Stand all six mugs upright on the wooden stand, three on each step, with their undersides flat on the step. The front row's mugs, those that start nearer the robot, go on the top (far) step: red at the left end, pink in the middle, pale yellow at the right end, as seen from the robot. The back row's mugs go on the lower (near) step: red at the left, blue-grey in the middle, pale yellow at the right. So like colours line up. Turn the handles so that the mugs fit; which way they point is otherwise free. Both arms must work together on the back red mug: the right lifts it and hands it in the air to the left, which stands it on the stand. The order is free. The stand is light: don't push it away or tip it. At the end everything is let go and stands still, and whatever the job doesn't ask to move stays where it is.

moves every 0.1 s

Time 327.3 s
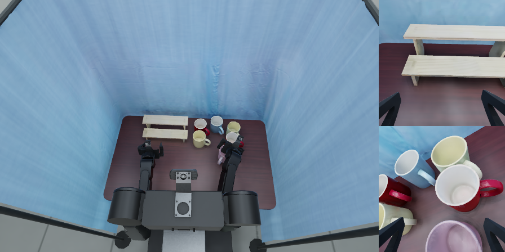C559 R549796396502563577586538466099e538794288 L435798399502539592600498498099e421792280

R502491502499499499500
R506481503499498496500
R518470518499494490464e540496529
R529464531497489485464e561490544
R541479539496487479461
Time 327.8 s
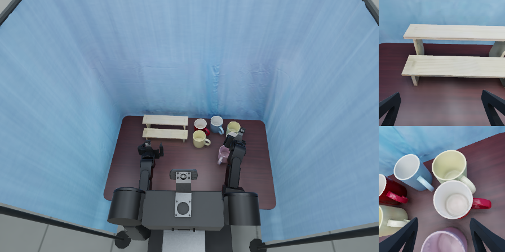C559 R556787403503568573594523474058e550792297 L435798399502539592600498498099e421792280

R537502540494487480481
R526528527491489485494
R524537518491492488500
R512532509494495494500
R507524504497498497500
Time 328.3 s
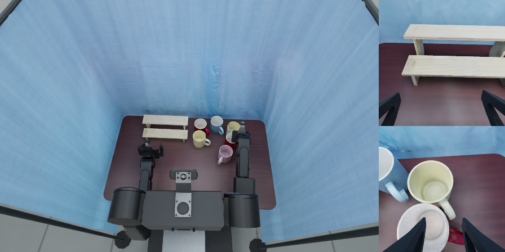C559 R565797413507574567599501488045e566787307 L435798399502539592600498498099e421792280

R503510502
R503505500
R504502500
R504502499
R504501499
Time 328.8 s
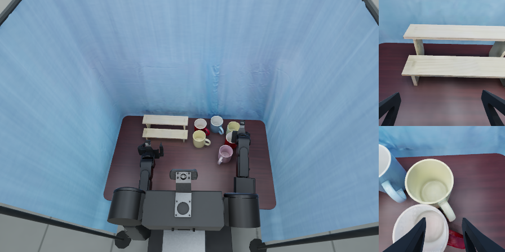C559 R566798414507574566599500489045e567786307 L435798399502539592600498498099e421792280

R502500500
hold
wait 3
R500507501
R500514501
R500521500
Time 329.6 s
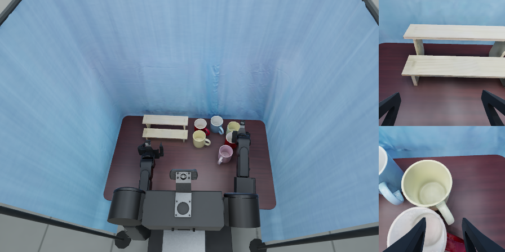C559 R567800415508573568599500489045e567786306 L435798399502539592600498498099e421792280

R499524498
R498521496
R497516496
R496508498
R496505498
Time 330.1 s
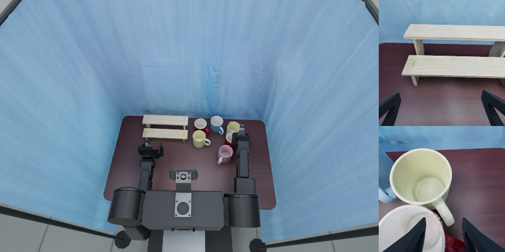C559 R567806414508574567599500489045e567787305 L435798399502539592600498498099e421792280

R496503498
R497503498
R498502498
hold
hold
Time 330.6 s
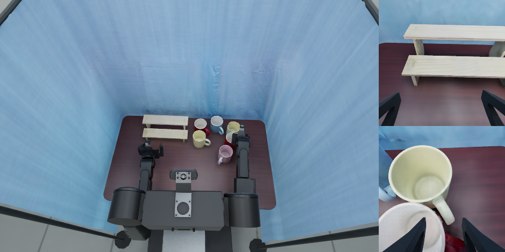C559 R567807414508574566599500489045e567787305 L435798399502539592600498498099e421792280

hold
hold
R500499501500500500460
R500499501500500500460
R500499501500500500470
R501499501500501501488
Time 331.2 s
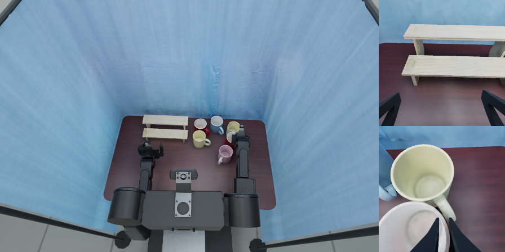C559 R567807414508574566599499489012e567787305 L435798399502539592600498498099e421792280

R501499501500501501489
R501499501500501500489
R500490500
R499481500
R499468501501498500490
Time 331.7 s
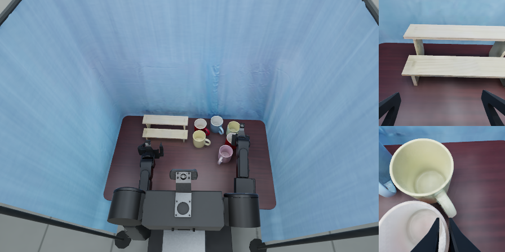C559 R567807412507578562599500489011e568786306 L435798399502539592600498498099e421792280

R499455504504496500490
R500443509507495500490
R505439510508495499490
R509436506507494498490
R507435501506493498490
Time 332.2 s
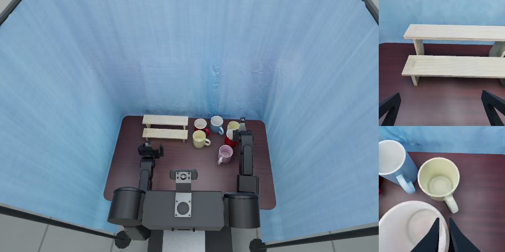C559 R564790411499579561600502500011e571784310 L435798399502539592600498498099e421792280

R495438501507493498490
R482444501508493499490
R456465499507489500490e504494512
R439482496505486500490e499497509
R430493484503481498490
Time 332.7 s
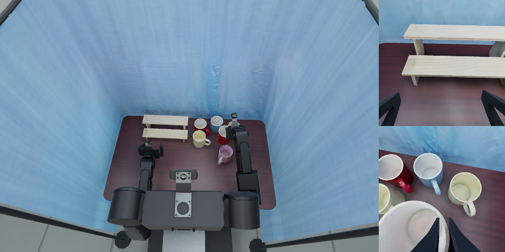C559 R548777409489577562599500517011e573781314 L435798399502539592600498498099e420792280

R433492477504482500490
R428493470504482502490 L500489499501503500500
R424495466503481502490e487506497 L500478498501505500500
R427499472503483501490e487504502 L502466483505513500500
R428502479504484501490 L506462469508520499500
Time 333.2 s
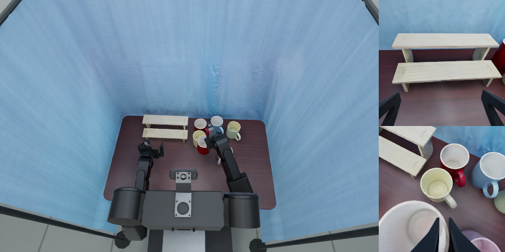C559 R515780397472577558590500544011e566784313 L438789396518536592598494482099e414791279

R429512495503487502490 L513484458508525502500
R428523505501488502490 L525505457507529501500
R438529513499494500490e467500520 L533522473504529500500
R444522517e466497523 L536531488504527500500
R450509512 L531536505502521500500
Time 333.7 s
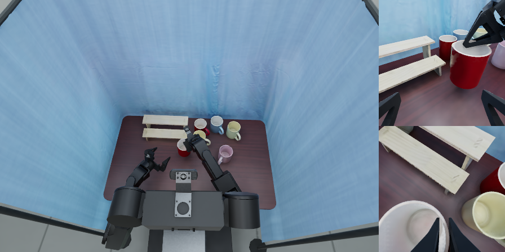C559 R485792400465576555584500554011e551786319 L454792381562522575577498436099e396783273

R454503506 L526531517501516501500
R467498502 L517519519501509500500
R477495501 L509514516499503501500
R488491503e497495511 L504509507
R492490504e501495510 L503504504
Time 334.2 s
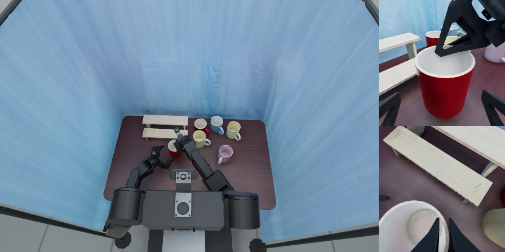C559 R472795400464576554584501554011e542786322 L461799386570522568569500428099e395784284

R497490505503498500490 L502501502
R500492504 L502501502
R500492504 L502501502
R500492504 L502501502
R500493503 L502500502
R500495502 L502499501
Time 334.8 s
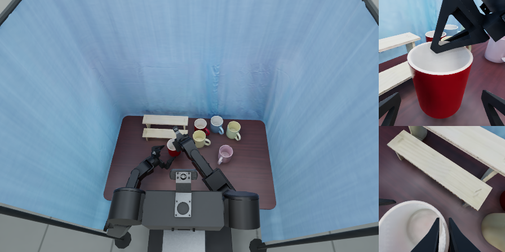C559 R472793401464576555584500555011e542785324 L461799387571522567569499428099e395784285

R499496501
R499496501
R500497500
R500498500
R499498500
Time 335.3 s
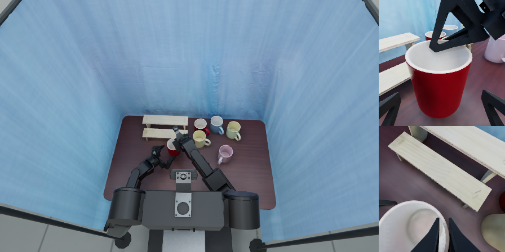C559 R471792401463575555583500555011e542785324 L461799387571522567569499428099e395784285

hold
hold
L505503508501502501500
L511505515501504502500
L516505521
L518506521
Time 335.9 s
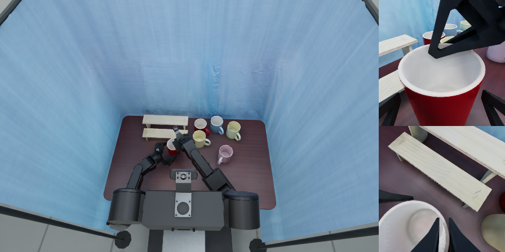C559 R471792401463575555583500555011e542785324 L466801393573523565566502425099e397785292

Re508496507 L515507512
Re509495508 L508505507
R502500500 L501504503
R502502499 L499502502
R501502498 L499500501500500500460
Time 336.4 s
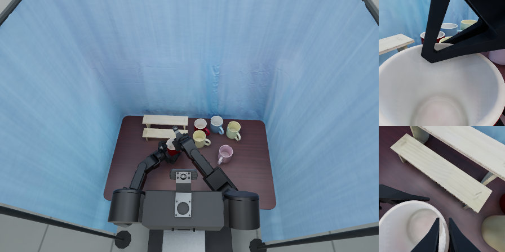C559 R471791401463575555583500556011e544784326 L470802395573523565566501425092e401786296

R501503498 L499500500500500500460
R501503499 L499500500500500500460
R501503500 L500500499500500500460
R501503500 L500500499500500500460
R501502500 L500499499500500500460
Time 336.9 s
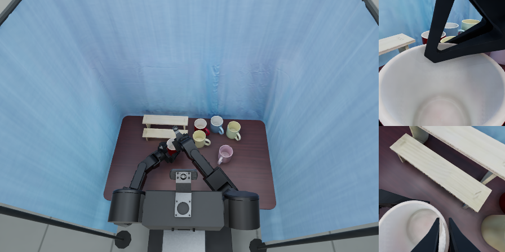C559 R471791401463575555583500555011e544784326 L469802396572523565567502425080e401786296

R501502500500500500521
R501502500500500500521
R501502500499500499517
R501503499
hold
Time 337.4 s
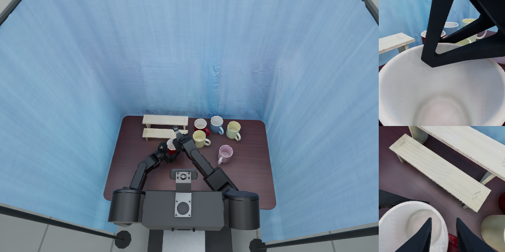C559 R471791401463574556583500555030e544784326 L469803395572524565566502425080e401786296

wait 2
R499492500
R499481499
R504464508502502501500
R510453516503503502500
R528466522504509503510e515488517 L492497501
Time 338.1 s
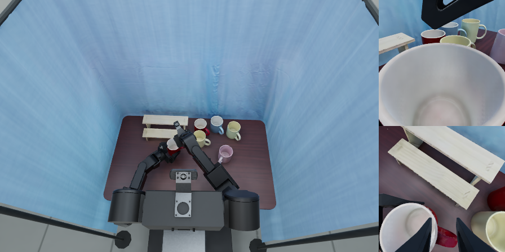C559 R475781404466575556586500552032e545782330 L470803395573523565566501425080e400786296

R542482522504514503510e522494506 L483495503
R560509510503521499511 L467487515
R565521501502528500507 L456480527
R562522487501528501500 L450471546502492502490
R563512485502530501500 L450464557502487501490
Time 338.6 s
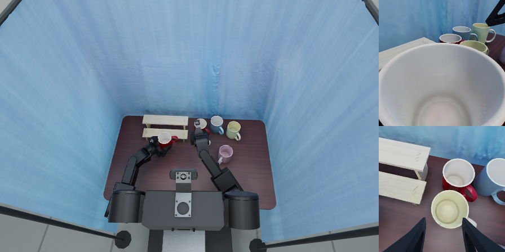C559 R505785407495572569600498509045e553785321 L455795405570524567569500428080e394782302

R563499483504530502500 L455463557501482500490
R563496480504530502500 L457465557501478500490
R558505479503525501500 L460464557502477498490
R553514481502521501500e496511464 L467466558502478498490
R540526484501516500500e491511465 L467474556502481498490
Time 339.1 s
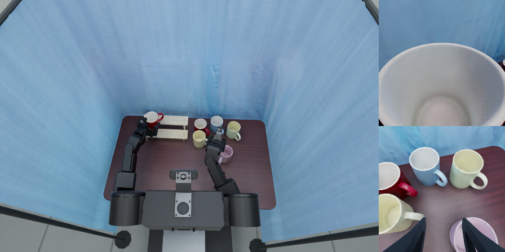C559 R536787399528566570593499464045e554790307 L435779433540523589591501459080e398780315

R525534486500512502500 L465483554502484498490
R505531492498506501500 L470504544500489499490
R498529495496503501500 L477520535499494498490
R497518498497502502500 L487528519498497499490
R497511497497501502500 L494526510497499500490
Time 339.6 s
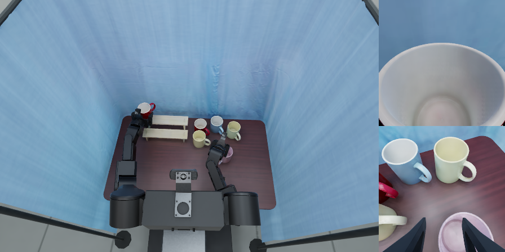C559 R540795396534566568590499456045e552792300 L423783448527521594596500472080e400776327

R498507497 L501512505
R498507497 L501503504
R498506497 L501496505
R498507497 L501495505
R498506498 L501495505
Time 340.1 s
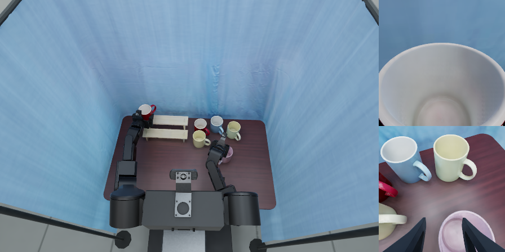C559 R540796396533566567590500456045e552792300 L423786448528523593596500472080e400776327

R499504499 L501495505
L501495504
L501496503
hold
hold
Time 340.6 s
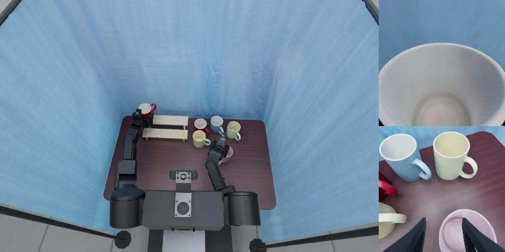C559 R540797396533567566590500456045e551792300 L424785450528522594596500472080e401776328

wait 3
R499506499 L501509502
R499510498 L502517503500500499490
R499513497 L502522502
R499508498 L502517500
R499507500 L501508499
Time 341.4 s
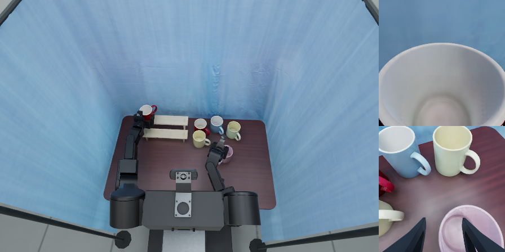C559 R539801395533567566590500456045e551792298 L424791451528521594596499472080e402776329

R500508501
R500510499
R501509498
R500508499
R500508500
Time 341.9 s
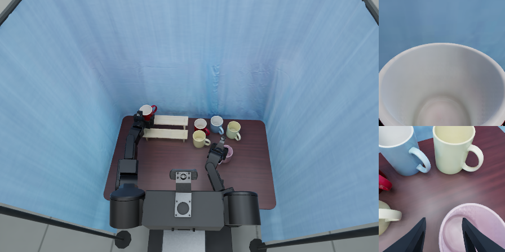C559 R539805395533567567590500456045e550792297 L424791451528521594596499472080e402776329

R500508500
R501505500
hold
Re505499502
Re505499502
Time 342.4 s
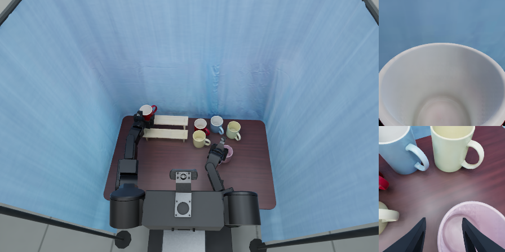C559 R540807395533567566589501455045e550793297 L424791451528521594596499472080e402776329

hold
R498499500
R498499500
hold
hold
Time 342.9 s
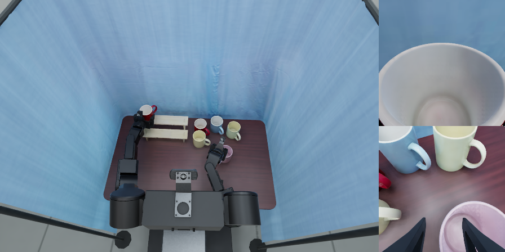C559 R539807395533567566589501455045e550792297 L424791451528521594596499472080e402776329

hold
hold
hold
R501499500500500500460 L499501500500500499519
R501500500500500500460 L500501500500500499519
R500500501501500500469 L499500500500500500517
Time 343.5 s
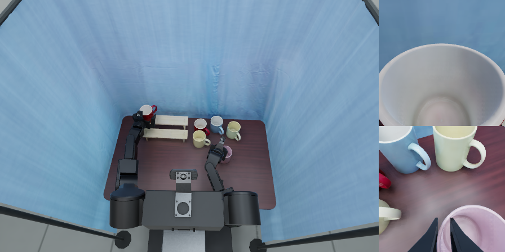C559 R539806395533567566589501455015e551792297 L424790451528521594596499472096e402776329

R501500501501500500486
R501501500500500500486
R501500500500500499486
hold
R501491500 L497498492
R501482499 L495495484
R497463507501495500490 L491489467
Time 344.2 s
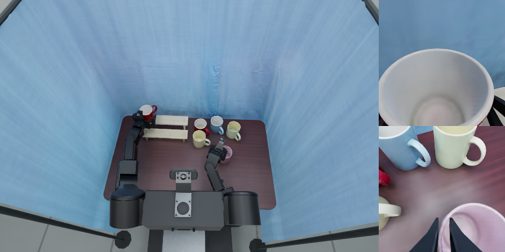C559 R538806394531571563590499457013e551792299 L425788448529521593596498471097e401777325

R494446515503490500487 L485492452
R487429537509485500488 L492493438
R479425551510481501488 L505490433
R466435549507477501490 L522489431501501501500
R462443543506475500490 L527490433
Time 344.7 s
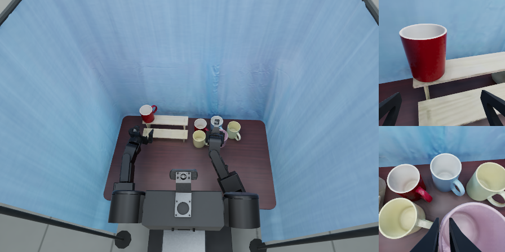C559 R526782411506570571600501491012e558785318 L424788418527525593596499472097e399784298

R452458534504472500490 L531489439502501500500
R448466530504472500490e496479541 L528492444501501501500
R444473524503472500490e493479538 L519495453
R441474523502472500490 L513497460500500500500
R438474522503471500490 L508498472
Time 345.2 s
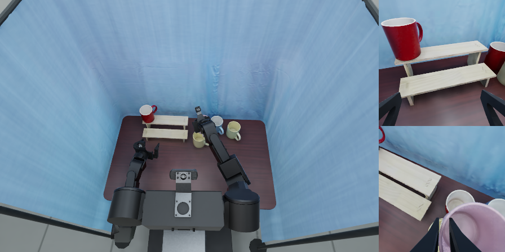C559 R499772423468570564589500545012e559773338 L434787396528525593596500471097e403787277

R435473523503471501490 L505497479
R432478521502472501490 L501497489
R432480521502474501490 L500499493
R432486519500477500490 L500500496
R432489520500480500490 L499500496
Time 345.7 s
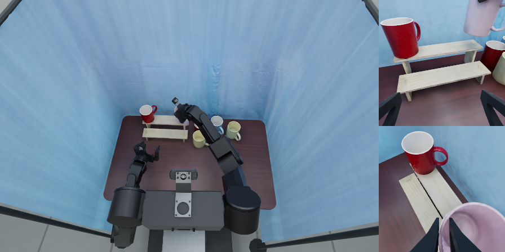C559 R466765432440568542557500582012e548756357 L435786393528525593596500471097e403787273

R435497517500484500490 L500500496
R442503515500489500490 L500500496
R457516510499494499490 L500501497
R469523508
R484521504
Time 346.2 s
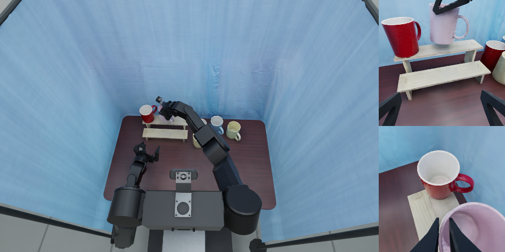C559 R445774438434568532545502589012e531742367 L435786392528525593596500471097e404787273

R492513501
R493498501e498492504
R490491499e498492503
R493488500503499500490
R494488502
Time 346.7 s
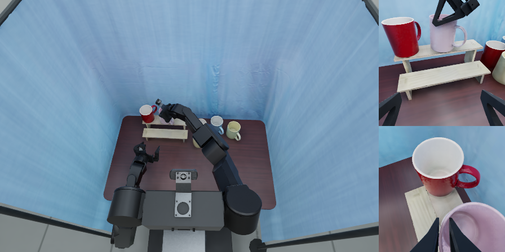C559 R445778438435569532546502589012e530741367 L435786392528525593596500471097e404787273

R493487501503498502490
R494488500502498501490
R497489502
R496490502
R495493500
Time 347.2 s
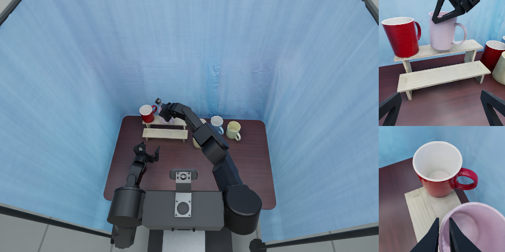C559 R444777438435569532545501589012e529740367 L435786392528525593596500471097e404787272

R496495499
R496496499
R496496499
R497497499
R498498499
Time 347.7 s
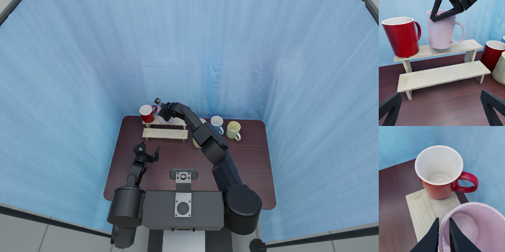C559 R443776438434568532545501589012e529740368 L435786392528525593596500471097e404787272

hold
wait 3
R500504500500500499490
R499507501499500498490
R498510501498500497490
R499512502497501495490
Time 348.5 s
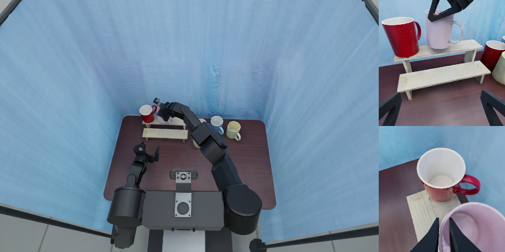C559 R442775438435569532544501590012e527738368 L435786392528525593596500471097e404787272

R502514503497501495490
R503512502498501496490
R504511501499501497490
R504509500
R504509500
R504509500
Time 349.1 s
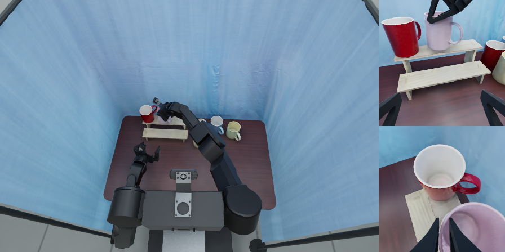C559 R442777439437571531544501590012e525737368 L435786392528525593596500471097e404787272

R504509500
R504507500
R503505500
R502504500
R502503500
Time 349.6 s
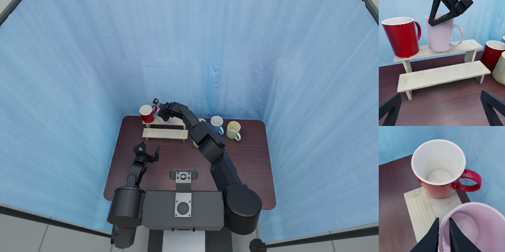C559 R442778439438572531545501589012e525736368 L435786392528525593596500471097e404787272

R501502500
R501502500
R501502500
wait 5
R501500500500500500520
R501500500500500500520
R500500500500500500517
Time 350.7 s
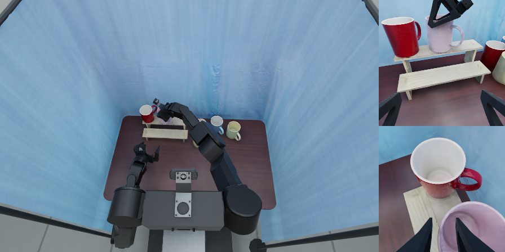C559 R442779439438572531545501589029e525737368 L435786392528525593596500471097e404787272

hold
hold
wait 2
R500490500
R499480500
R504462498501501501500
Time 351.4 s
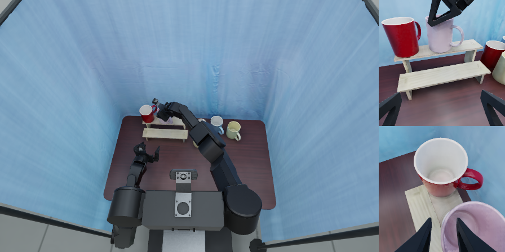C559 R442776438440575530545500589031e527738368 L435786392528525593596500471097e404787272

R512450497500503502500
R535463492501509503510
R554486487500515502510
R564514478498519502511e555552472
R563520477498523500506e547546468
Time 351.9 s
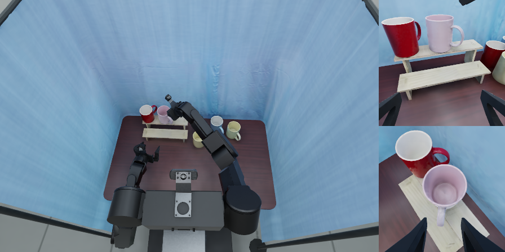C559 R466769434452576543569503572043e544752361 L435786392528525593596500471097e404787272

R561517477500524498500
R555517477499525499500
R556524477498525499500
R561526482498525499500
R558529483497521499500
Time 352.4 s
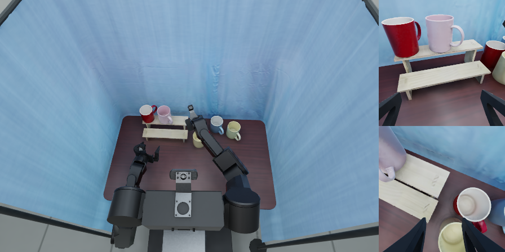C559 R496781424480580556594501533044e557768345 L435786392528525593596500471097e404787272

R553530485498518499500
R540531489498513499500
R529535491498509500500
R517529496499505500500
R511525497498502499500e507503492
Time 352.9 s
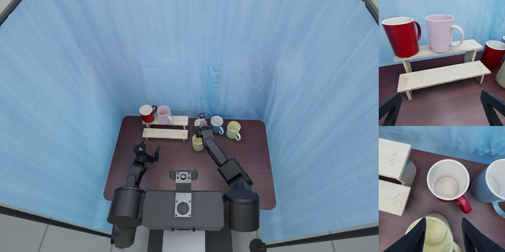C559 R509794420489580559599501517044e562775334 L435786392528525593596500471097e404787272

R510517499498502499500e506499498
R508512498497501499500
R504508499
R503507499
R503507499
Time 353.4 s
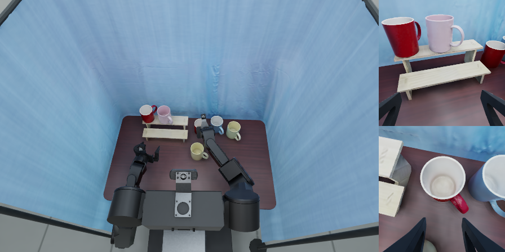C559 R511796420490580559599501515044e563775334 L435786392528525593596500471097e404787272

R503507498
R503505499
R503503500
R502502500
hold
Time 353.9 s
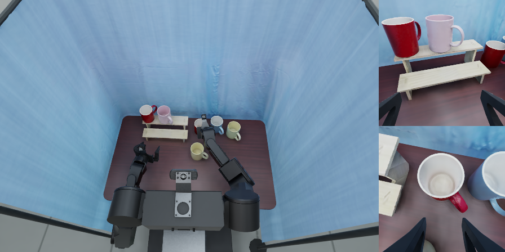C559 R512797420491581558599501515044e564775334 L435786392528525593596500471097e404787272

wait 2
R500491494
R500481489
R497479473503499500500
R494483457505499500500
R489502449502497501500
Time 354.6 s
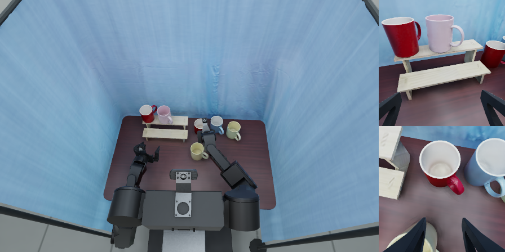C559 R512794408493582557599500513044e567777329 L435786392528525593596500471097e404787272

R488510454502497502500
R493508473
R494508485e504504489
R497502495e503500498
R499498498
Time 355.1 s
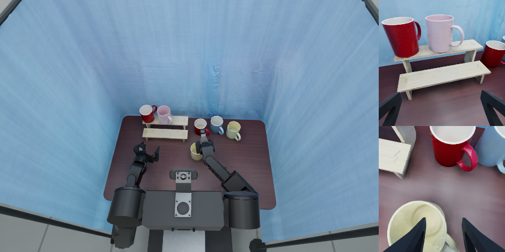C559 R510800397492582557599500515044e568781320 L435786392528525593596500471097e404787272

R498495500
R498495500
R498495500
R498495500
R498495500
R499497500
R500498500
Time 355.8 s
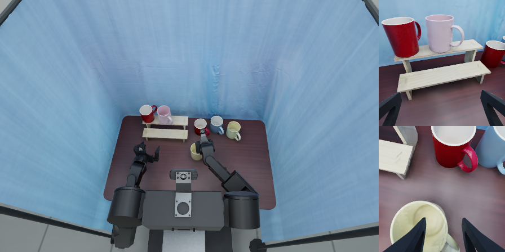C559 R509799397491581558599500515044e568781320 L435786392528525593596500471097e404787272

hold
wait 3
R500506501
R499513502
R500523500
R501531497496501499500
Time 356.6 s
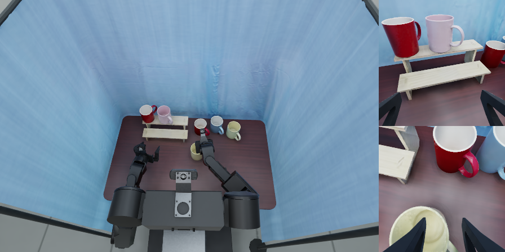C559 R509801399490579561599500516044e568781320 L435786392528525593596500471097e404787272

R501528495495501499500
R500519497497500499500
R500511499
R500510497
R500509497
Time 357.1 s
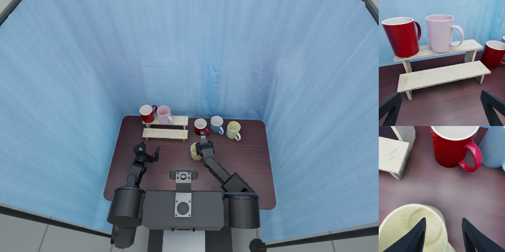C559 R510805399491579560599499516044e568782318 L435786392528525593596500471097e404787272

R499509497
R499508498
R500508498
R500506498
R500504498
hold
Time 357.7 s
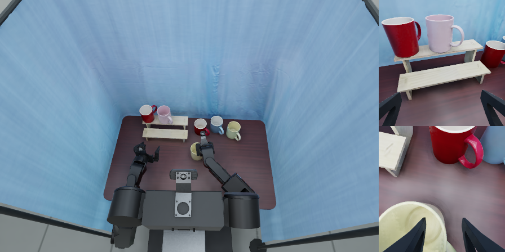C559 R510807398492581559599499515044e568782318 L435786392528525593596500471097e404787272

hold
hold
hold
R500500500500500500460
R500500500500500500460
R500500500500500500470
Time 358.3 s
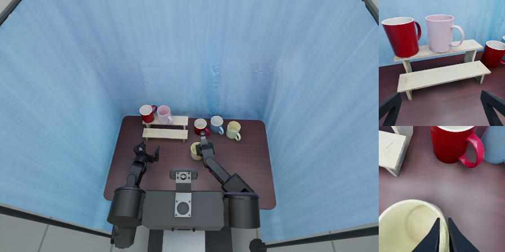C559 R510807398492581558599499515010e568782318 L435786392528525593596500471097e404787272

R500500500500501500490
R500500500500501500490
R500500500500500500490
R500490500
R500480499
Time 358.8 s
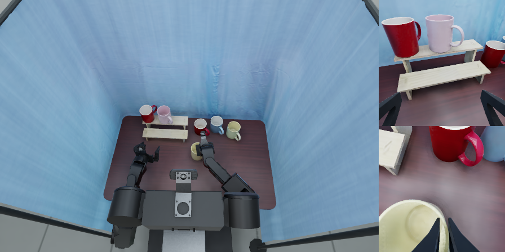C559 R510807397492582556599499515010e568781319 L435786392528525593596500471097e404787272

R497461508
R493442519504499501490
R488429545508499502490
R483429561509499503490
R481436563506500503490
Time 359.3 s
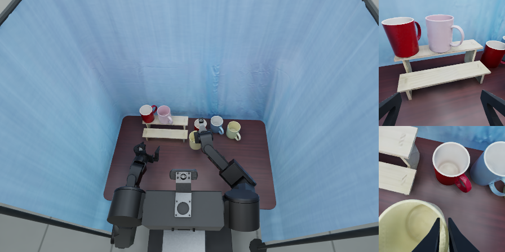C559 R507786411492582556599499516010e564773335 L435786392528525593596500471097e404787272

R484445558503501501490
R478452556e475458553
R469454558e468454551
R463465555
R460479549
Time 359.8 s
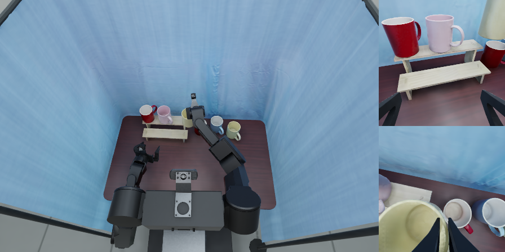C559 R495768438492581558599499515010e551756357 L435786392528525593596500471097e404787272

R468503536
R478514530
R490516517
R496510508e496493505
R497496504e502493504
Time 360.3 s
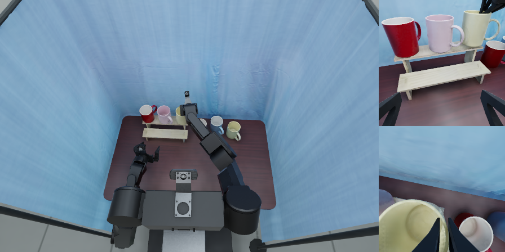C559 R487779446492583556599500514010e540751362 L435786392528525593596500471097e404787272

R499490504503499499491
R499485505503499500491
R499484505
R499484505503500500491
R499484506503500501491
R498486505
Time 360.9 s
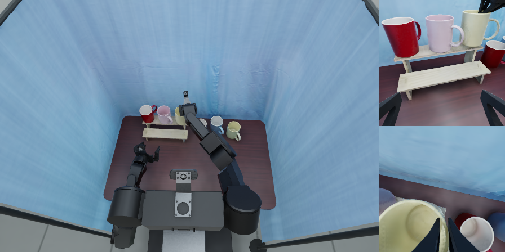C559 R486777447492582556599499515010e540750362 L435786392528525593596500471097e404787272

R498491503
R499495501
R499497500
R499497500
R499498500
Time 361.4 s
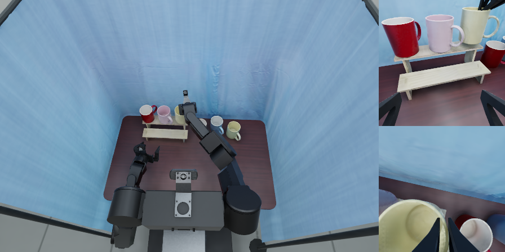C559 R486776447492582557599500515010e540750363 L435786392528525593596500471097e404787272

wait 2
R500503500500500499491
R501506501
R501509501
R503513500499500498491
R505516499
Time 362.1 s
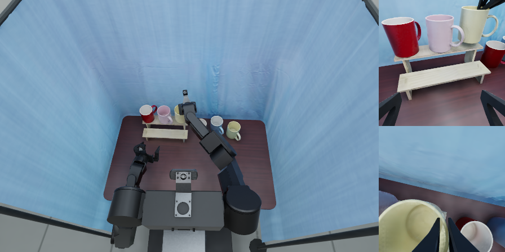C559 R486775448491580559599499516010e540750363 L435786392528525593596500471097e404787272

R505519499498501498491
R504518498498501498491
R503517496497500498491e502498501
R502514497497500498491e503498501
R504509499499500497491
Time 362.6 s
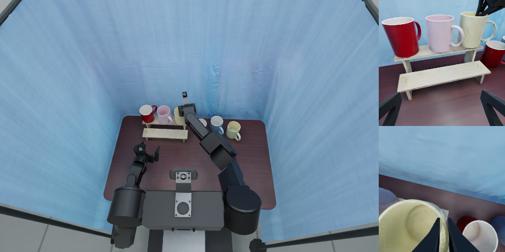C559 R485779447491581557599499517010e540750363 L435786392528525593596500471097e404787272

R506505502
R506505501
R504505500
R504504500
R503503500
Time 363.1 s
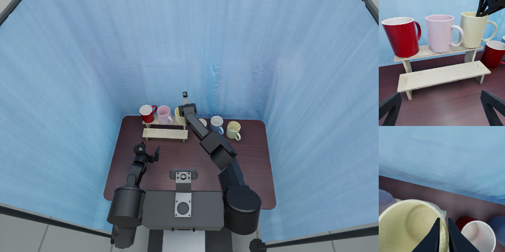C559 R486779447492581558599498516010e540750363 L435786392528525593596500471097e404787272

R502502500
hold
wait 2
R500501500499500500523
R500501500499500500523
R499500500500500500518
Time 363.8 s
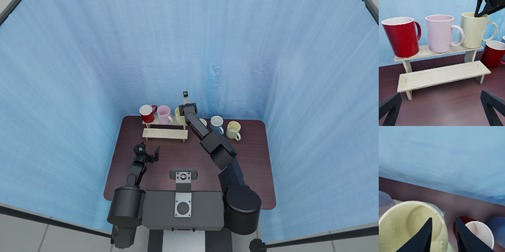C559 R487779448492581558599498516030e540749363 L435786392528525593596500471097e404787272

R499503498
R499504498
R499503498
R499503498
R499492499
R498480499
R504465500
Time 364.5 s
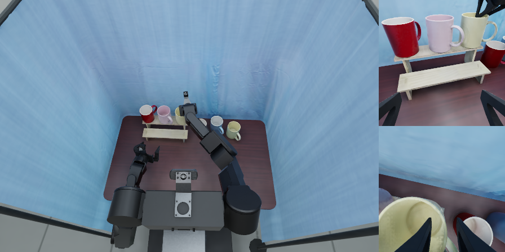C559 R487777446493583555599498515031e541749363 L435786392528525593596500471097e404787272

R510448503503500500500
R530461501506506500507
R545484496506512500507
R551523486504520501512
R551546481504526501509
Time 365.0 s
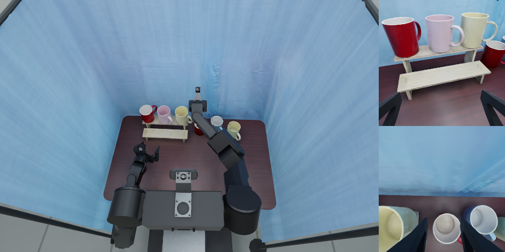C559 R506770445509578562599497490042e550750362 L435786392528525593596500471097e404787272

R536557477503524502505e504536475
R530553480504524501500e495532477
R519547488502517500500
R508548493500512501500
R497539493498507503500
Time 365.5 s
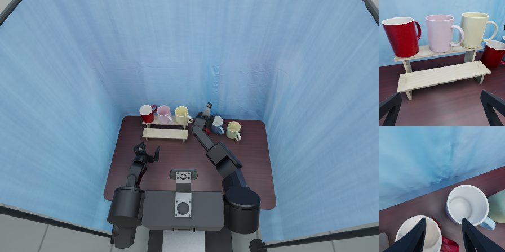C559 R520792439530572563590499457044e548763352 L435786392528525593596500471097e404787272

R493531493496503502500
R499515498
R498508498
R496503499
R495503499
R495503499
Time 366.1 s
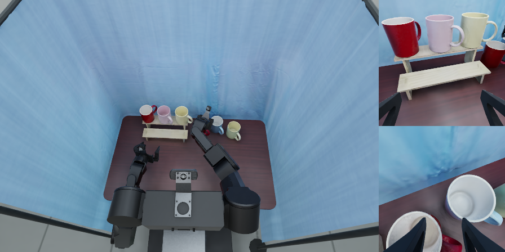C559 R520797438531573561589499455044e545765351 L435786392528525593596500471097e404787272

R495503499
R497501499
hold
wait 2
R497508498
R494516496
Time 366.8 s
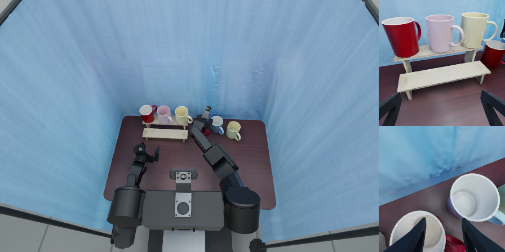C559 R518798439531573561589500455044e544766350 L435786392528525593596500471097e404787272

R494525494
R497530494
R502522496
R502514497
R501505499
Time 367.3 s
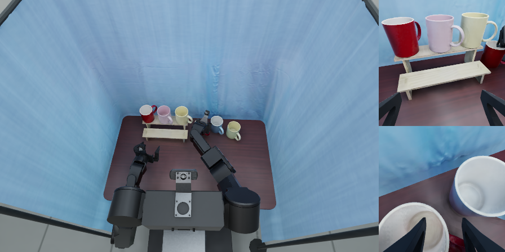C559 R518807438531574560589499455044e540769348 L435786392528525593596500471097e404787272

R499502499
hold
R499502499
R499502499
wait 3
R500501499500500500460
R500500499500500500460
R500500500500500500470
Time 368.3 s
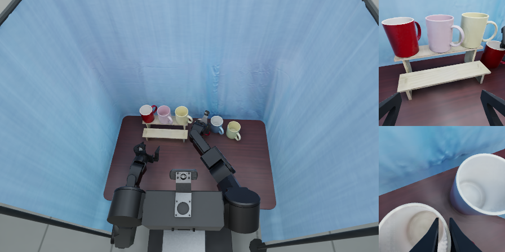C559 R517807437530574560590499455013e540769348 L435786392528525593596500471097e404787272

R501500500500500500487
R501500500500500500487
R501500500500500500487
R502491499
R503481498500499500490
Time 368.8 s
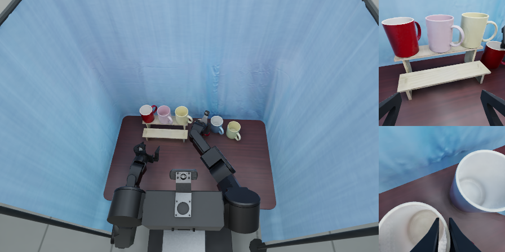C559 R516807436529577557589500455012e542769347 L435786392528525593596500471097e404787272

R503476490502489499488
R507471486505480499488
R509470480506474499488
R501469478506469500490
R488467480506466502490 L504490500500503500500
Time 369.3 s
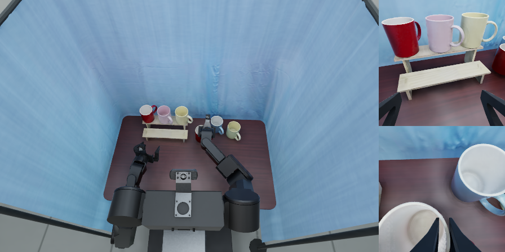C559 R517803425503578562600499495012e563771339 L435787391528526592596499471097e403786273

R483467482506466502490 L508479500500505500500
R482471486506467501490 L525472504503514500500
R483476487505468500490 L541472508505521500500
R482479489504468499490 L547490510504527501500
R482476494505468500490 L549509508502532500500
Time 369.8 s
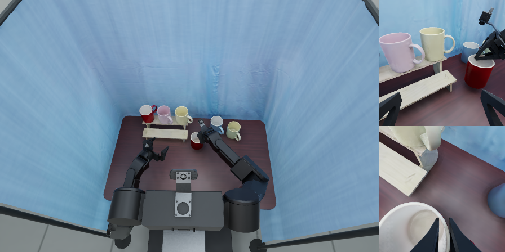C559 R505798414463576553583503555012e579765336 L454779391560521577579499439097e397784284

R481475498505469500490 L538531510499532502500
R484482498503470499490e507476519 L533535512499531501500
R486489499503472498490e500479520 L530537513498528501500
R485495499502475499490 L530537512498526502500
R484496499501480499490 L528534513498520503500
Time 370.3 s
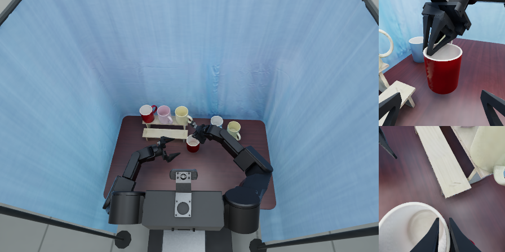C559 R495794409440575527542501591012e582756344 L473793392592521534535501406097e392778310

R486495500502484499490 L528527515497515501500
R483494496501489501490 L527516511498509499500
R485493495501494500490 L520509510498503500500
R491493497502496500490 L508504505
R494491501502498501490 L503501504
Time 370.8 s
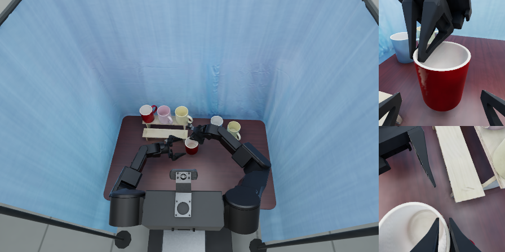C559 R491795406438576518530502595012e580753348 L482799394595521523524498403097e398777322

R495491503 L502499504
R495490503 L502498504
R496490503 L502498503
R496491503 L502499501
R496491502
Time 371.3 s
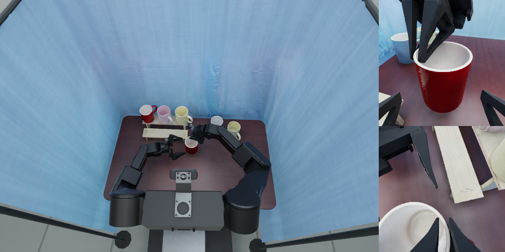C559 R491794407437576519530501595012e580753348 L482799395595521523524499403097e398777322

R496494501
R496496499
R497497498
R499498499
hold
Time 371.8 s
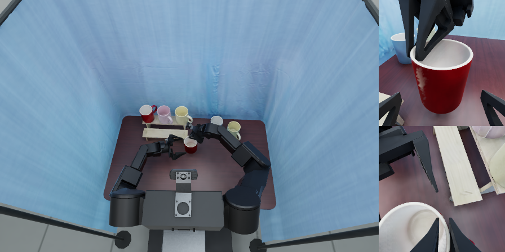C559 R490793407437575519529500596012e579753348 L482799395595521523524499403097e399777323

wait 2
L510503502501498500500
L520505504502497500500
L532505503
L534508503499500499500
L522506505
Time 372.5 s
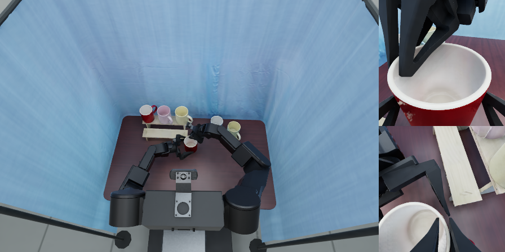C559 R490793407437575519529500596012e579753348 L494802397594521526527500404097e406780324

L512502505
L502502504
hold
L500500500500500500460
L500500499500500500460
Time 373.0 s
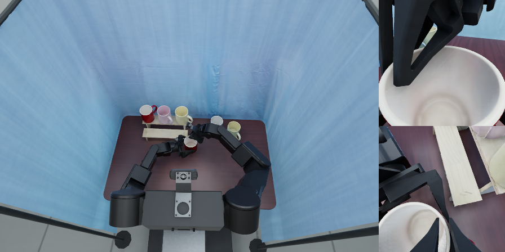C559 R490793407437575519529500596012e579753348 L496803398594522526527500404082e408780326

L500500500500500500460
L500499500501500500460
L500499500501500500460
L500500499500500500460
R500500500500500500520
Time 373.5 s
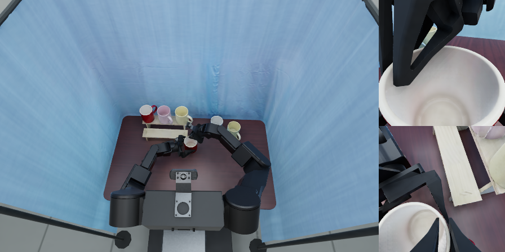C559 R490793407437575519529500596013e579753348 L496803399594522527527500404081e408780326

R500500500500500500520
R500500500500500499517
R501504499 L500498500
R501505499
R501504499
R501504499
R501493499
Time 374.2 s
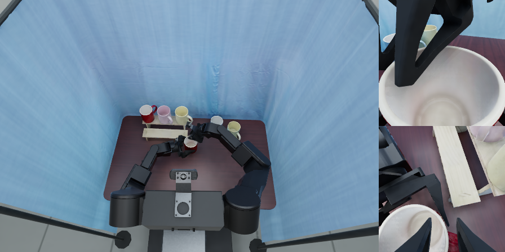C559 R490792407437575519529500596031e580752349 L496803398594522526527500404081e408780326

R500481499
R507466506501501501500
R516452519502504501500
R535463537502512499512 L492497502500499500490
R547482545501517497512 L485496505500498500490
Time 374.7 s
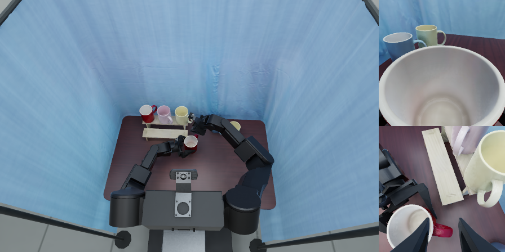C559 R496777414439575525537500593038e582747351 L496803399594522527527500404081e407780324

R554507547498522496510 L468488506501491500490
R558521551496526495500 L452484506501484501490
R555528547496524495500 L441481502501477500490
R549531541497521496500e495505500 L440480502501472500490
R538533531498515497500e492507501 L445475503502471499490
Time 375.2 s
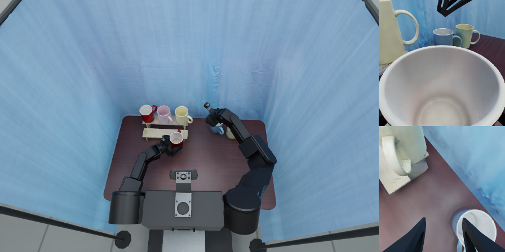C559 R520785435457580542568498573045e584745350 L471797403576524560562499421081e401784307

R526536521497510499500 L450473505503471499490
R510536508497505499500 L452476508503470499490
R504530501497502499500 L458477510503471499490
R503521497497500498500 L461480511503472498490
R501513498 L457482514502471498490
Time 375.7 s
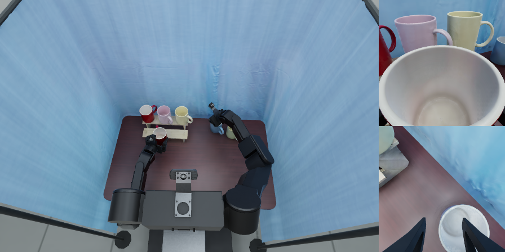C559 R526795440459581543572499569045e582746351 L446790409532523592594501466081e409789292

R500508499 L453487519501470499490
R499507498 L454489522502471499490
R500507498 L459496530502474498490
R499507498 L462504538502477498490
R500506499 L474519532500483499490
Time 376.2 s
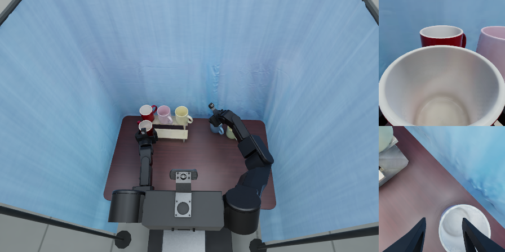C559 R525796440460581543572500569045e582747351 L424789422486520597599501514081e423792298

R500504499 L483532523498488499490
R501503499 L494533512497494499490
R500502499 L498524507497497500490
L498507505
L499499505
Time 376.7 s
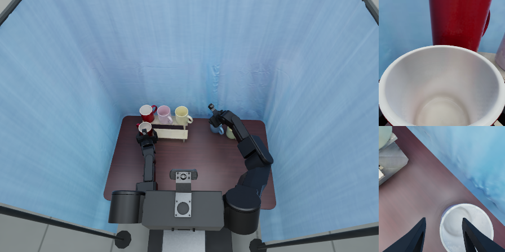C559 R525797439460581542572500569045e581747351 L421801425478523595597501523081e427792302

L499495506
L499495506e496498506
L499495506
L501495506
L498495505
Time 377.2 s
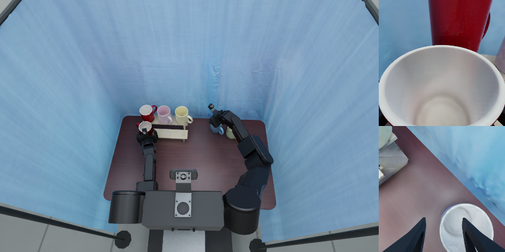C559 R525797439460581542572500569045e581747351 L421800426477522595597500523081e427792303

L497497502
L497500500
hold
hold
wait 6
R501507500 L500509504501500499490
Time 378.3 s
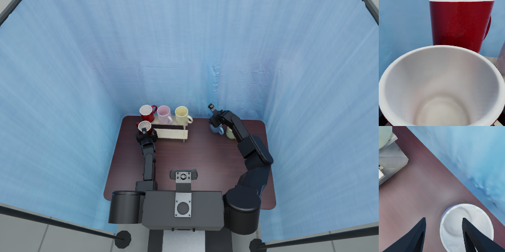C559 R525797439460581543572499569045e581747351 L421799426477521595597500523081e427792304

R501512499 L500517507
R502515498 L499520508
R502517497 L500511505
R502515499 L500501503
R502514499
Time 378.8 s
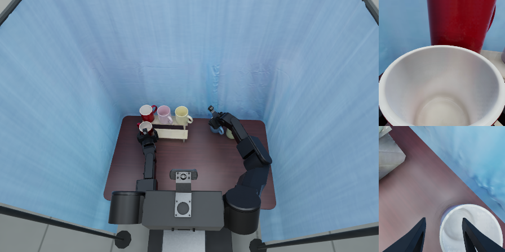C559 R525802439460581543572499569045e580748351 L421804428477521595597500523081e426791306

R502512499
R502511498 Le494499501
R502511498 Le493499501
R501511499
R501510499
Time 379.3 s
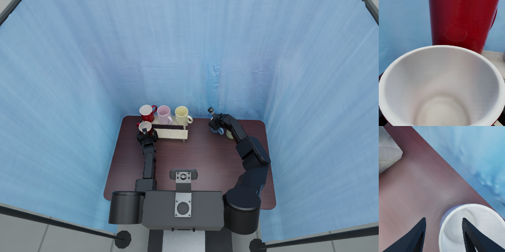C559 R525806439460581543572499569045e579749352 L420804429477521595597499523081e425791306

R501507499
R502504499
R502503499
R502502499
R502502499
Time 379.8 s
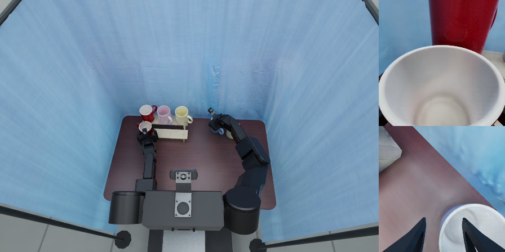C559 R525807439460581543572499569045e578749352 L421804429477521595597500524081e425791306

R502502499
R502502499
hold
hold
hold
hold
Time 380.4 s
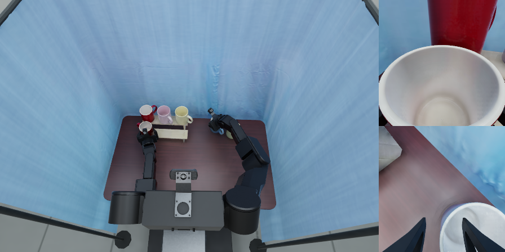C559 R525807439460581542572500569045e578749352 L421804429477521595597500523081e425791306

R501500501500500500460 L500501500500500499518
R501500500500500500460 L500500500500500500518
R501499501501501500470 L499500500500500500517
R500499500501500500490
R498499499500499500490
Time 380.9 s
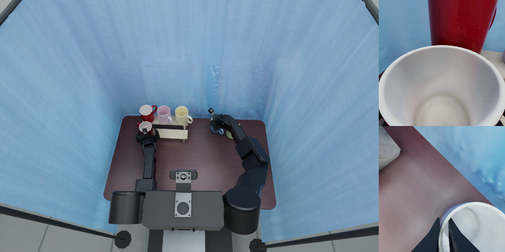C559 R526808439460581543573500569011e578749351 L421804429477521595597499523098e425791306

R499499500500500500490
hold
R498488499 L501498492
R497478498 L504495485
R479466486502498502490 L508489468501501500500
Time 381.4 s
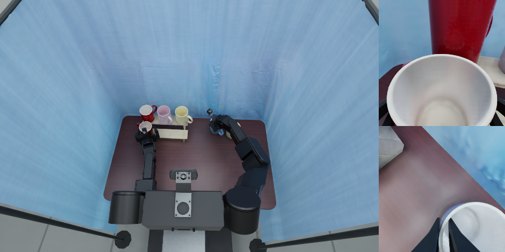C559 R524807436463584540573500568010e579750350 L421801427478520595597499523098e423791304

R469455477503499503490 L512493452499502500500
R454452463505496504490 L518487443498514500500
R444455455505494505490 L522475445499525500500
R438460452505492505490 L511466453501525504500
R437464455504492504490 L508468460500523503500e447482467
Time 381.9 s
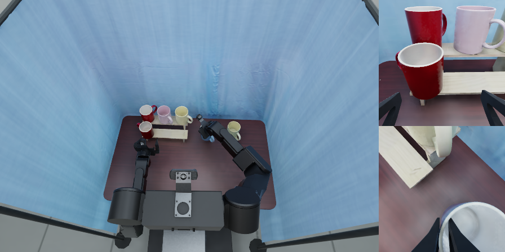C559 R506795416462584539572501569010e579758344 L429793404510524596599498490098e410790282

R431467463504492503490e467519503 L513476467500519501500
R418464469504491504490e453517511 L512484468500514503500
R413468475502492505490 L512494474499508500500
R420471484503492504490 L509497480499504499500
R423473494503494503490 L505500488
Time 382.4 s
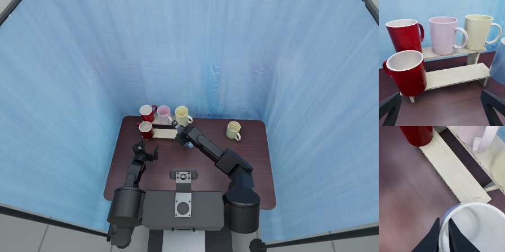C559 R470786403456583535564501577010e558764348 L433786393527524593596500472098e399785275

R424475502503495501490 L502502492
R430484513502496500490 L501503494
R438491523502497500490 L501503494
R460508531 L501503494
R477520534 L501503496
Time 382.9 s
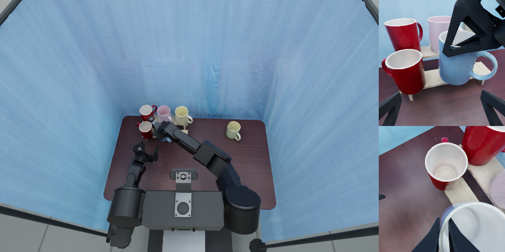C559 R440784411451580535559500581010e533758357 L434786392527524593596500472098e399785274

R494525523e488484511 L501502498
R500520512e496488508
R500503505
R501493507
R499489507
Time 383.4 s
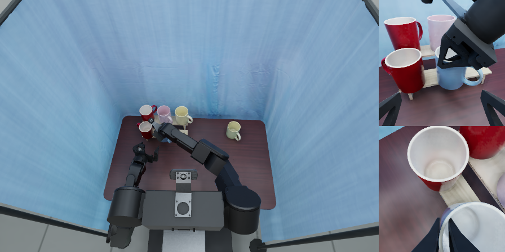C559 R440793414455582534560500580010e530755359 L434786392527525593596500472098e399785273

R499489506
R499489507
R499489507
R500491505
R500496503
hold
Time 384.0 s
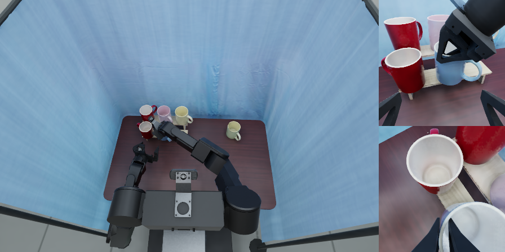C559 R440791415454582535560499580010e530754360 L434786392527525593596500472098e399785273

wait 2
R501503503
R501506505500500500490
R502508507
R502507507499500498490
R500504505e497491506
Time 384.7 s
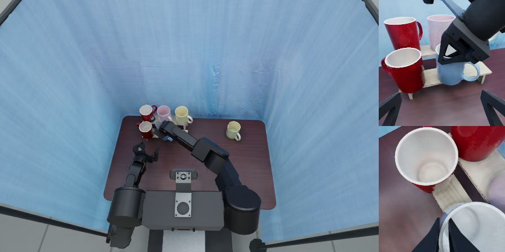C559 R441794418455582535560500580010e530753360 L434786392527525593596500472098e399785273

R497503504
R497504503502499498490
R498505500
R496503498
R495501497
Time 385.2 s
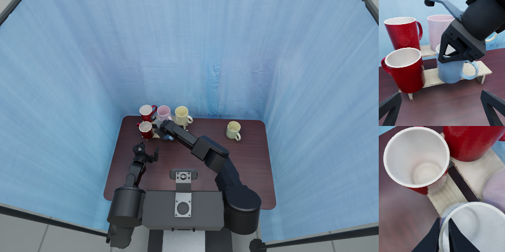C559 R442795420455582535561499579010e530751362 L434786392527525593596500472098e399785273

R494500496
R494499496
R494499496
R495500497
R498500498
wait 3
R501501501500500500522
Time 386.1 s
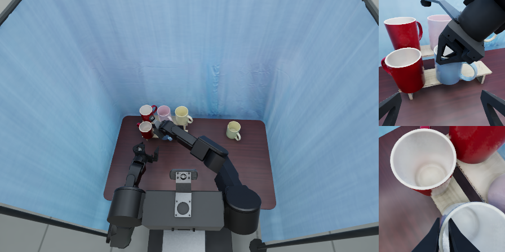C559 R440795419455582535560499580012e529751362 L434786392527525593596500472098e399785273

R501501501500500500522
R501501500500500500518
R501502499
R501503499
R501503499
R501502499
R500492499
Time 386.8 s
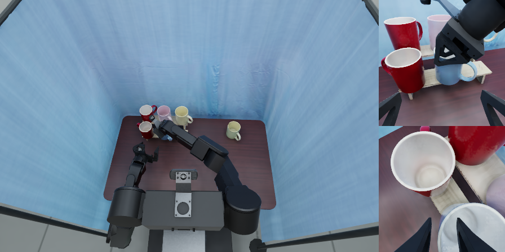C559 R440794419455582535560499580031e529750362 L434786392527525593596500472098e399785273

R500481500
R503464500
R507446503501501502500
R527449504502505503508
R551465506502510502508
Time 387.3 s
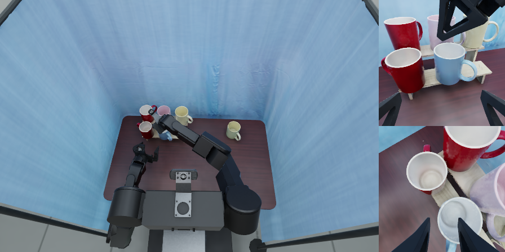C559 R446777419458583537564498577036e535748363 L434786392527525593596500472098e399785273

R570486504501514502511
R571497499501516502508
R569502498500517502505
R567501503501519502500
R568502510502521501500
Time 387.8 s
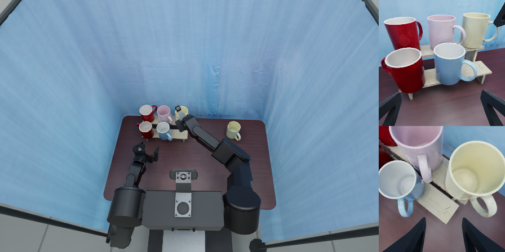C559 R481776422472582551586498551045e558755356 L434786392527525593596500472098e399785273

R568505510500521501500e538505484
R570508512500522501500e535503485
R571508514500522501500
R571510514500522501500
R570511515500522500500
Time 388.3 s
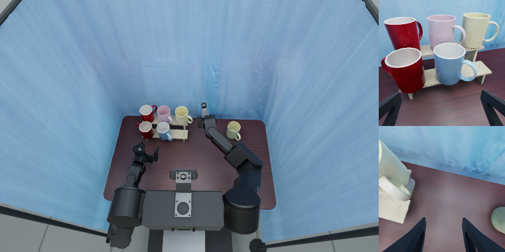C559 R515779428491581559599500514045e573757349 L434786392527525593596500472098e399785273

R572513515499521500500
R575515517499521500500
R573522514498518499500
R566526512497515499500
R550533508496511500500
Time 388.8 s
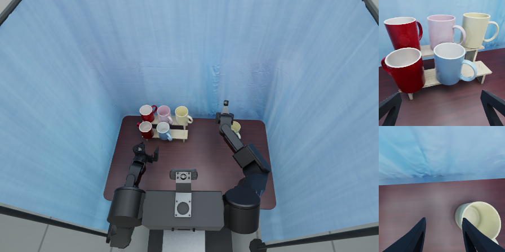C559 R545785436509579560599500486045e580757344 L434786392527525593596500472098e399785273

R538538505497508500500
R523535500497505501500
R514531496496503501500
R506517497497502501500
R505508498
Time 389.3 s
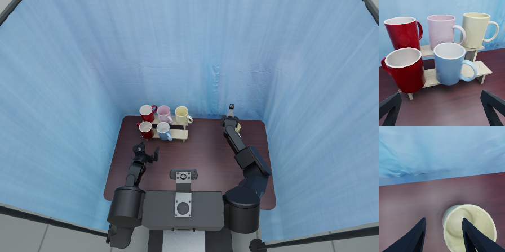C559 R553796437512580558598499481045e581759341 L434786392527525593596500472098e399785273

R504504498
R505504498
R505504499
R502504498
R502503498
R501502499
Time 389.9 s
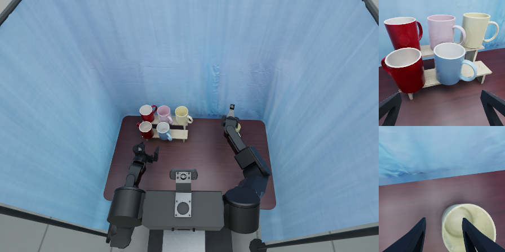C559 R553797437512581558598499480045e581760341 L434786392527525593596500472098e399785273

hold
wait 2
R501508499
R502516499
R503525497
R502528497
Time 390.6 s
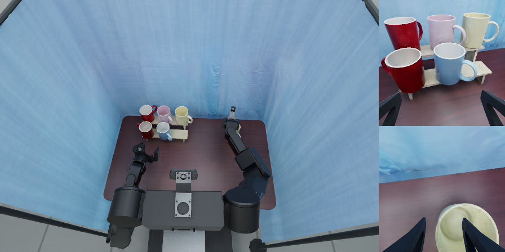C559 R556803436513581558598499480045e581761340 L434786392527525593596500472098e399785273

R497521499
R495513499
R495504501
R496501501
R495500501
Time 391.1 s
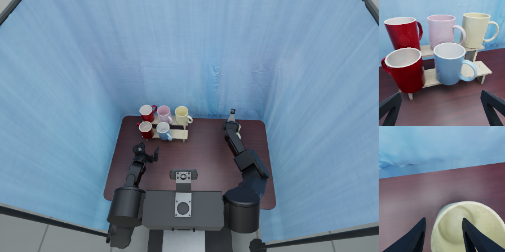C559 R556807436513581557598499479045e580762339 L434786392527525593596500472098e399785273

R495500501
R495500501
R496500500
R498499500
hold
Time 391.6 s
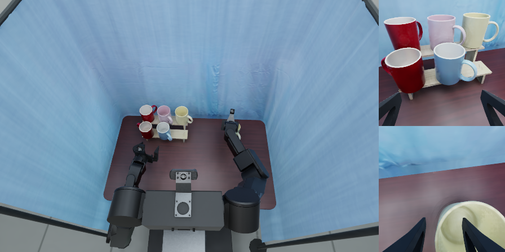C559 R555807436513581557598499480045e579763339 L434786392527525593596500472098e399785273

hold
R499500500501499500460
R499499500501499500460
R500500499500500500470
R501500500500500500490
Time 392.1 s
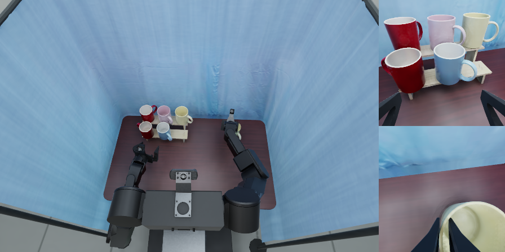C559 R555807436512581558598499480011e579763339 L434786392527525593596500472098e399785273

R501500500500500500490
R501499500500500500490
R499488499
R498478499
R478466496502498499490
R459457492504496499490
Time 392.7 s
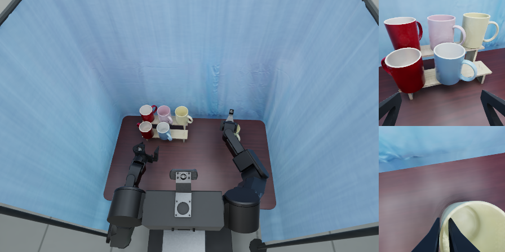C559 R551804432513584552597499477010e578763340 L434786392527525593596500472098e399785273

R437457488506490500490
R427462485506488500490
R418470479505486501490
R418474476505484501490
R424478475504485501490
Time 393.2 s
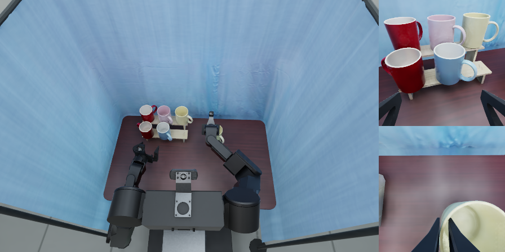C559 R519794421504583555600499495010e569765343 L434786392527525593596500472098e399785273

R426483474503486501490e466508508
R422481483504487500490e457503514
R419478491503488501490
R425474505503490500490
R435471518504494500490
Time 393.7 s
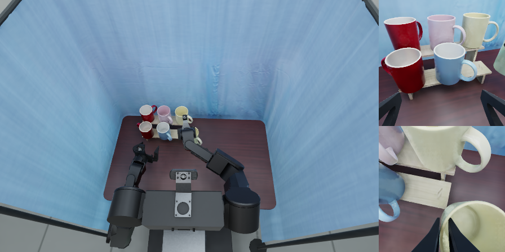C559 R482788414491583555599502514010e548766350 L434786392527525593596500472098e399785273

R452485521504498499490
R460499519503500498490
R478514511
R491515508e490494505
R500507506e501494505
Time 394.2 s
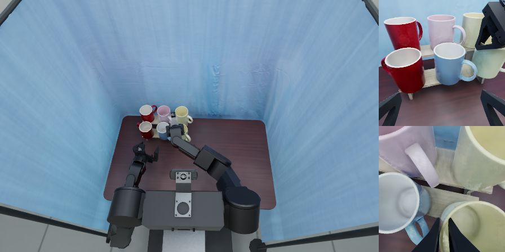C559 R467791419490582556599502514010e534763353 L434786392527525593596500472098e399785273

R503498506502499497490
R503491508503500499490
R502490508503500499490
R501490508503500499490
R502490508503500499490
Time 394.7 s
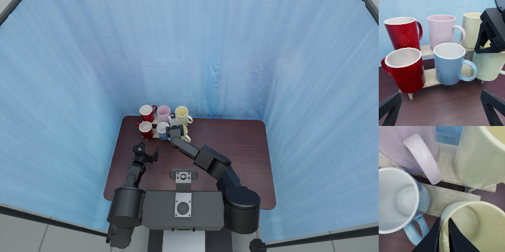C559 R467792419491583556599501515010e534762354 L434786392527525593596500472098e399785273

R502491506
R501496503
hold
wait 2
R501503504
R501507506499500499490
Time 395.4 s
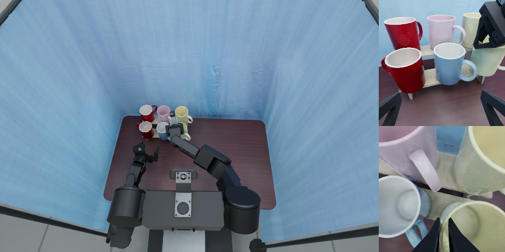C559 R467791421491581558599499516010e534761355 L434786392527525593596500472098e399785273

R502510505
R502509505
R501507505498501500490
R500506504e499493505
R498506504498500500490e498493506
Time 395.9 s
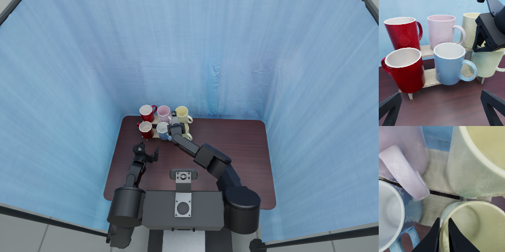C559 R469794424493582556599499514010e534760355 L434786392527525593596500472098e399785273

R499503503
R500505500
R498504498
R497502498
R497502498
R497502498
R498502498
R498502498
R498502498
R498502498
R498502498
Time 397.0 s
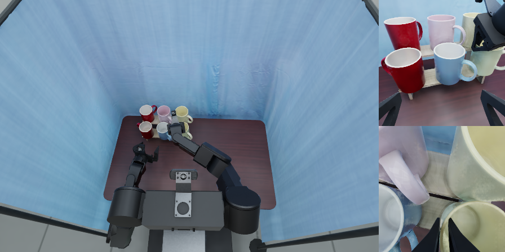C559 R469795425494582557599497514010e533759356 L434786392527525593596500472098e399785273

R499502499
R499501499
R499502498
R500501499
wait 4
R500501499499500500522
R500501499499500500522
R500501500500500500518
hold
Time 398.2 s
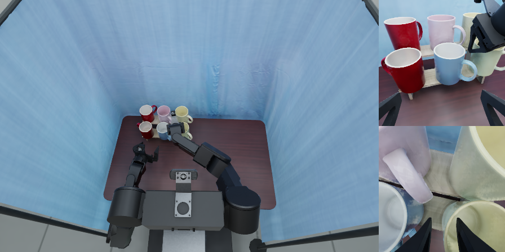C559 R469795425493583556599498515030e533759357 L434786392527525593596500472098e399785273

R502501501
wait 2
R501489501
R500478501
R504460502
R510447502505499502500
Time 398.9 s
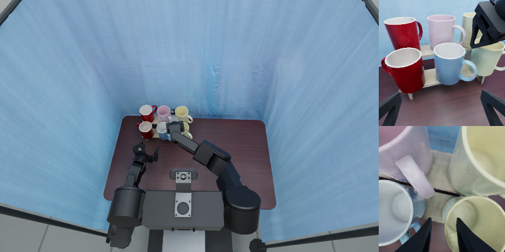C559 R468788423494585553599498514031e535757358 L434786392527525593596500472098e399785273

R530455498514498503540
R554474495520500503540e563510490
R556495484511500502540e562513484
R542500478504498500535
R523489486503498501523
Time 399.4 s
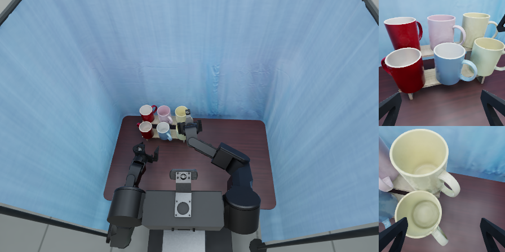C559 R490779420493573568599497513094e556758355 L434786392527525593596500472098e399785273

R512486490502498502509
R507490496
R508494499
R506496500
R504496499
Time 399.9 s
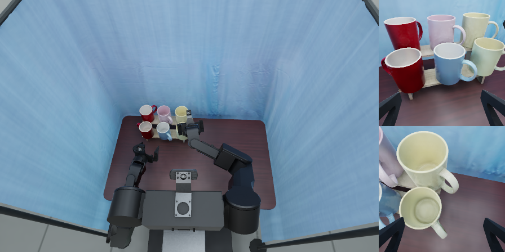C559 R491777418491573568599498515098e559758354 L434786392527525593596500472098e399785273

R504496500
R504496500
R503498500
R502499500
hold
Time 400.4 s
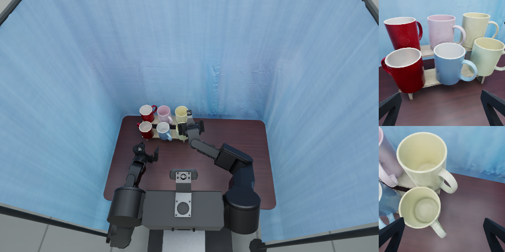C559 R491776418491572568599498515098e560757354 L434786392527525593596500472098e399785273

R501499501
hold
hold
hold
hold
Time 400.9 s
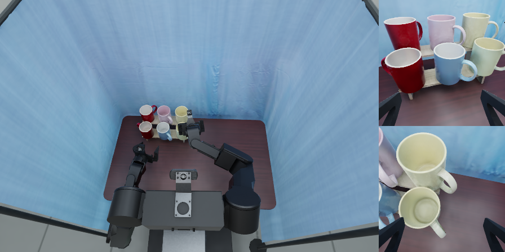C559 R491776418491572568599498515098e560757354 L434786392527525593596500472098e399785273

hold
hold
hold
hold
hold
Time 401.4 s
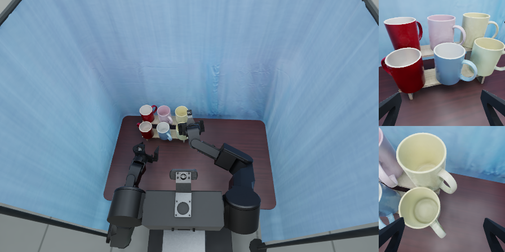C559 R491776418491572569599499515098e560757354 L434786392527525593596500472098e399785273

done
